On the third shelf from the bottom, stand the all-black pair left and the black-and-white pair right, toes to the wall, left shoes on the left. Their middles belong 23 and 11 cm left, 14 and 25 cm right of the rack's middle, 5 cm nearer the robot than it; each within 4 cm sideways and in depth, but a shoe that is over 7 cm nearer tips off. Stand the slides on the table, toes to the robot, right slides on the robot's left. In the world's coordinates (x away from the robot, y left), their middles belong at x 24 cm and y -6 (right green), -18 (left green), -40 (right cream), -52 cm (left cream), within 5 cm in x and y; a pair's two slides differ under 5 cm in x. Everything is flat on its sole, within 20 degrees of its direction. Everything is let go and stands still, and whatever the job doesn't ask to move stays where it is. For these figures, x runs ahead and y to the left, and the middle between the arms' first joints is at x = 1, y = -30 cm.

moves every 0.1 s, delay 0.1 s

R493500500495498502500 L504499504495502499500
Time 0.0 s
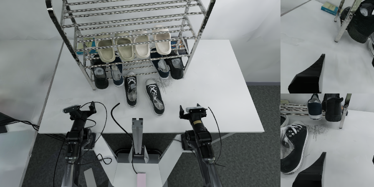C562 R572710342497541591600494506094 L419709343494542590594472519094

R487500501489495503500 L508497507491504499500
R469501505479490509500 L516494520487508498500
R454500509472485514500 L524492532486512497500
R440500516476483517500 L527491544496514500500
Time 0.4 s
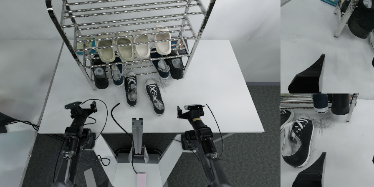C562 R566712342488557581599502513094 L422710345499555584595474518094

R433498524484482518500 L527490551506515504500
R440496526501484511500 L525489547515514507500
R450493527515486504500 L523487542521512509500
R462490522523492499500 L522487536521505509500
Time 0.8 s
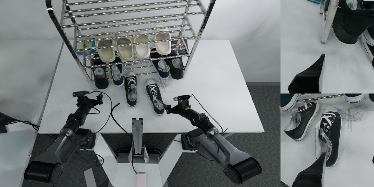C562 R545713347462566565592522532094 L431709360511552585597477501094

R469491516525496497500 L518489532518497509500
R478493509518506495500 L510490527513486512500
R485492506512514494500 L506490523510479515500
R493493502508518491500 L502490517508478515500
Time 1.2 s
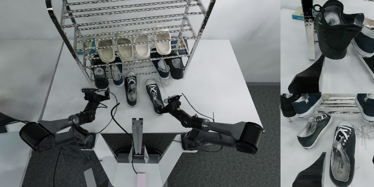C562 R532711350457551574590513542094 L440706369508537593599486497094

R496492500505519490500 L499492509506480513500
R499493500504514492500 L498495504503487508500
R502495502503508495500 L498497501502493504500
R502497503502503497500 L499499500501497502500
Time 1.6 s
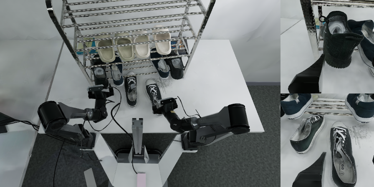C562 R530711349475552582596503527094 L441704373486532594599498516094

R500496503
R499496502
R499496502
R500497502
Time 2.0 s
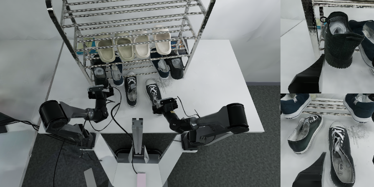C562 R531710350477552582597502526094 L441704372484531594599499517094

R500498502
hold
hold
hold
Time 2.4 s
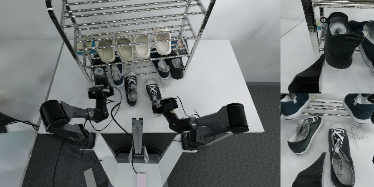C562 R531710350478551583597501525094 L441704373484531594599500517094

hold
R499509501 L498501508
R499518501 L497503516499501501500
R500531501 L496504527
R502541500 L498506534
R502541500 L499507534499503499500
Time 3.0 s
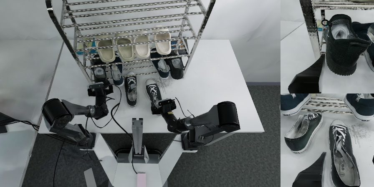C562 R530716350478551583597499526094 L439704378482530594598502519094

R501536500 L499507531499503499500
R502528500 L500506525499503499500
R503523500 L500505521
R505513500 L501504512
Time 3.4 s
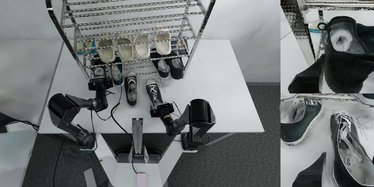C562 R529728350478551583597500526094 L438706388483530594598502518094

R505506500 L502504506
R506502500501501501460 L502503502499501498460
R507501500501501500460 L501503501499501498460
R506501500500501500460 L501502500499501499460
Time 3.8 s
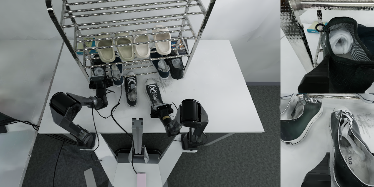C562 R529730351478550584597500525074 L438706390483530594599502517076

R505501499499500500460 L501502500499501499460
R504500499499500500460 L501502500499501499460
R503500499499500500460 L501502500499501499460
R503500499 L501502500
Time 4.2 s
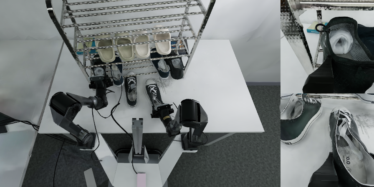C562 R529730351478550584597500526068 L438706391484530594599501516072

R502501499 L501502499
L501502499
L501502499
R501493500 L502500493
R501486500 L503499487
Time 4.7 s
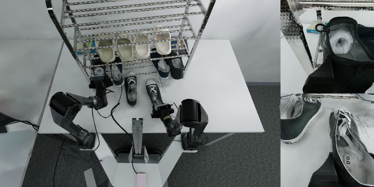C562 R530730351477550583597501526068 L438706391484530594599501516072

R501480501 L503498482
R501475502 L504498479
R499479504504500499490 L501498484
R497484505505500500490 L498497490
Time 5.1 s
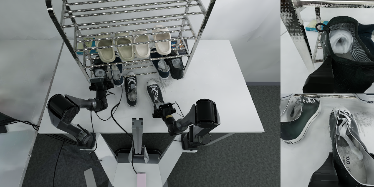C562 R532727349479555581597501525068 L440706387486532594599500515072

R494488506505500501490 L496497494
R492488505505499502490 L496497496
R492488505505499502490 L495497496
R492488505506499502490 L495497496
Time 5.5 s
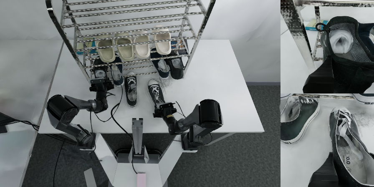C562 R533726349480555581597500524068 L440706385486532594599500514072

R493489505505500502490 L496497497
R494490505504500502490 L496497499
R496494503503500501490 L496497500
R499497502 L496497500
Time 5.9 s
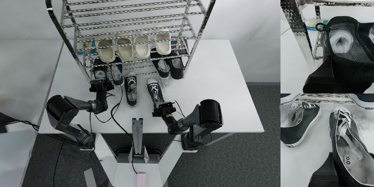C562 R531724350479552583597501525068 L440706384486532594599500514071

L497497501
L498497501
L499497501
L499498501
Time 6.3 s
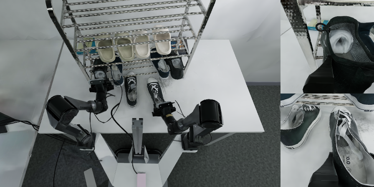C562 R531723351479551583597501525068 L440706384486532594599501515071

L499498501
L500498501
L500498501
L500498501
L500498502
L500498501
L501498501
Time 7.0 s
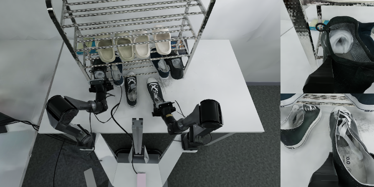C562 R531723351478551583597500525068 L439706384485532594599501516071

L502498501
L501498501
R501491501501495500490 L503498493
R501482502503491501490 L505499485
R503467503507485501490 L505498474
R505458503510481501490 L505497468500502500490
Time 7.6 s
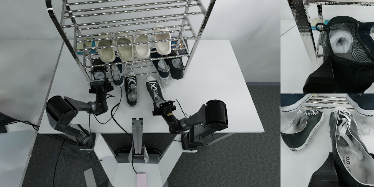C562 R530719351473548583595503530068 L439706381484532594599501516071

R507447501516480503490 L500491468501510499490
R507440498520480505490 L495486470503517498490
R508430497525486509490 L492483473504521498490
R510423496528491511490 L495484476504522499490
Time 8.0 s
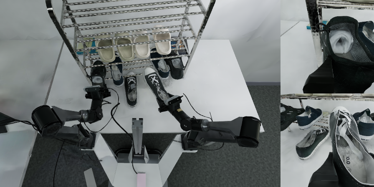C562 R533700353454530584588503547068 L437703371494530595600497507071

R513424498527497512490 L499485477503519501490
R515428501524501513490 L501485478503516503490
R513436505518503511490 L503486478500513504490
R513441508515505510490 L505488478498511504490
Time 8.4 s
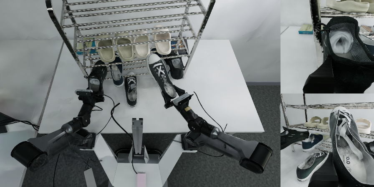C562 R538679354450500587587499550068 L434697364512525596599495489071

R513449512510506507490 L506489477494509504490
R514454514507507505490 L506486478494508503490
R515458517502508502490 L507482477493507504490
R515462520499508500490 L506479476493507504490
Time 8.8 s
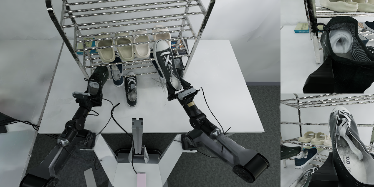C562 R542664358457487590590500543068 L435694356519529594598496481071

R516467523494509498490 L506478474492507505490
R517470524490509497490 L505476473492506506490
R517473527486509495490 L504474474494506504490
R518475529484509494490 L503472475496505503490
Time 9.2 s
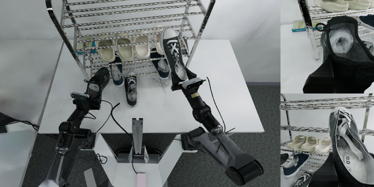C562 R548653366467494594594500533068 L436687348523538590597500475071

R521472534482510494490 L501470478500505501490
R524469538482511495490 L501467481502505499490
R525469545481511496490 L501461484506505497490
R525471550481511497490 L500456487509505496490
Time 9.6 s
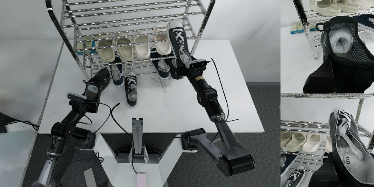C562 R553647376477513596597499524068 L437680342527540588595502470071

R519478549483509498490 L502446491514507495490
R513483546485507498490 L502437495518508493490
R505491538488504499490 L503431503520508492490
R500495532491502499490 L503426510522507491490
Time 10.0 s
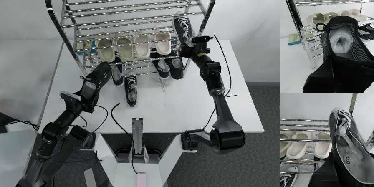C562 R560641396488537592599498513068 L438664339537526589592501461071

R498499522491501499490 L504438513518503492490
R498503516490501499490 L503453514513500495490
R499504507492500499490 L501472509508499498490
R499505501495500500490 L501485505504500499490
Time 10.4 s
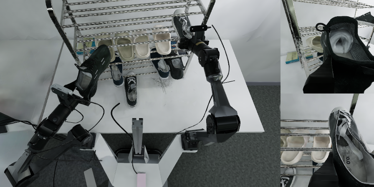C562 R560640405490544589599499511068 L439647343542507590591501458071

R499506498496499499490 L500490502
R499505498497499499490 L500492502
R499505498497499499490 L500493502
R499505498497499499490 L499493502
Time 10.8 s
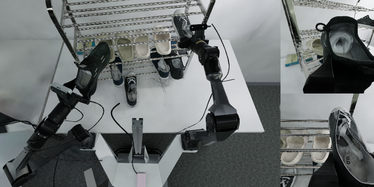C562 R560640405490545589599499511068 L439645343543504590590501457071

R499505498497499499490 L499495501
R499505498 L499497500
R500505498
R500505498
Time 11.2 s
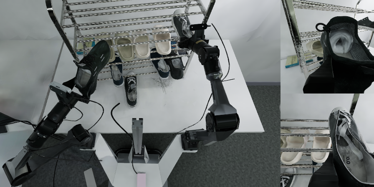C562 R560640405490546588599498512068 L439644343543503590590501457071

R500505498
R500505498
R500504498
R500504498
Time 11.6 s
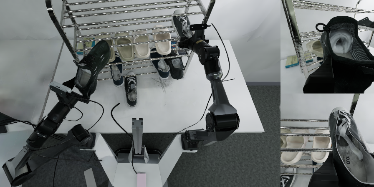C562 R560640405490546588599498512068 L439644343543503590590501457071

R500504499
R500504499
R500504499
R500503499
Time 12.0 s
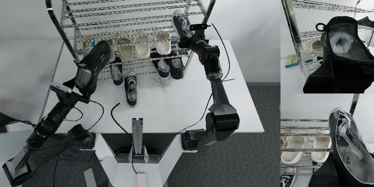C562 R560640405490546588599498512068 L439644343543504590590501457071

R500503499
R500502499
R500502500
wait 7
R500501500499500500526 L500493504499498501490
R500501500499500500526 L500486508499497502490
R501497492500500501521 L501481512498496502490
R502486487504501502500 L501479514498496502490
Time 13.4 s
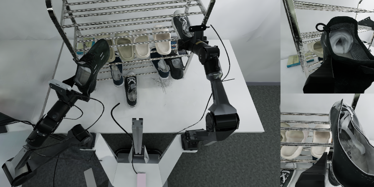C562 R560643404490551586599497513089 L439642344541505591591501459071

R504477471505501502500 L500479518497493502490
R506469457506501503500 L499480521496492501490
R498477453505499507500 L499481527494489501490
R489488454504497512500 L498484531492487501490
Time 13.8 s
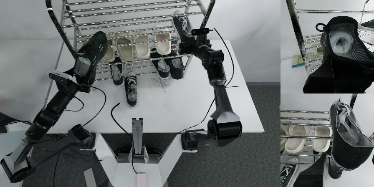C562 R561640394490551585599497513092 L440634351534509593594502465071

R477503464503494516500 L497489536491483502490
R470511473503492518500 L498494539489480502490
R465514482504491518500 L499501541492478500490
R463514488506491519500 L499507541496477500490
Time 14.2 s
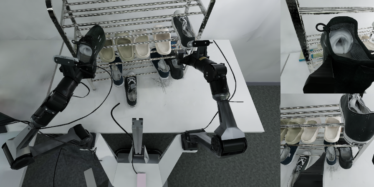C562 R554646381477552582597511520092 L441630363518521596598501482071

R458517491508491519500 L499510539500480499490
R454521493509491519500 L499510536503482499490
R448528494511491515500 L497504532502488499490
R444534496513492512500 L493499530500493500490
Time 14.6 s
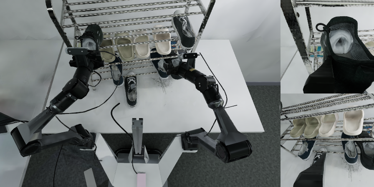C562 R538659376457546578590527534092 L444635376498525597600501502071

R442538496516495506500 L493498524496496500490
R443541498518497503500 L495499519493499500490
R444545498514503499500 L498501510494500500490
R445546497510508498500 L499502504497500500490
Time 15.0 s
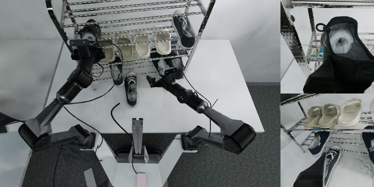C562 R516678372446536576584525548092 L442634385493529595600500507071

R449550495505516494500 L500503501
R452553493501523491500 L499503500
R459547492502527488500 L499503500
R465540492503530488500 L500504500
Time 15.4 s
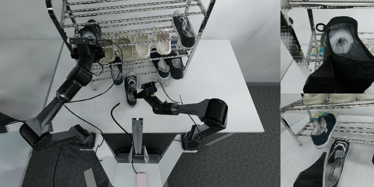C562 R496700367459541581591514539092 L442634385494530595600501507071

R477526494505525491500 L500503500
R486516496505520493500 L500503500
R495503500505513497500 L499503500
R501494504505509500500 L499503500
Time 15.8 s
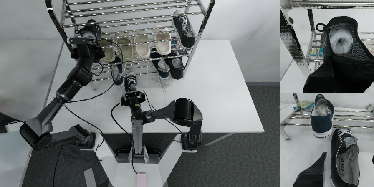C562 R486712363481545587598501520092 L442634385494530595600500507071

R504489506505506502500 L500503500
R503488506504505502500 L500503500
R502488505504504502500 L500503500
R503488505504504502500 L499503500
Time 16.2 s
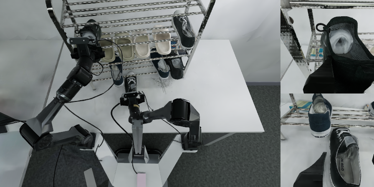C562 R486713364486545588599499516092 L442634385493530595600500507071

R503491504504503502500 L499502500
R502494503502502502500 L500502500
R500496501 L500502500
R499498500
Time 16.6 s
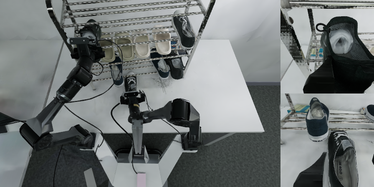C562 R487711365489542590599499513092 L442634385493530595600500507071

hold
hold
hold
hold
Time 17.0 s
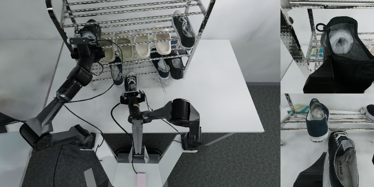C562 R487711365489541590599500512092 L442634385493530595600500507071

R499509500
R500518500500498500500
R500532500
R501544499
R502546499
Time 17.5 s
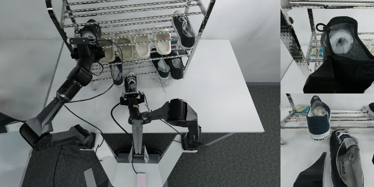C562 R486716365487540591599502514092 L442634385493530595600500507071

R503543499
R503534500
R504528500
R505518501
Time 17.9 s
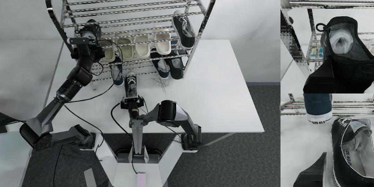C562 R485728364486541590599502515092 L442634385493530595600500507071

R506510501
R506506501500500498460
R506505501500500498460
R507505501500500498460
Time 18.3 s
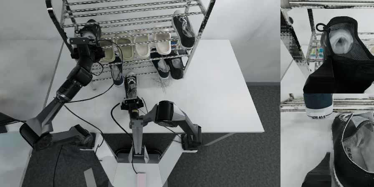C562 R485730364486541590599502515073 L442634385493530595600500507071

R505505501500500498460
R504505501500500498460
R504504500499501499460
R505502496
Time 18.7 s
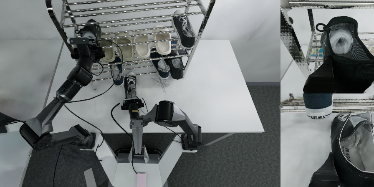C562 R485730364485540590599502515067 L442634385493530595600500507071

R506501491
R506499486
R507497483
R505497486
R503498491
R501498494
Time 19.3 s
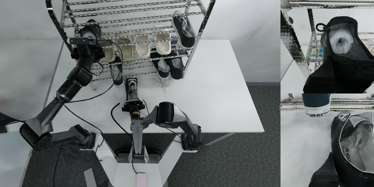C562 R487730361487541590599501514067 L442634385493530595600500507071

R501498495
R501498495
R501498495
R500498496
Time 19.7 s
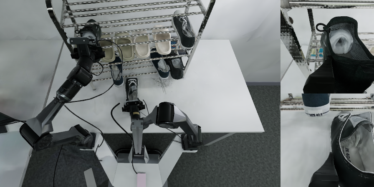C562 R488730361487541590599501514067 L442634385493530595600501507071

R500498498
R499498499
R499498500
R499498500
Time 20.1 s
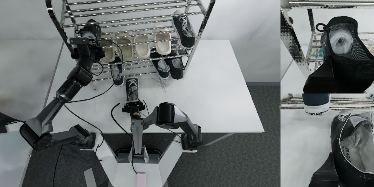C562 R488730360487541590599500514067 L442634385493530595600501507071

hold
R499499501
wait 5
R503494496499499501490
R506490491498498501490
R510485485496498502490
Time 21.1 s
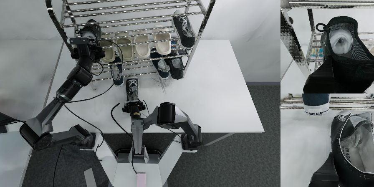C562 R489730359487543589599501514067 L442634385493530595600501507071

R512482482495497502490
R513480482495497502490
R513479484495497502490
R512479486495496502490 L500500500500500500523
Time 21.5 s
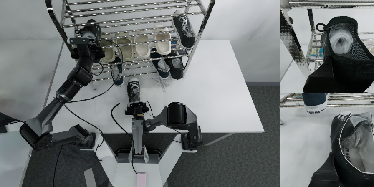C562 R493726353483550585598505518067 L442634385493530595600501507071

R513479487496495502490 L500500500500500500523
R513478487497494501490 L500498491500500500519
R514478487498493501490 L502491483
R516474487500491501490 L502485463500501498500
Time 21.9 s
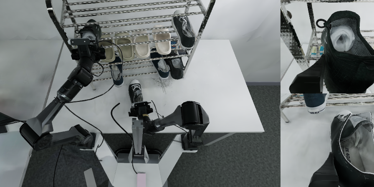C562 R497720347477556580597508523067 L442636384493533594600501507093

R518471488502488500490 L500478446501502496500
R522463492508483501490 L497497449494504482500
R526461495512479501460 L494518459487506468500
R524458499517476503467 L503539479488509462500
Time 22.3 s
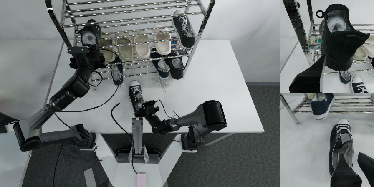C562 R504709344464552577593510536026 L443637370499539592600493505093

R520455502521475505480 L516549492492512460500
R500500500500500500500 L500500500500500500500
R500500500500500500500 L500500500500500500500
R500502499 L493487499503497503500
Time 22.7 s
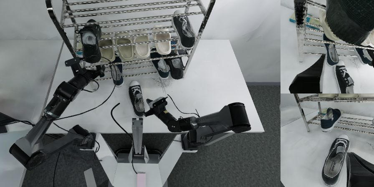C562 R510699344449540576585508553000 L444653365517552584594465503093

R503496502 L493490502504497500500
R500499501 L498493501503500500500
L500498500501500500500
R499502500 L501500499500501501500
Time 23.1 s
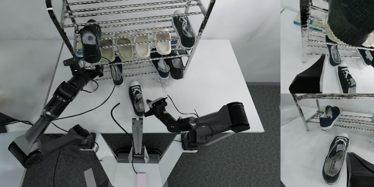C562 R510698344449540576585509552000 L443652365514552584594467505093

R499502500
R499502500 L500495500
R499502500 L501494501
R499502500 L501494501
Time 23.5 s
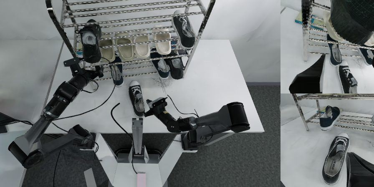C562 R510698344449540576585509552000 L442653365513554583594467507093

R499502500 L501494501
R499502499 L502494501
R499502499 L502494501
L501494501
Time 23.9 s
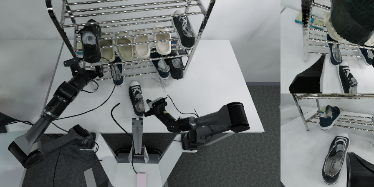C562 R510699344449540576585509552000 L442653365513554583594467507093

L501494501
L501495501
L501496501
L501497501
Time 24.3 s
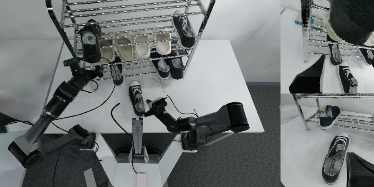C562 R510699344449540576585508552000 L442653365513553584595468506093

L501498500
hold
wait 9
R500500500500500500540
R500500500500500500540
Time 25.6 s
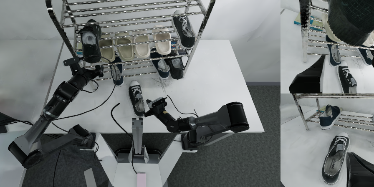C562 R510699344449540576585508552005 L443652365514553584594467505093

R500500500500500500540
R500500500500500500540
R500500500500500500540
R500500500500500500533
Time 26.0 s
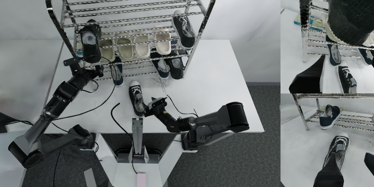C562 R510699344449540576585508552068 L443652365514553584594467505093

R500500500500500500516
R500500500500500500505
hold
hold
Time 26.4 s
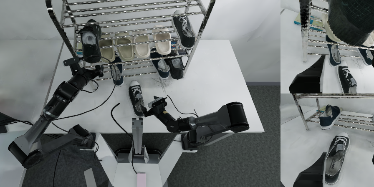C562 R510699344449540576585508552092 L443652365514553584594467505093

hold
R495505501499503498500
R489510502498506497500
R478517505498512495500
R471522507498518495500
R473520507500518497500
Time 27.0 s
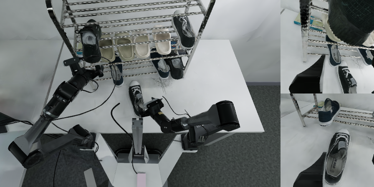C562 R507703344455544577587505548092 L443652365514553584594467505093

R480516506501516498500
R490507504501510500500
R496500503501506501500
R499496502501503502500
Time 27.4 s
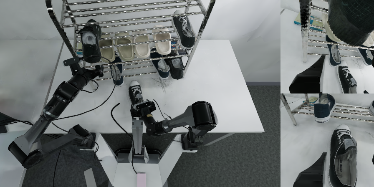C562 R499711346471547584594499533092 L443652365514553584594467505093

R499495501
R499496501
R499496501
R500497501
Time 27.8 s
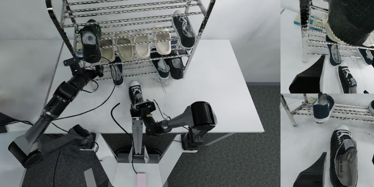C562 R499711346472546584595500532092 L443652365514553584594467505093

R500498500
hold
hold
hold
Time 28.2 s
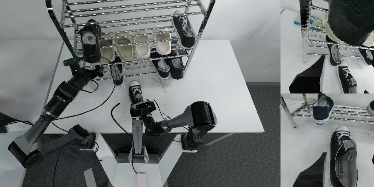C562 R499710346472545585595501531092 L443652365514553584594467505093

hold
R500509500
R500519501
R500532501
R501540501500498499500
R502541500
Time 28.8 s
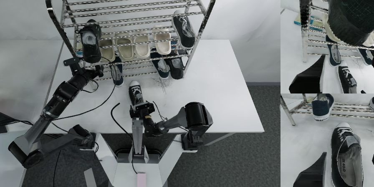C562 R498716346472546585595502531092 L443652365514553584594467505093

R502537501
R502530502
R503524502
R504515502
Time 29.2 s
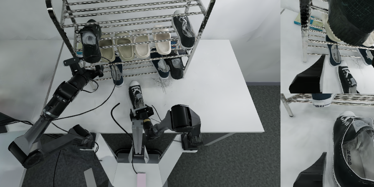C562 R497728346471546584595502532092 L443652365514553584594467505093

R505508502
R505503502501500499460
R506502502501500498460
R505502502501500498460
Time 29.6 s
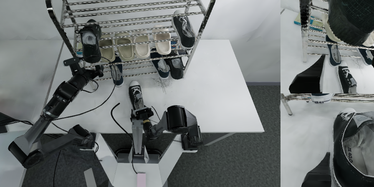C562 R497730346471546584595503532079 L443652365514553584594467505093

R504502501500499498460
R504502501500499498460
R504502501500500498460
R503494501
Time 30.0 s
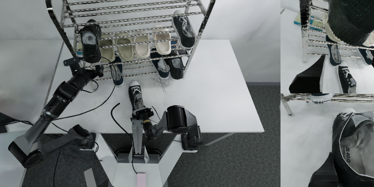C562 R497730346471545584595503532068 L443652365514553584594467505093

R503486501
R502480501
R501475501
R500478502
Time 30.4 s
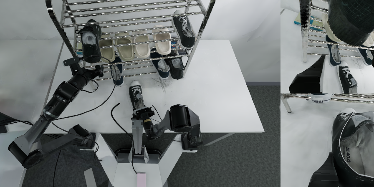C562 R499729346471547583594499533068 L443652365514553584594467505093

R499482503502501503490
R498486503503501503490
R497487502503501503490
R496487502502500504490
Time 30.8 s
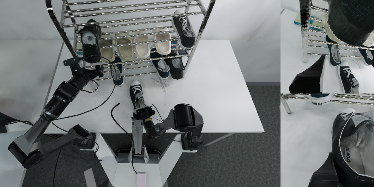C562 R500727346472549583595499532068 L443652365514553584594467505093

R496487502502500504490
R497489502502500503490
R498492502502500502490
R498494502
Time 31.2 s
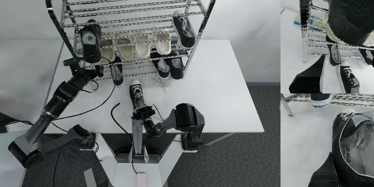C562 R499725346471548583595500532068 L443652365514553584594467505093

R498495501
R498497501
R498498500
R498499500
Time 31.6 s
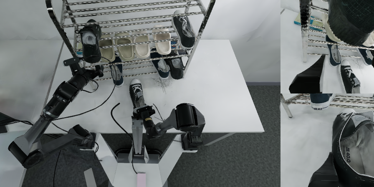C562 R499724346472547584595501532068 L443652365514553584594467505093

hold
hold
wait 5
R505492500501498501490 L505504505503504498500
R509484501502495502490 L510510510506508496500
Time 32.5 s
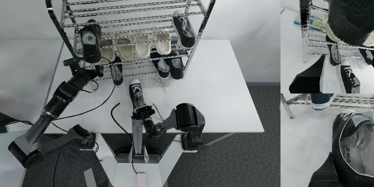C562 R499724346471546584595501532068 L443652365514552584594467505093

R520468502505488504490 L517516518513513494500
R529457503507483504490 L522518522519515492500
R532448502511478505490 L520513523527513495500
R530445499515475506490 L515508522532509498500
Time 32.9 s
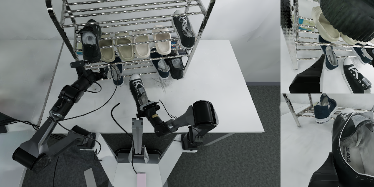C562 R505710348457538582590505544068 L448661371527542587592463488093

R525443497519476506490 L511505521532505501500
R520441496521478506490 L508505520532501503500
R515440497522483506490 L504512525524491505500
R514440498521487507490 L499519530517483505500
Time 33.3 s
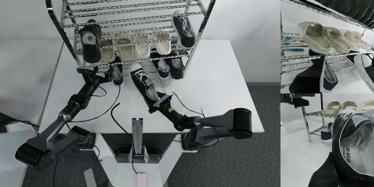C562 R514689349436515576577502564068 L454665377536510593590470469093

R513440502518493506490 L494522533506475509500
R513439506515496506490 L493523533499471511500
R511443512510500504490 L494524531491468515500
R511449516506503504490 L494521530488466516500
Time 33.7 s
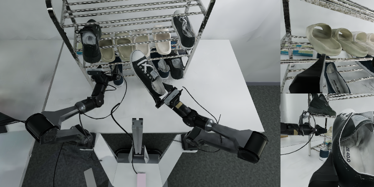C562 R519669351430494572572492569068 L456674387513507599598481489093

R510459520500505501490 L494517522487471514500
R511466524496507499490 L495515515488477511500
R512472527491509498490 L495510507492487507500
R512475528488510498490 L497505503496493503500
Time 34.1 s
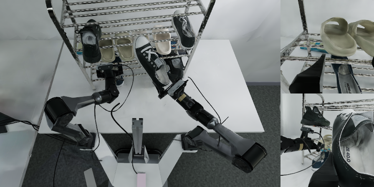C562 R523655358434491575575489565068 L455678394482518597598497519093

R512478531485512498490 L498503501498497501500
R512481533483513498490
R512483537482515497490
R513483540481516497490
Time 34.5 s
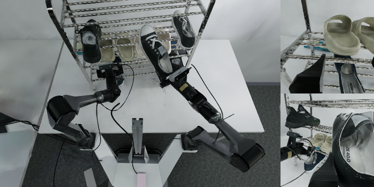C562 R526646367444503583582493556068 L454679395478519596598499522093

R514483545480518498490
R514483549480520499490
R511489550482519499490
R509493549484517498490
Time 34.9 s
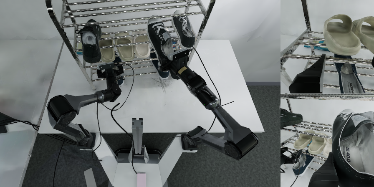C562 R530640379459519589591499542068 L454679395478520595597499523093

R505500543487511498490
R502504537488506499490
R500509527488502500490
R498511519488501500490
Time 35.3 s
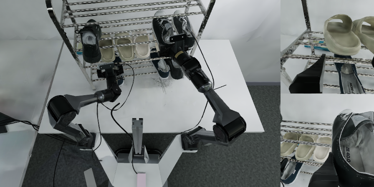C562 R532639394473533590596501529068 L454680395478520595597500523093

R498508510491500500490
R498504504495500501490
R499504501496500501490
R499504501497500501490
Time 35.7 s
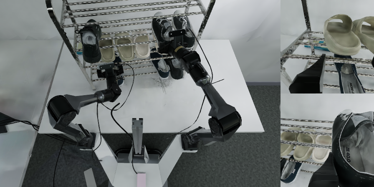C562 R532641399473540588596503528068 L454680395478520595597500523093

R499504501497500501490
R499505501497501501490
R499504500497501501490
R499505500
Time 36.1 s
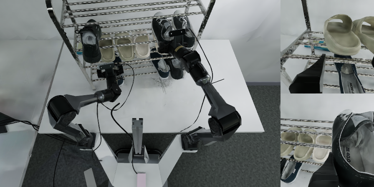C562 R532641399473541587596504528068 L454680395478520595597500523093

R499504500
R499504500
R499504500
R499504500
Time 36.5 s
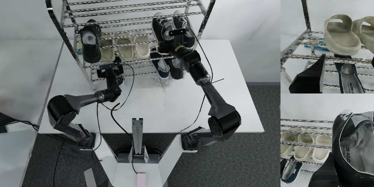C562 R532640399473541587596504528068 L454680395478520595597500523093

R500504500
R500504500499500499526 L499500508500501500500
R500504500499500499526 L497501516
R503501492499500499522 L495502528
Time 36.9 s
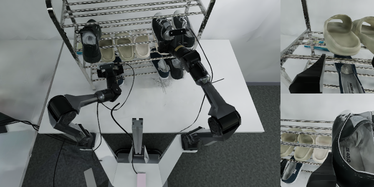C562 R532640399473541587596505527080 L454679396477520595597500523093

R505498485 L495503536500503500500
R510492470 L496503536500503500500
R515488458 L497502533500503499500
R520502455497501501500 L498502527
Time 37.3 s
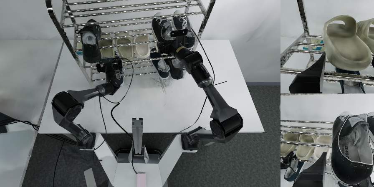C562 R533637394473540587596505528092 L452680406477519595597501523093

R524519457496502503500 L498502522
R524540469497504503500 L499504515
R523551481498504503500 L500505511
R522553495502504502500 L501505506500502499460
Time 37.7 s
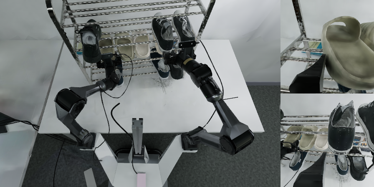C562 R540643381474541587596509525092 L451681413478519596597500523093

R522553503506503500500 L502505504499502500460
R523557510509502498500 L502506503498502500460
R525559514512501498500 L501506502498502500460
R526562515513500497500 L501506502498502500460
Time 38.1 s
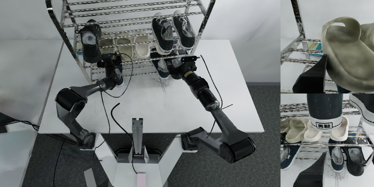C562 R548662382477537590597509521092 L451680414478518596597499522087

R526564516513499497500 L501506502498502500460
R526566515511498496489 L502500497
R526565513509497496489 L502495491
R524561510507496496493 L503494487
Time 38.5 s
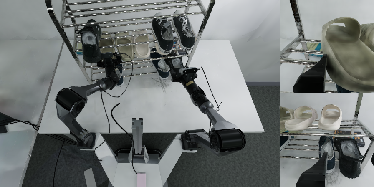C562 R558684388479526594598504521085 L451680414479518596598499522087

R523558508506495498500 L503493484
R517544504505496499500 L502494487
R513532500503496500500 L501495490
R507517498502498499500 L499495493
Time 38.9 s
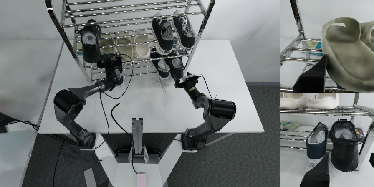C562 R565702392475522594597502525081 L452680411480520596598500521087

R504509496 L499495494
R501505496 L498494494
R501505495 L498494494
R502505495 L498495496
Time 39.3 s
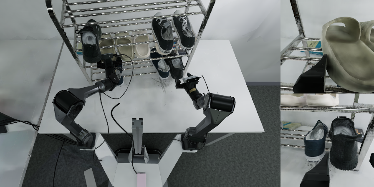C562 R566704392473520594596502527081 L452680411480521596598500520087

R502505495 L498495498
R501504496 L498496499
R501503498 L498497499
L499497500
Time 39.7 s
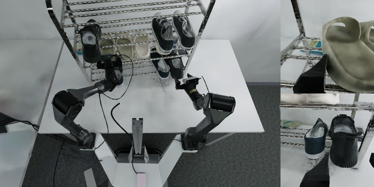C562 R566705391474521594596501527081 L452680410480521596598500520087

L499497500
L499497501
L500497501
L500498501
L500498501
L500498501
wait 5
R498501508 L499497491503501500490
R495502516 L498496482505502500490
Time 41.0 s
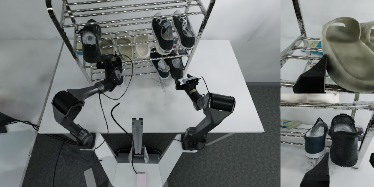C562 R566705391474521594596501527081 L451679409479520596598499521087

R492501528 L496494461509506500490
R489500536 L496494445511510500490
R489502536 L498494431512518499490
R490503533 L500493424512525498490
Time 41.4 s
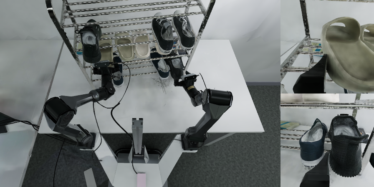C562 R564706399474520594596502526081 L449676396487511598599498514087

R492503527 L508495427509531498490
R493502523 L517498432506534499490
R495501515 L526504440500535503490
R496500508 L530510444496534506490
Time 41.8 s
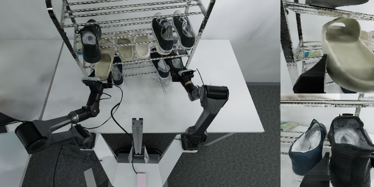C562 R562708407474521594597501526081 L450672373519498598598494481087

R497499504500500499460 L529515452492530510490
R497499503500500499460 L526520459489525511490
R496499503500499499460 L524524467484521512490
R496499503500499499460 L522523473480518512490
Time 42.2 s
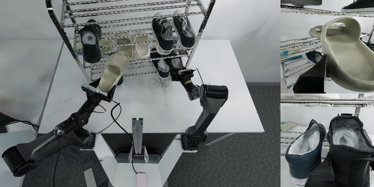C562 R563708408475521595597501525073 L458673357550505587587499450087

R497499503500499499460 L520522479477515515490
R497499502 L519522482475514517490
R500498495 L517524484473514520490
R502496489 L515529486471514522490
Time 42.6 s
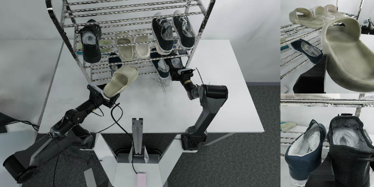C562 R562708408475521595597501525073 L465677350561532573577500436087

R504496483 L512533488472514524490
R505496478 L511533489473515524490
R504496483 L509538490476517524490
R503496489 L506543491478518524490
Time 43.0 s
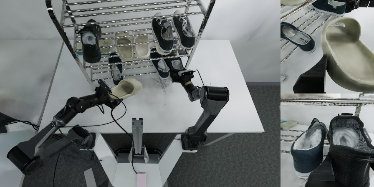C562 R562708405475523594597501526073 L469685347558564550566499425087

R502496494 L502549491484514517490
R502495495 L498551491490508510490
R502495495 L490551489493503507490
R501496495 L485549486493501505490
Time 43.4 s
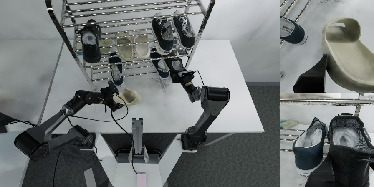C562 R563708404475523594597501526073 L469699345549581533555500416087

R501496496 L481547485493500504490
R501496498 L479549482492500505490
R500496499 L478556479491500507490
R500496500 L479558477490500507490
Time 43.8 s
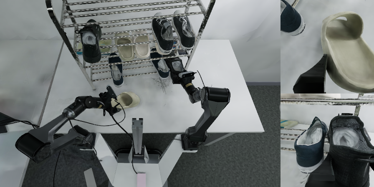C562 R563708402474523594597501526073 L464710343547582533555502416087

R500496501 L482558478490500507490
R500496501 L484560480489500507490
R500496501 L488553482489500507490
R500496501 L491545483490500506490
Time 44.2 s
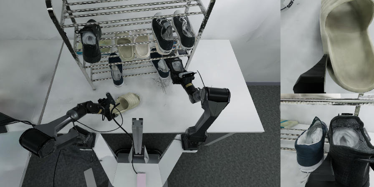C562 R563708402474523594597501526073 L459725341541586530555503416086

R500497501 L494531485491500504490
R500497502 L496520486492499502490
R500497501 L498513486493499501490
R500497501 L498512486493499500490
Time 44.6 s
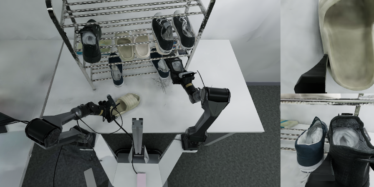C562 R563708402474523594597501526073 L457732340538588528554504416085

R500497501 L498512486493499500490
R500497501 L498511486492499500490
R500498501 L498510486493500501490
R500498501 L499507489495500501490
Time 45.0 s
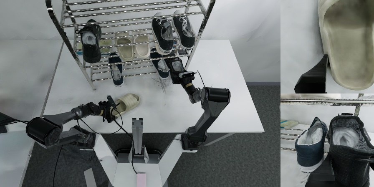C562 R563708402474522594597501526073 L457733340537589528555503417084

L499505490496500500490
L500503494
L500502496
L501501496
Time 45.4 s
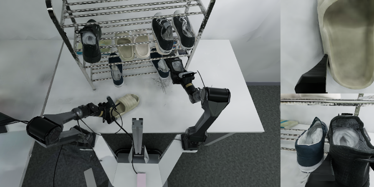C562 R563708402474522594597501526073 L456734338536590526556501417084

L501501497
L501500497
L501500497
L501500498
hold
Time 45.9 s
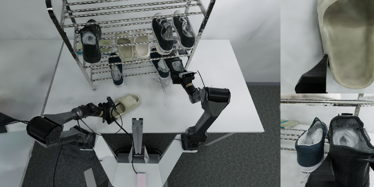C562 R563708402474522594597501526073 L456734338537590525556500417084

hold
hold
R503500492 L500500500500500500514
R505500483 L500500500500500500511
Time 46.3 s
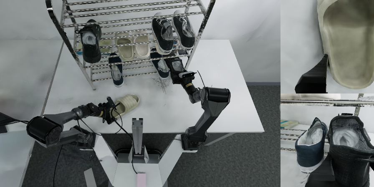C562 R563707402474522594597501526073 L456734338537590524556500417084

R508499470 L500492500500500500509
R509499461 L500483504
R505490458498503499490 L500463508501497500500
R501480459499505498490 L502443514503494500500
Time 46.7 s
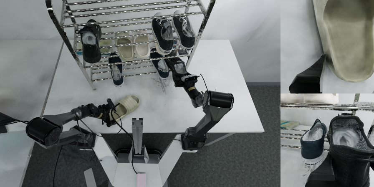C562 R566704394475520595597499526073 L456734333536591517554494416093

R500475462497507498490 L508444521495481499500
R500476464494508498490 L513454525488468498500
R501483467491508499490 L519468528484459498500
R502489469488507499490 L523476531483455498500
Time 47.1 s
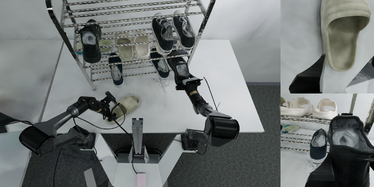C562 R564691382481518597598495520073 L458720336532594513570485430093

R503492472486507500490 L525482531484453500500
R503491475486507500490 L526484530485453501500
R503489477486506500490 L527485530488452503500
R503488478485506501490 L527486530489452505500
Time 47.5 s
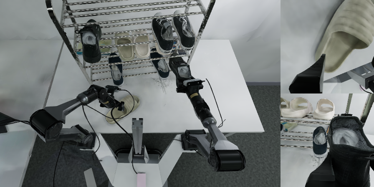C562 R564685373487528595599496515073 L465717342523597503595478478093

R504487478484506501490 L527487530491451506500
R503486477483506501490 L527488530494451507500
R502484477484505500490 L526489528497452508500
R501482477485504499490 L525489527499454509500
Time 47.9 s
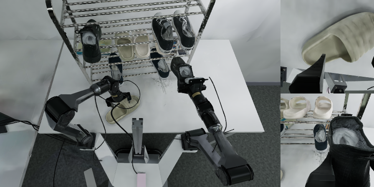C562 R564678367491538592599499511073 L471716347512599498596489526093

R499482480488502497490 L521490523501464506500
R496482482490501497490 L518490520503473504500
R493483486493498497490 L513491515505485500500
R492483488496497497490 L511491513505492498500
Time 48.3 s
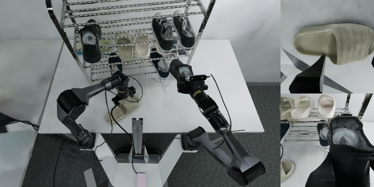C562 R560669359489549587599501512073 L476716352499600495575504566093

R487483490499494497490 L509492511505497497500
R483483492500492498490 L509492511506499497500
R475479493503489499490 L509492511506499496500
R468476492506485500490 L509492512506500496500
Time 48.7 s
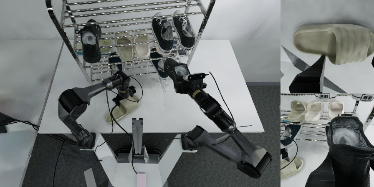C562 R553661356480548586597502522073 L476716352498600495572505569093

R459472491509483502490 L508493510505500496500
R454470492512482503490 L507494508504500497500
R456471495512485504490 L505496505503500498500
R460475498511488503490 L503497503
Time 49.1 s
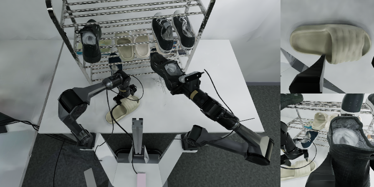C562 R542652352461538584591504540073 L478714353499600498572502569093

R465480500510492502490 L501499501
R467482501510494502490
R470485502509496501490
R473486503508498501490
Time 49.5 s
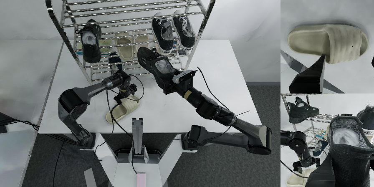C562 R528643351447524582584504553073 L478714354500600499572500569093

R483492504505500500490
R492497505503502499490
R497501505502502497490
R500502506501503496490
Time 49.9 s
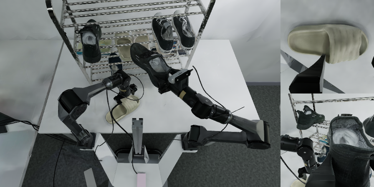C562 R523640351444518581582505557073 L479714354500600499572500569093

R500503505501503496490
R500503505501503496490
R501504505501503496490
R502503504500503498490
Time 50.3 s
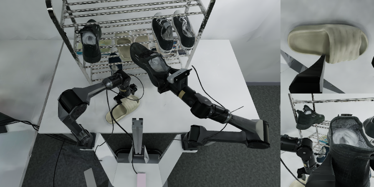C562 R522640351444518581583503556073 L479714354500600499572500569093

R502502503
R502501501
hold
hold
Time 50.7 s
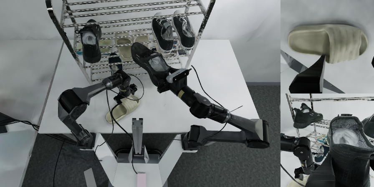C562 R523640352446519582584501554073 L479714354500600499572500569093

hold
hold
L501507497500497500500
L503514494500495500500
L505521497500496500500
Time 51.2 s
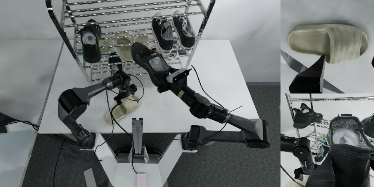C562 R523640352447519582584502554073 L479715354500600499571500570093

L506526502
L507529507
L508531508
L505531505
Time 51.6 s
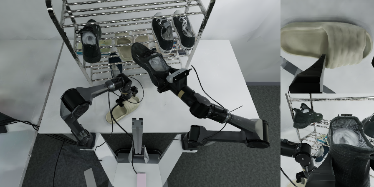C562 R523640352447519582584502554073 L481721354501600501569499572093

L502530502
L500522501
L499513500
L499507500499499501460
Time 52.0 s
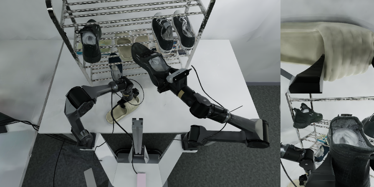C562 R523640352447519582584502554073 L482728355501600501569499572093

L499506500499499501460
L499506500499499501460
L499506500499500501460
L499505499499500501460
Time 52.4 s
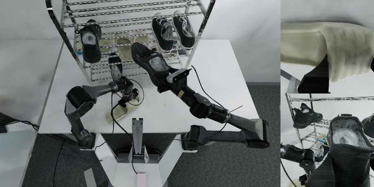C562 R523640352447519582584502554073 L482729355501600501569499572079

L499505499499500501460
L499504500
L499503500
L499503499
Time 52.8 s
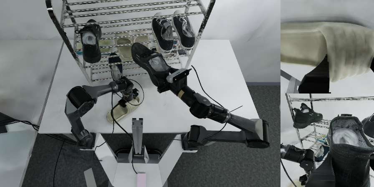C562 R523640352447519582584502554073 L482729355501600500569499572079

L499502499
R493494502502499500490 L498495499499502500490
R487487504504498501490 L498488498499505500490
R476476507507498503490 L496488496500519501490
R467468508509497506490 L495489493500533500490
R461467513509500506490 L493490491500546501490
R458469517508501506490 L490492488501552501490
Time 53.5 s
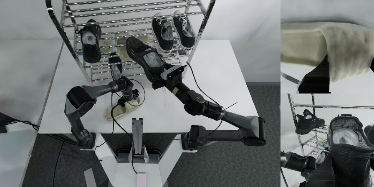C562 R515634355446512583584499555072 L481728355501600500582499557078

R455480524504505504490 L490492487501554501490
R453488528502508503490 L490493487500555500490
R451498532500512501490 L490493488500555500490
R452506535499515500490 L490493488500555500490
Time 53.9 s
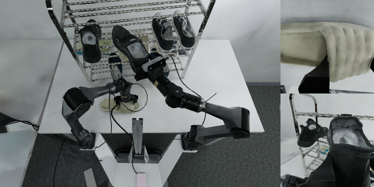C562 R497629363448507585586499552072 L479728352500600501600500501078

R454511536499521501490 L491493487501555500490
R453512534499525501490 L491493487501555500490
R461510531500526502490 L491493487501555500490
R469508529500525502490 L491494488500555500490
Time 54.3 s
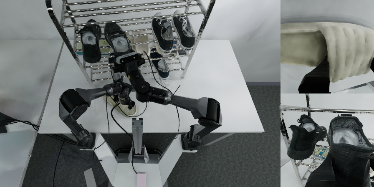C562 R478635375467509594594499533072 L476728350499600501583501444078

R484503529498519501490 L492494489500555499490
R495498530496512500490 L492493489501555499490
R502496526493506498490 L493494489501550499490
R506499525491504497490 L493495490501545499490
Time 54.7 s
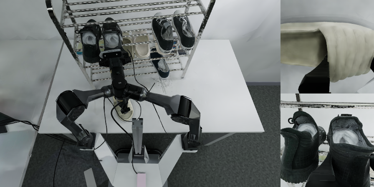C562 R468637383483511598598501517072 L473728346499600500537500407078

R507500516493503497490 L496501493501530499490
R507501508496502498490 L498507496501519498490
R507503505498502498490 L499506497501509498490
R507503504498503498490 L499503497500506499490
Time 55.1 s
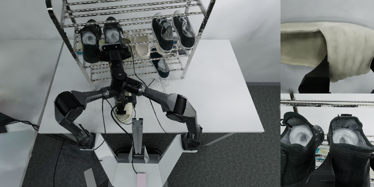C562 R469636387484517597599501516072 L472729345500600500507500400078

R507503504498503498490 L499502497500504500490
R507503504499502498490 L498502497500503500490
R506503504 L498502497
R505503503 L498502498
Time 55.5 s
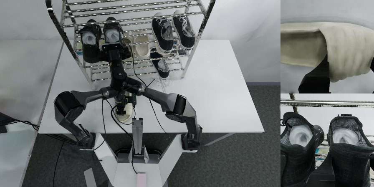C562 R469636388485517597599501516072 L472729345500600500506500400078

R506503503 L498502498
R504502503 L498502498
R503502502 L498502498
R502502501 L498502498
R501502501 L498502498
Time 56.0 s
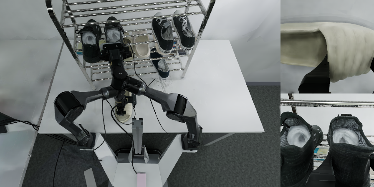C562 R470636388485517597599500515072 L472729345500600500506500400078

R501502501 L498502497
R501502500 L498502497
R501502500 L498502498
L498502498
L498502498
L498502498
L498502498
R500501500499501500521 L498502498
R500501500499501500522 L498502497
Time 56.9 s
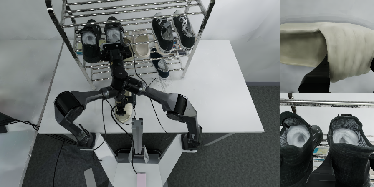C562 R470636388485517597599500515073 L472729345500600500506500400078

R500501500500501500517 L498502497
R493499497500498503500 L498502498
R492499497500497503500 L498502498
R493499497500498503500 L498502498
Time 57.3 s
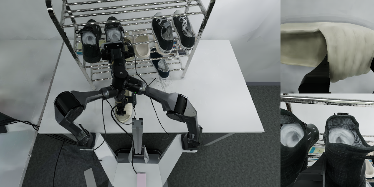C562 R472637389489518598599497512092 L472729345500600500506500400078

R494499497 L498502498
R496499489501498502500 L498502498
R499498481503499501500 L498502498
R503496467505499501500 L498502498
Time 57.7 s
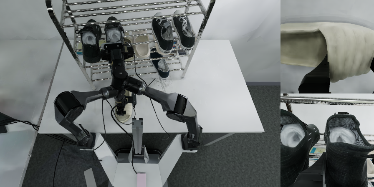C562 R471637388488518598599499512092 L472729345500600500506500400078

R508493457507499501500 L498502498
R516500461502490499500 L498502498
R521508469496481496500 L498502497
R525517482489474495500 L498502497
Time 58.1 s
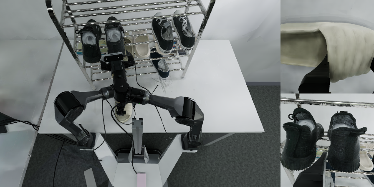C562 R472637376484513598599497517092 L472729345500600500506500400078

R525523491484471496500 L498502498
R527528497482474498500 L498502498500503500516
R529531499482477500500 L498502498500503500516
R533532503485482504500 L498494497500503500513
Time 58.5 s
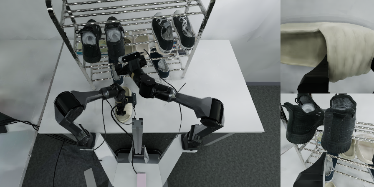C562 R483645373457532585589501545092 L472730344500600500506500400086

R536532506487486506500 L499482499
R542531511498489508500 L501464501
R546530516509491510500 L502449502502500497500
R548525521520495509500 L508442512508495485500
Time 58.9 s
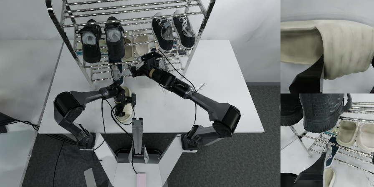C562 R495655376446541573583512555092 L471728344499600499504499400093

R548520524527498508500 L513441521513490474500
R549517529525507507500 L519448531518484465500
R553515535522515507500 L524455537521481460500
R554518543513524504500 L523460541523479461500
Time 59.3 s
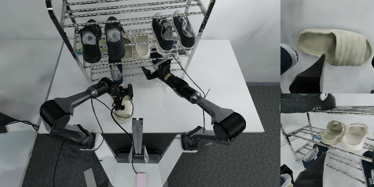C562 R514667386443518580582504557092 L474712351523597513516509402093

R554522547505529501500 L522461543525477462500
R551524547498530498500 L518459547529476466500
R549525547494529497500 L515457549532474468500
R538517538495523497500 L510455550533474472500
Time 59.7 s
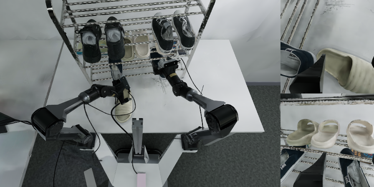C562 R528674398465514593594503535092 L480705362547579540542520411093

R529510528497517498500 L508453548532474474500
R517504515499510499500 L504454547527469474500
R510499508500506499500 L501458547522465473500
R506496504501503500500 L495461544516460474500
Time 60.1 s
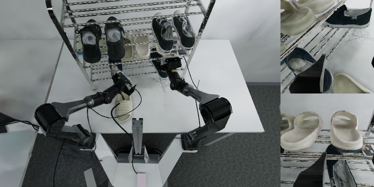C562 R538681408485521597599502515092 L485694379546542578575530440093

R504496502 L493460543513457474500
R503497501 L492461537509457476500
R503497501 L490465531507458478500
R503498501 L491473521504466483500
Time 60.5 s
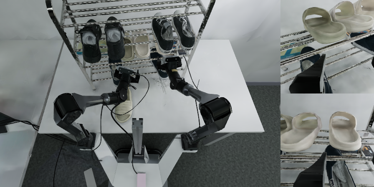C562 R539680409486521597599502514092 L484685393513523596598513484093

R503498501 L492479513503474487500
R502498501 L494485506502486492500
R501498500 L497489502501493495500
L499490500501498497500
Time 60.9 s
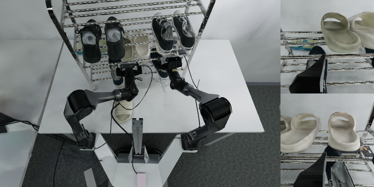C562 R539680409487520597599501513092 L482681398489520597599502511093

L501490500501499497500
L501489500501499497500
L501489500501499497500
L501491499
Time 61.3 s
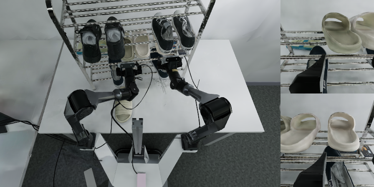C562 R539680409487520597599501513092 L482681398488520597599502512093

L500493499
L500495499
L500496500
L499496499
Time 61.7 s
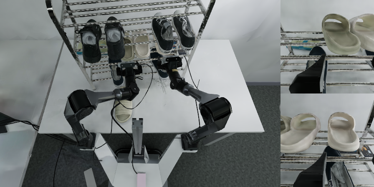C562 R539680409487520597599501513092 L482680398488520597599501513093

L499497499
hold
hold
hold
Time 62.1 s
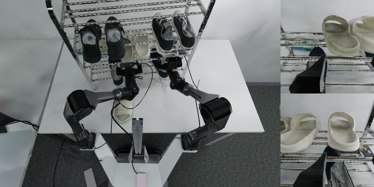C562 R539680409487520597599501513092 L482679398488520597599500513093

hold
R499500508 L499501508
R497500517 L497501517
R496502528500501500500 L497502529
R495506535 L497505538
R495508535 L500508539500503502500
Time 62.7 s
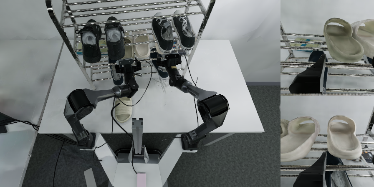C562 R539678415488518598599501512092 L480678402486519597599498515093

R495508532 L501509536500503502500
R495508525 L502508529500503502500
R495508520 L503508524499503501500
R497510514 L503509518
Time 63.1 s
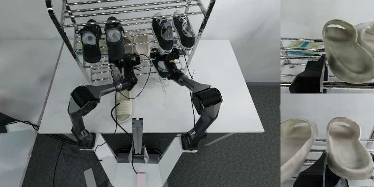C562 R538679425489518598599501511092 L479679413486518597599498514093

R498511509 L504510513
R499511505498499499460 L504510509499502502460
R499508503498499500460 L504508506499502501460
R500508502498499500460 L504507505499502501460
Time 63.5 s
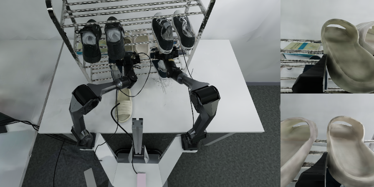C562 R537680428488518598599501512088 L479680416487519597599499514087

R500507502498499499460 L503507505499502501460
R500508502498499499460 L503507505499502501460
R500508501 L503507505499502501460
R500507501 L503506503
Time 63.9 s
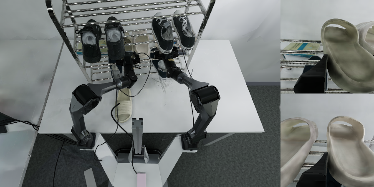C562 R537680428488518598599501512087 L479680416487518597599499513086

R500507501 L503506502
R500507500 L503506501
R500507500 L503505500
R501501495 L502499495
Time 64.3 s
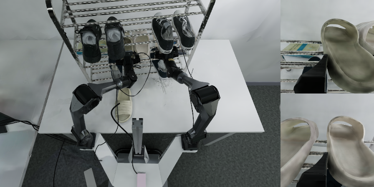C562 R537680428487518598599501513087 L479680417487518598599500513086

R502496490 L503493490
R502495486 L502492487
R502494483 L502491483
R501495486 L502493485
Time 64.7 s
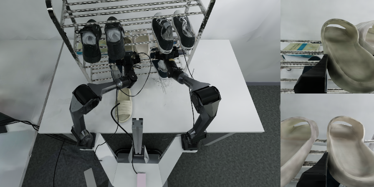C562 R538680427488519597599501513087 L480680416488519597599500513085

R500496490 L500494489
R499496493 L498495492
R499495494 L498494494
R499494494 L497494494
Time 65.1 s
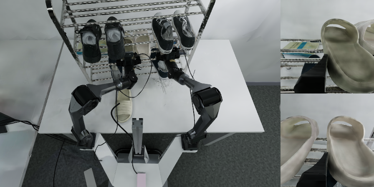C562 R538680425488520597599501512087 L481680414489520597599500512085

R499494494 L497494494
R499495495 L497494495
R498495497 L497495497
R498496499 L497496499
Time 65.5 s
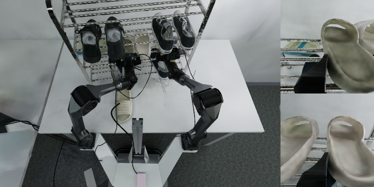C562 R538680424488520597599501512087 L481679413489520597599500511085

R499497500 L497496500
R499497500 L497496500
R499497500 L497496500
R499497500 L498497501
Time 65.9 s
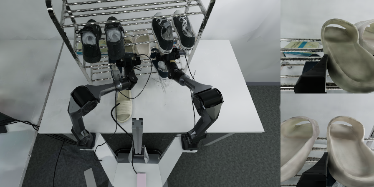C562 R538679424488520597599501512087 L481679412489520597599500512085

R500498500 L499497501
R501498501 L499498501
R501498501 L500498501
R501498501
R501498501
R501498500
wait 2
R501497492503500500490 L496497493503502500490
R502496483504500499490 L492496484505504500490
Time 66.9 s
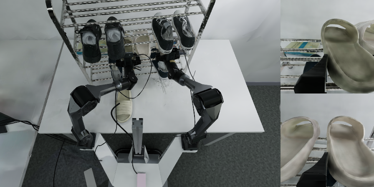C562 R538679424488520597599501513087 L480679412488520597599500512085

R505493463509500499490 L485495470508509501490
R507489448512500499490 L482494460510513501490
R508487431513497502490 L481493453510519500490
R508485421512494505490 L482492450509523499490
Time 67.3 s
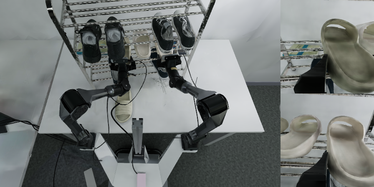C562 R539679410486514598599498514087 L474677403497512599600501503085

R502485415509487506490 L483493448505525499490
R497486414506482505490 L483496448500526499490
R490491420503478500490 L483499448496524501490
R485498427499477495490 L483501448493522502490
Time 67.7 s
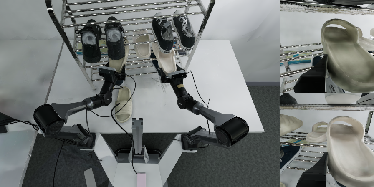C562 R539674382472504596596501528087 L466671386523505597597499477085

R483507440494479491490 L484503451491517504490
R484512450490481489490 L485505454489514506490
R486516462485485488490 L485506458487510506490
R487517470482487487490 L485507459486507506490
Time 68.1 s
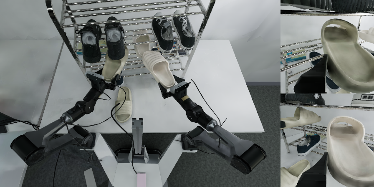C562 R534674362450513586586495551087 L459668370541511591591500459085

R487515477479489485490 L485508460485505505490
R487514480477490484490 L484505460485503506490
R487515483476491482490 L482506462482500506490
R487518484475491481490 L479509463479497506490
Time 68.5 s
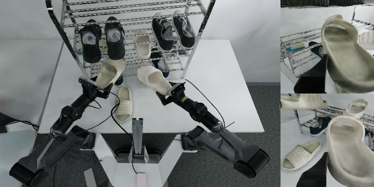C562 R530679353444541572578495563087 L453668357545526585588499453085

R487523485474492479490 L474514468475491505490
R488528486474492477490 L471519472470487505490
R490535488478494480490 L469521478469482503490
R492542491482495482490 L468521482469479502490
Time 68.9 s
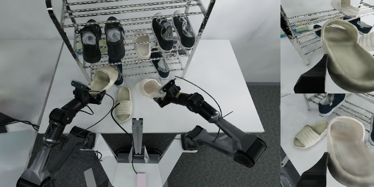C562 R526687348451571551570497571087 L444670347536549580592495462085

R498545492488497489490 L467523489470475501490
R502544493493499494490 L466524493471472501490
R509543489496500497490 L464524497475469501490
R513541487497500497490 L462525500478468502490
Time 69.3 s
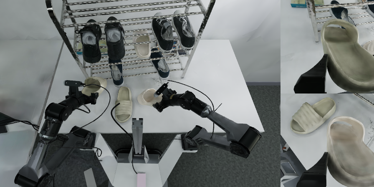C562 R526700345460582540568497574087 L433675343515571569599489490085

R519548482494500495490 L459526505483466503490
R522554478492500493490 L457528508487465503490
R522558478491500491490 L455533511492464504490
R521560478490500491490 L454541512495465505490
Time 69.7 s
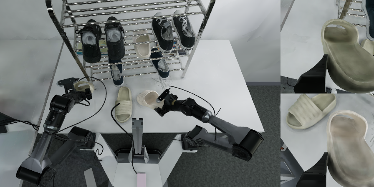C562 R530709342459582541568497574087 L421682345490581558596492527085

R518559481490500491490 L466545510497474505490
R516559483490500491490 L477545508499483504490
R513552486491500492490 L490543502498491502490
R511544488493500493490 L497541498497496501490
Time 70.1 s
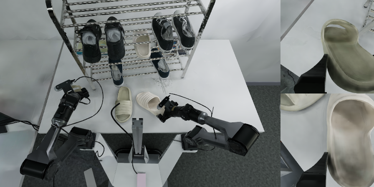C562 R534725338465587535567497574087 L411695348472581552585496552085

R508529491495500495490 L503537492496498500490
R506518493496500497490 L507535488495499499490
R506512493496500497490 L508533485494499499490
R506510493496500497490 L510535481493498497490
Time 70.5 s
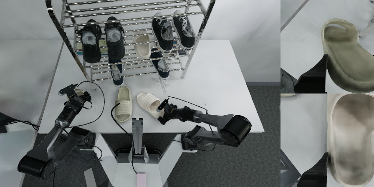C562 R535733337468589533567497574086 L411704348471581551585497553085

R506509493496500497490 L510538478492498497490
R506509493496500497490 L509539478492498497490
R505508494497500497490 L507538479492498498490
R504506495497500498490 L506537481493498498490
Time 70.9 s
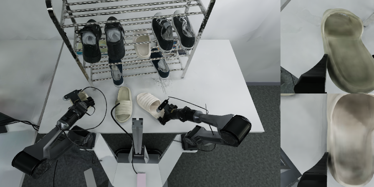C562 R535733336468589533567497574085 L414712343474584548585496553085

R503504496 L505537483493498498490
R502503497 L505538484492498499490
R501502498 L504539485492498499490
L503540485492499499490
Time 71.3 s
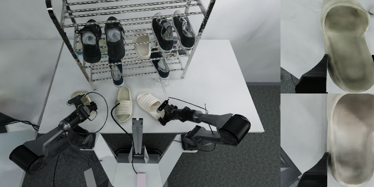C562 R536734335469590531567498574085 L417722339477587544584495554083

L501538486492499499490
L500535487492499499490
L499524490494499500490
L498515491495499501490
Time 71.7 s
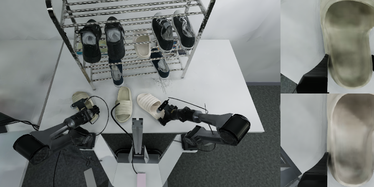C562 R536734335469590531567498574085 L419732338480589540584495554081

L496510491496499502490
L494508490496499502490
L494508490496499502490
L494508490495499502490
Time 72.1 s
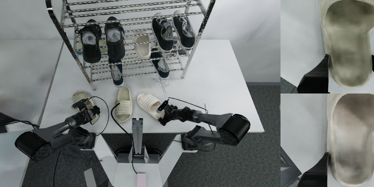C562 R536734335469590531567498574085 L420733338480590540584494554080

L494507491496499502490
L495506492496499502490
L495505492497499502490
L495505493497499502490
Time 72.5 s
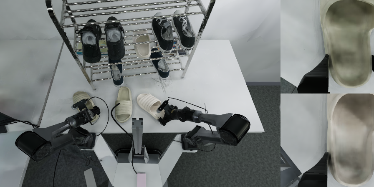C562 R536734335469590531567498574085 L420734337480590539584495553080

L496504494498499501490
L497503496
L497502496
L497502496
L497502496
L497502496
L497502496
L497502496
L497502496
L497502496
L497502496
R500500500500500500514 L497502496498499501515
R500500500500500500509 L497502496498499501515
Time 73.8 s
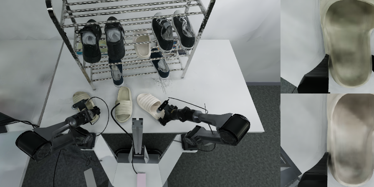C562 R536734335469590531567498574085 L420734337480590539584495553081

R500500500500500500508 L497502497499499501511
hold
R499499502 L502496505
R499498502 L502495505
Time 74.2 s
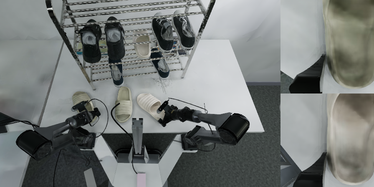C562 R537735334470591529567498574092 L418736334479591536584498554093

R499489502 L502486505
R499480501 L501476505
R497459504499504502500 L500460504499504502500
R494441508498508502500 L500447504497508503500
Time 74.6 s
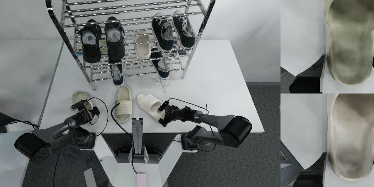C562 R537733333471592527567500574092 L418732335477591536583499555093

R488446515491522504500 L496454510490522508500
R485459519485534505500 L491467516484533513500
R481473522482543505500 L489480522481543513500
R479481523481546504500 L489486526480547512500
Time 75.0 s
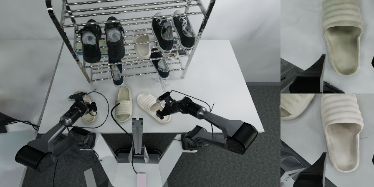C562 R534717338473593524584510553092 L415718338475592530593514535093

R479487524481547501500 L489490528481549508500
R479490525482547499500 L490492531483549504500
R480492525484548497500 L489493533486550500500
R480494525485548495500 L489493534489551497500
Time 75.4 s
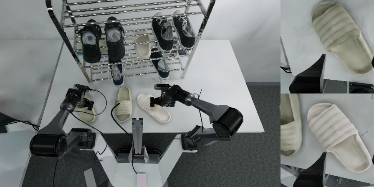C562 R527715345484598512599516499092 L411716346479596518595525479093

R481495524487547494500 L488493534493550495500
R482495523489546493500 L488494532495550493500
R487495518493536493500 L490495525498540494500
R490495514496528494500 L493496519500531495500
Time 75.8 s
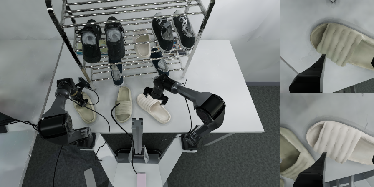C562 R521715353495600502585505447092 L407715356493599514571515431093

R494495508499515497500 L497497511501517497500
R497495505500507499500 L500497507501508498500
R498495503 L501497504501503499500
R498495503 L501497504
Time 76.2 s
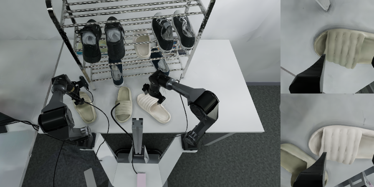C562 R520715355500600498574499432092 L406715358500599513556511418093

R498495503 L500497504
R498495503 L500497504
R499496503 L500498503
R499498502
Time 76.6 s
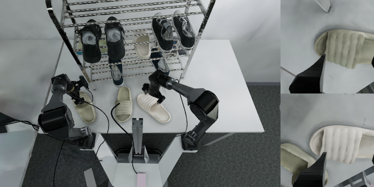C562 R519714355499600499574500432092 L406715359500599514556512418093

hold
hold
hold
hold
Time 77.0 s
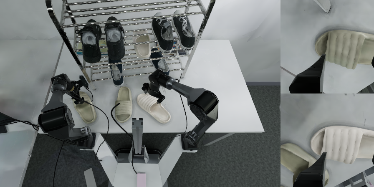C562 R519714356499600499574500432092 L406714359500599514556512418093

R499507500 L500502498496499498500
R499515499500501500500 L500503497492497495500
R496523502 L501511496491497495500
R494528504 L501518497493498496500
R492529506 L499522502496499498500
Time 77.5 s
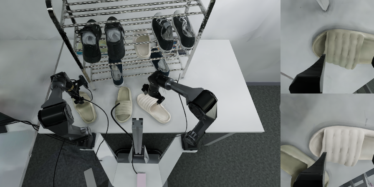C562 R519718356500600499573499432092 L406716359504600507557504418093

R492529507 L496523506
R495528504 L495525508
R498527502 L495526507
R500519500 L497525503
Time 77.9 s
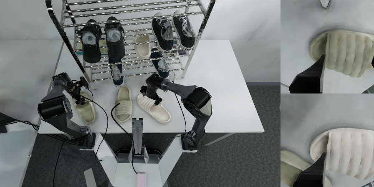C562 R517725358500600499573499432092 L405722360506600503558500419093

R501513499 L499524500
R501507499501500500460 L500516499
R501505499501500500460 L500509499
R502504498500500500460 L500504499
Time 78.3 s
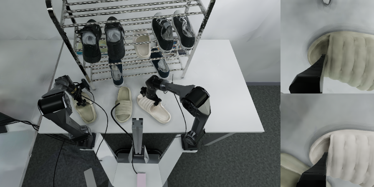C562 R516729358500600500573500432086 L404730361506600504558500419093

R502504498500500500460 L501503499
R502504498500500500460 L501502499
R502503498500500500460
R502502498 L500501500500500500460
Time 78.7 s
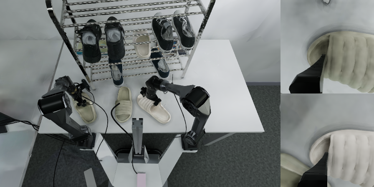C562 R516729358500600500573500432085 L404730361505600504558500419093

R501502498 L500500500500500500460
R501502499 L501500499499500499460
R501501499 L501500498499499499460
R501501499 L501500498499499500460
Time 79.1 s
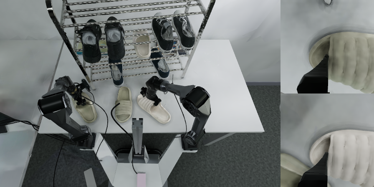C562 R516729358499600501573501432085 L404730361505600505558502418080

R501501499 L501500499499500500460
hold
hold
R501494499499498499490
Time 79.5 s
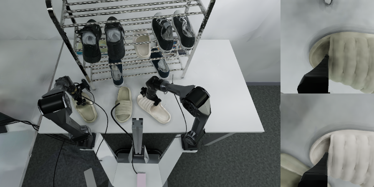C562 R516729358499600501573501432084 L404730361505600505558501419080

R501487498499496500490
R502487495500482499490 L500493498500497500490
R502488492500469499490 L500486497500494500490
R502490490500457499490 L502486495500480499490
R501491490501451500490 L502488494501467500490
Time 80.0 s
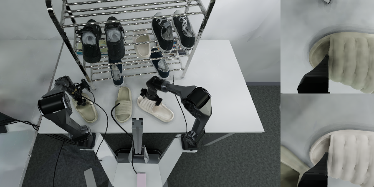C562 R518729356501600500585499448084 L405730360506600503562499422080

R500491489501448500490 L504491495502456501490
R499491489501447501490 L506494493502450501490
R499491490501447501490 L509496493503447502490
R498491490501447502490 L511496494503446502490
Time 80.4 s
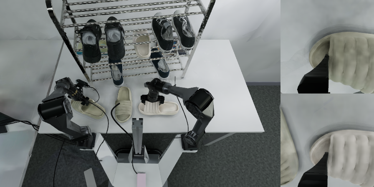C562 R520728352503600499600497502084 L407728356505600502592496461080

R497492490501447502490 L513495497504446503490
R497492491502447502490 L515495498504446503490
R496492491502447503490 L519495498505446503490
R496492492502447503490 L522495497505446502490
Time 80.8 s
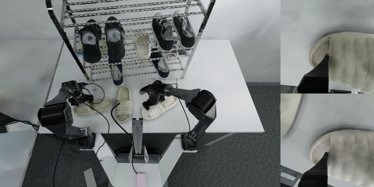C562 R521728348504600499582498557084 L413728351501600501598499521080

R496491492502447503490 L526495498505446502490
R496491492502448503490 L528495498505446502490
R495492493502453503490 L532496497504446502490
R494493495502458503490 L535496495504446501490
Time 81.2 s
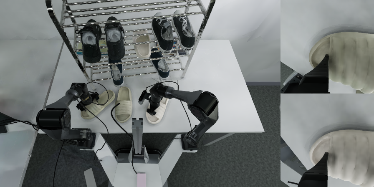C562 R523728344504600498537500593084 L423728349496600501568501574080

R493499498502472504490 L534497494503450500490
R493505501502483504490 L533497495503455500490
R492504502502492504490 L522503499503470500490
R493501502501496503490 L513510503503482501490
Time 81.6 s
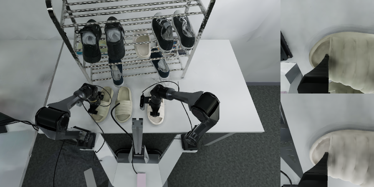C562 R523729343503600500508500600084 L434728345495600499519502598080

R493500502501497502490 L505508507503494501490
R494499502501498502490 L502505507504499500490
R494499502501498502490 L501501508504501500490
R494499501501498502490 L501500507504502500490
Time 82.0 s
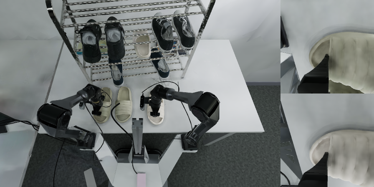C562 R523730343502600500507500600084 L436730344494600497507503600080

R494499501 L501500507503502500490
R494499501 L501500507503502500490
R495499501 L501499506503502500490
R496499502 L501499504
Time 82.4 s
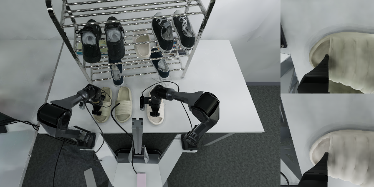C562 R522730343502600500505500600084 L436730345494600499508502600080

R496499502 L501499502
R497499502
R497500502
R497500501
R497500501
R497500501
R498499502
R498499502
R498499502
R498499502
R499500501
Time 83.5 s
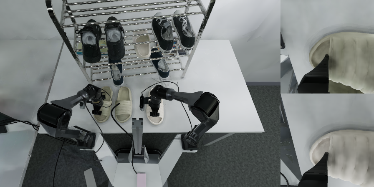C562 R522730342501600500504500600084 L436730345494600500509500600080

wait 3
R499499501500500500514 L500500500500500500515
R499499501500500500510 L500500500500500500515
R500500501500500500508 L500500500500500500512
R503499500
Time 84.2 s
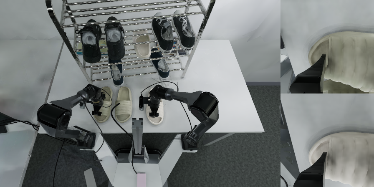C562 R520730343500600501505499600092 L436730345494600501509500600092

R505497498
R505497498
R505489499 L499491499
R504481499 L499481499
R504468499 L498465500500501500500
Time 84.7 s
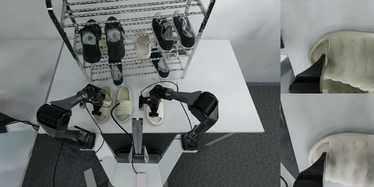C562 R520729343500600501505499600092 L436729346494600502509499600093

R503458498 L495453498499503501500
R497452510503506511500 L478441498501518504500
R491451522507513522500 L461434499504533508500
R486457535511519532500 L450434499506541512500
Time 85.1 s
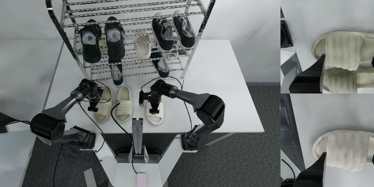C562 R520718344498600501506499600092 L435716347494600505513496599093

R480462543514522537500 L448437500508543516500
R480467548516524538500 L459451499506534514500
R482470550516526537500 L470464499505525512500
R484470553519528534500 L483480499502514507500
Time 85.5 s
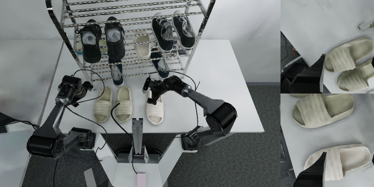C562 R514704358460589523536492593092 L418694348485597521558491581093

R487468557522530532500 L492490499500507504500
R491465559526530527500 L496496499499503502500
R495464559530530523500 L498497499
R496465557529532521500 L498497499
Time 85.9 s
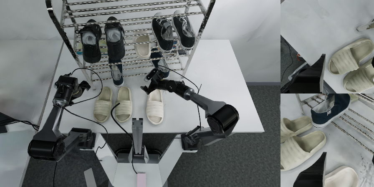C562 R509695377447562558567489573092 L416691348483596524565493576093

R498467555527533521500 L498497499
R502470550521535521500 L499498499
R505470546516536522500
R505473535511530517500
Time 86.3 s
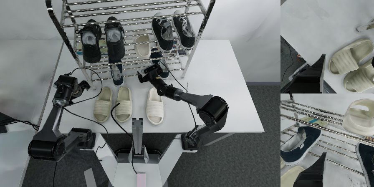C562 R507686394464531588591490541092 L415691348483596524566493575093

R507479525507524513500
R505488513504514506500
R504494506503507502500
R502497502502502499500
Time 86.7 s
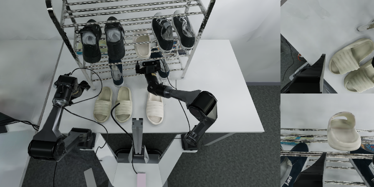C562 R508680402483521596599502517092 L415691348483596523565494575093

R501497501
R501497501
R501497501
R501497501
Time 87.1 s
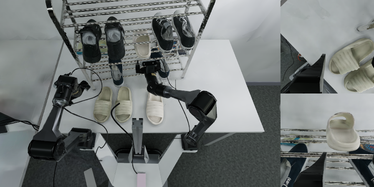C562 R508680402484520597599502516092 L415691348483596523565494575093

R500498501
hold
hold
hold
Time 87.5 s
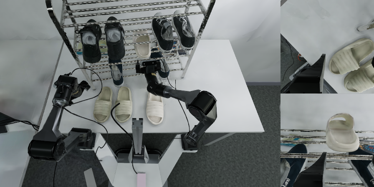C562 R508680402485520597599501515092 L415691348483596523565494575093

hold
hold
R498500507500503500500
R495500515500506500500
R495502526500506501500
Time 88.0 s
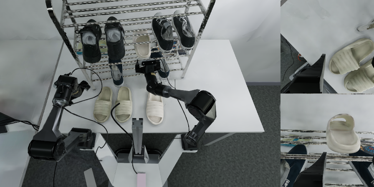C562 R508679404486519597599500515092 L415691348483596523565494575093

R496504533499505501500
R497504533
R498504531
R497505525
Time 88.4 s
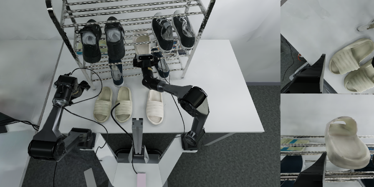C562 R506679413491517598600500509092 L415691348483596523565494575093

R496506520
R497507514
R498508509
R499507504498498500460
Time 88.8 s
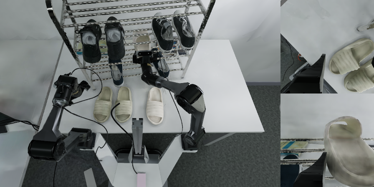C562 R505680420491518598600501509092 L415691348483596523565494575093

R499506502498498500460
R499507501498499500460
R500507501498499500460
R500507501498499500460
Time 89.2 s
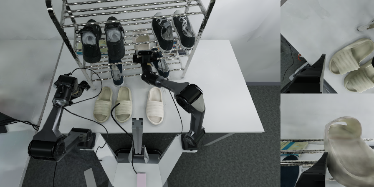C562 R505680421491517598600501509088 L415691348483596523565494575093

R500507501
R500501496
R501495491
R502495487
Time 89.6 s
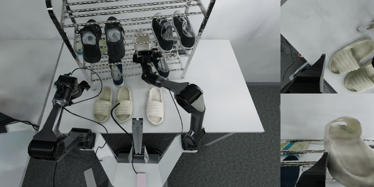C562 R505680421490518598600501510088 L415691348483596523565494575093

R502494483
R502495486
R501496490
R501496494
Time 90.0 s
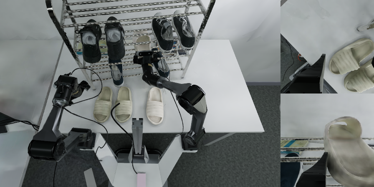C562 R506680418490519598600500510088 L415691348483596523565494575093

R501495495
R501495495
R501495495
R501495496
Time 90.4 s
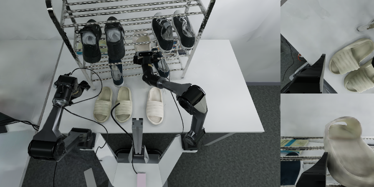C562 R506680418490520598599500510088 L415691348483596523565494575093

R501496498
R501497499
R501497500
R501497500
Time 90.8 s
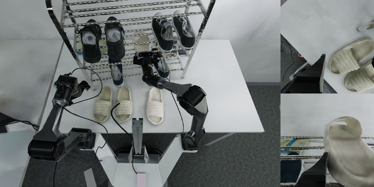C562 R506680417490520598599501510088 L415691348483596523565494575093

R501498500
R501498501
R501498501
R501498501
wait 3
R504497492502499499490
R509496484503498499490
R518493470506495498490
R522491460508492498490
R526488452506488499490
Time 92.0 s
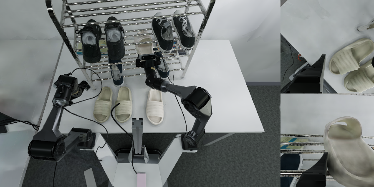C562 R510679410488517598599498512088 L415691348483596523565494575093

R529486448504485500490
R533487444499483499490
R536491441494480497490
R535495442491482495490
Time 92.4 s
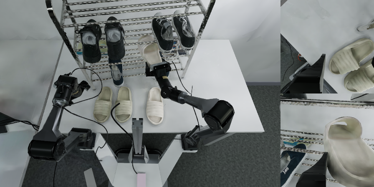C562 R521672392472513595596497528088 L415691348483596523565494575093

R533498444489484493490
R529502449488487492490
R528504452488489491490
R526509457486492491490
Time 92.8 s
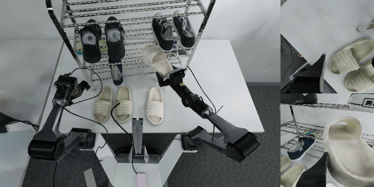C562 R533668374458522588590497544088 L415691348483596523565494575093

R524512460485493490490
R523517465481495488490
R523516469479497487490
R524518473476499486490
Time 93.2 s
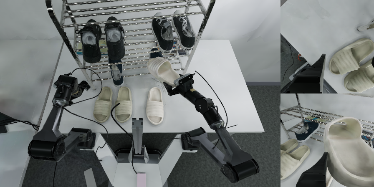C562 R542671361456541580586495550087 L415691348483596523565494575093

R526521476473501485490
R527524483473504488490
R528525489475506490490
R527529498478509493490
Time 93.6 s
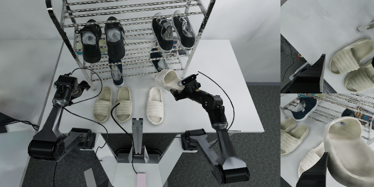C562 R551676353466566567586494550087 L415691348483596523565494575093

R526529503482511494490
R522528507487511496490
R520527509490511498490
R517529509492510499490
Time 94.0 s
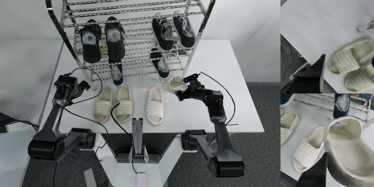C562 R559684354478579558591495541087 L415691348483596523565494575093

R514530509494509499490
R510530508495507500490
R507531506496505500490
R505533501497503501490
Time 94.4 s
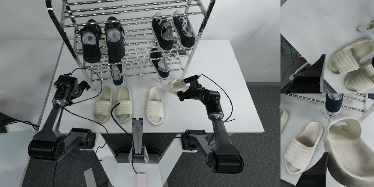C562 R564693356484582555594495534087 L415691348483596523565494575093

R504535498497502501490
R504537490496501500490
R505537484495501500490
R507541478493501500490
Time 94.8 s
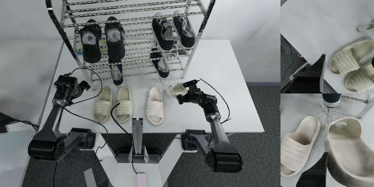C562 R565702355486582556595495531087 L415691348483596523565494575093

R508549471490500499490
R507555469488499499490
R505558469487499499490
R503559472487499500490
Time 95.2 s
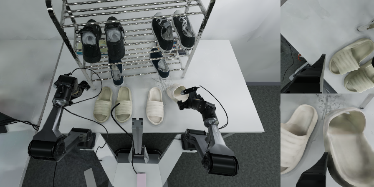C562 R568713350489583554595493530088 L415691348483596523565494575093

R501560475487499500490
R500553478488499500490
R499545481489499501490
R497530485491499501490
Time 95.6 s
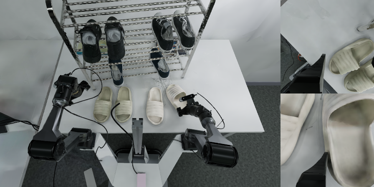C562 R570729345490587548595494530088 L415691348483596523565494575093

R496519487493498501490
R496513489494498502490
R496511489494499502490
R495511488494498502490
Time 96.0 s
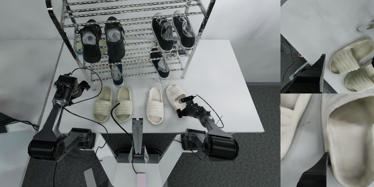C562 R571732345491588547595494530086 L415691348483596523565494575093

R495510488494499502490
R496509489494499502490
R496506492496499501490
R497504495
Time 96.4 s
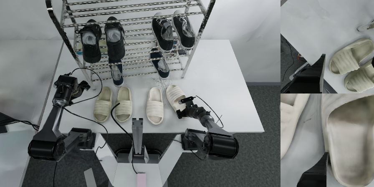C562 R570734343490589544595496530086 L415691348483596523565494575093

R498502497
R499501498
R499501498
R499501498
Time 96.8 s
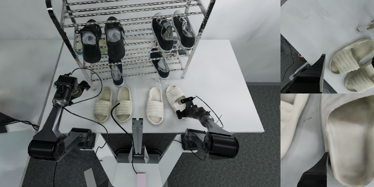C562 R570734343490589544596496529086 L415691348483596523565494575093

R499501498
hold
R499500499499499500514
R499500499499499501508
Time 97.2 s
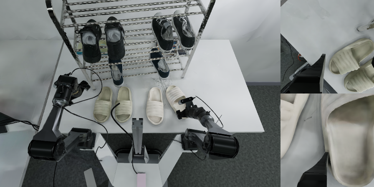C562 R570734343490590543595496530086 L415691348483596523565494575093

R499500499500500501507
R501498503
R502496506502503500500
R503496507502503500500
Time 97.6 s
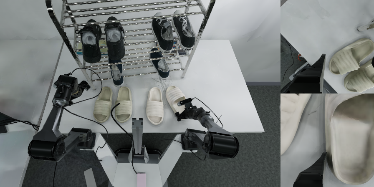C562 R569736340488591540594497534092 L415691348483596523565494575093

R502488507502503500500
R502481506
R501462506501503501500
R500447505500504502500
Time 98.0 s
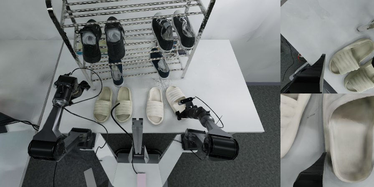C562 R569733341488591540595498531092 L415691348483596523565494575093

R498451512493518508500
R496462518486530513500
R494474527483540514500
R492482530482543514500
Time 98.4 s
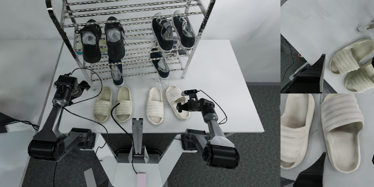C562 R568718345487593535599510511092 L415691348483596523565494575093

R492488530482544511500
R492490531482545508500
R493492531482546505500
R493493531483546502500
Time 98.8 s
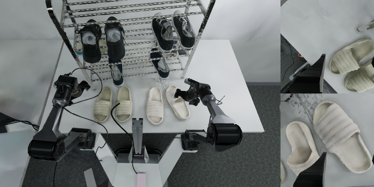C562 R565715355488598519589519459092 L415691348483596523565494575093

R494495529485545498500
R494496527486543495500
R496496521490534494500
R498497516493526495500
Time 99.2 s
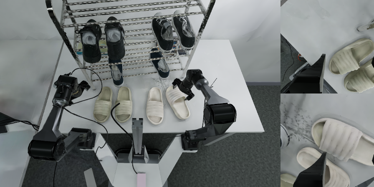C562 R562714364495600504559507420092 L415691348483596523565494575093

R499497509497514496500
R500497505499506498500
R501497503
R501497503
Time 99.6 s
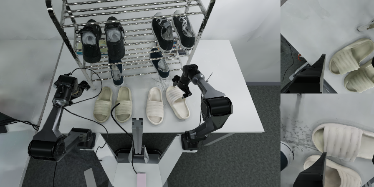C562 R562714367499600500545500411092 L415691348483596523565494575093

R501497503
R500497503
R501498503
R501499502
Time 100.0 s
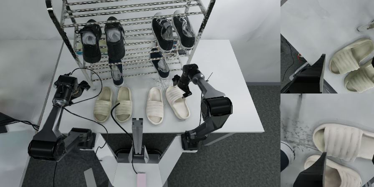C562 R562714367499600500545500411092 L415691348483596523565494575093

hold
hold
hold
R499508499500502500500
R498515499500503500500
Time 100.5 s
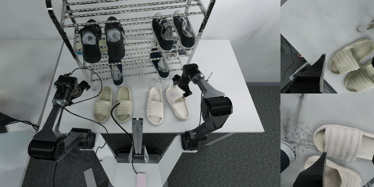C562 R562714368499600500545500411092 L415691348483596523565494575093

R497523502
R496528506
R496529509
R495529510
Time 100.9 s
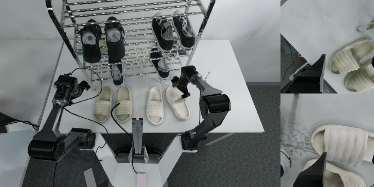C562 R561720368500600499543499410092 L415691348483596523565494575093

R497527506
R498526502
R500518500
R500511500
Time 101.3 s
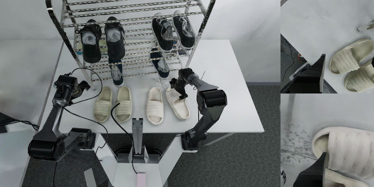C562 R561728370500600499543499410092 L415691348483596523565494575093

R500505500501500500460
R500503499501500500460
R500503499501500500460
R500503499501500500460
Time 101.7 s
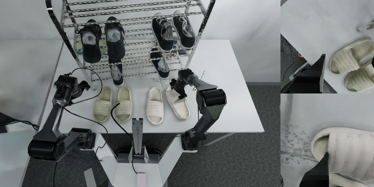C562 R561729370500600499543499410082 L415691348483596523565494575093

R500503499501500500460
R500502499
R501494498500497500490
R502487496500494500490
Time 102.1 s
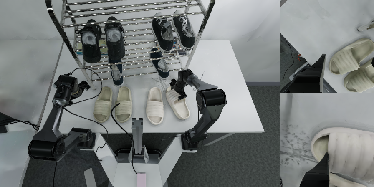C562 R561730370500600500543500410081 L415691348483596523565494575093

R506488490500479500490
R509490486500464499490
R511493481499452499490
R512494480499448499490
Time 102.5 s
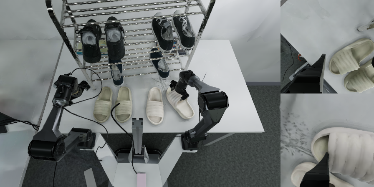C562 R562728367501600501564500423081 L415691348483596523565494575093

R510495480500445499490
R507495481500445499490
R504495481500445500490
R502495482500445500490
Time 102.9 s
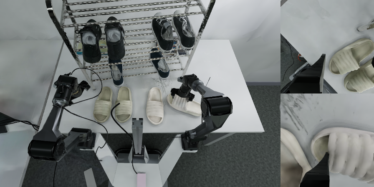C562 R565728360502600499597498474081 L415691348483596523565494575093

R499495482501444500490
R497495482501444500490
R494495482501444500490
R492495483501444500490
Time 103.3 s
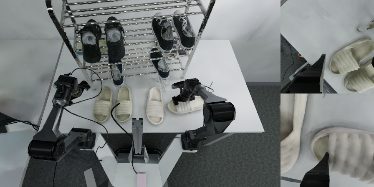C562 R566728353502600499593499536081 L415691348483596523565494575093

R489495483500444501490
R487496483500444501490
R484496482500445500490
R482496481500445500490
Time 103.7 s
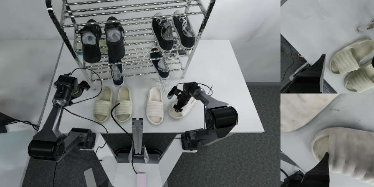C562 R563727347501600500554499584081 L415691348483596523565494575093

R482496482500449500490
R483497483500453500490
R488503488500468500490
R493509493500481500490
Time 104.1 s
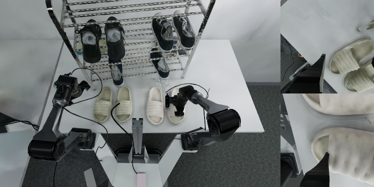C562 R557728342501600500501500600081 L415691348483596523565494575093

R497507499500491501490
R498503502500495501490
R499502501500497500490
R499501500
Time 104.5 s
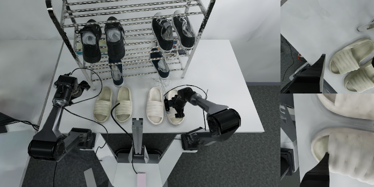C562 R556729340500600501491499600081 L415691348483596523565494575093

hold
hold
hold
R499501500499499500514
R499501500499499500513
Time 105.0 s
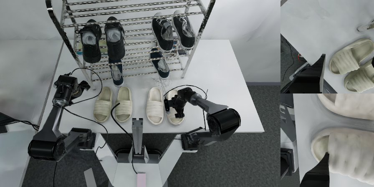C562 R556730340500600501491499600082 L415691348483596523565494575093

R499500500500499500510
hold
hold
hold
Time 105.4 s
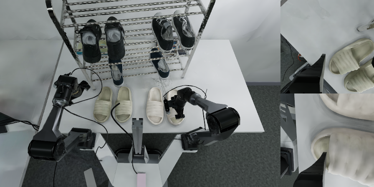C562 R556730340501600500489500599092 L415691348483596523565494575093

R500491501
R500483500
R500470501
R501460499
R514452500500512504500
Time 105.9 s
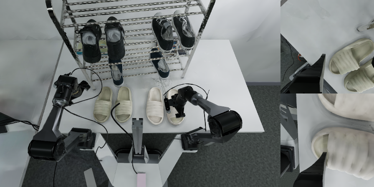C562 R555725341500600502489498599092 L415691348483596523565494575093

R527448501500523508500
R539449503504533511500
R543451503507537513500
R543455504511537512500
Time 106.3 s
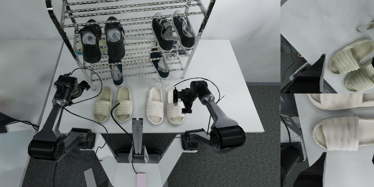C562 R565709343493600506516495599092 L415691348483596523565494575093

R540458505513534510500
R529467504511526507500
R521475503509519505500
R510484501505510503500
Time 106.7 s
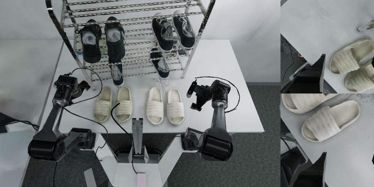C562 R578698344490597523552486584092 L415691348483596523565494575093

R503490500503504502500
R499494499
R498495499
R498495499
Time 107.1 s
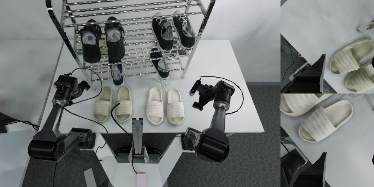C562 R580696344490596526557484580092 L415691348483596523565494575093

R498495499
R499496499
R499497500
hold
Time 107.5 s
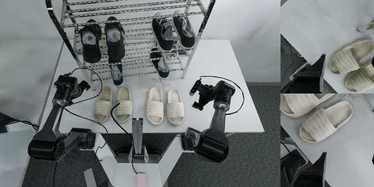C562 R580695344489596527557484580092 L415691348483596523565494575093

hold
hold
hold
hold
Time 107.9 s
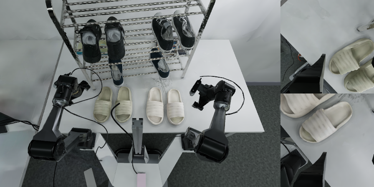C562 R580694344489596527557484580092 L415691348483596523565494575093

hold
hold
hold
hold
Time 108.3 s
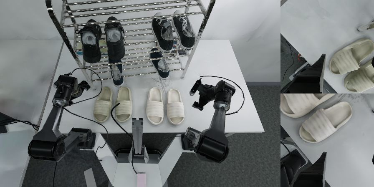C562 R580694344489596527557484580092 L415691348483596523565494575093

hold
hold
hold
hold
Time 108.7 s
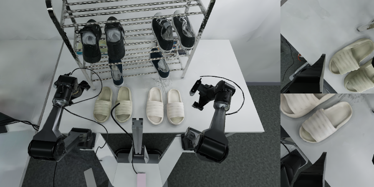C562 R580694344489596527557484580092 L415691348483596523565494575093

done
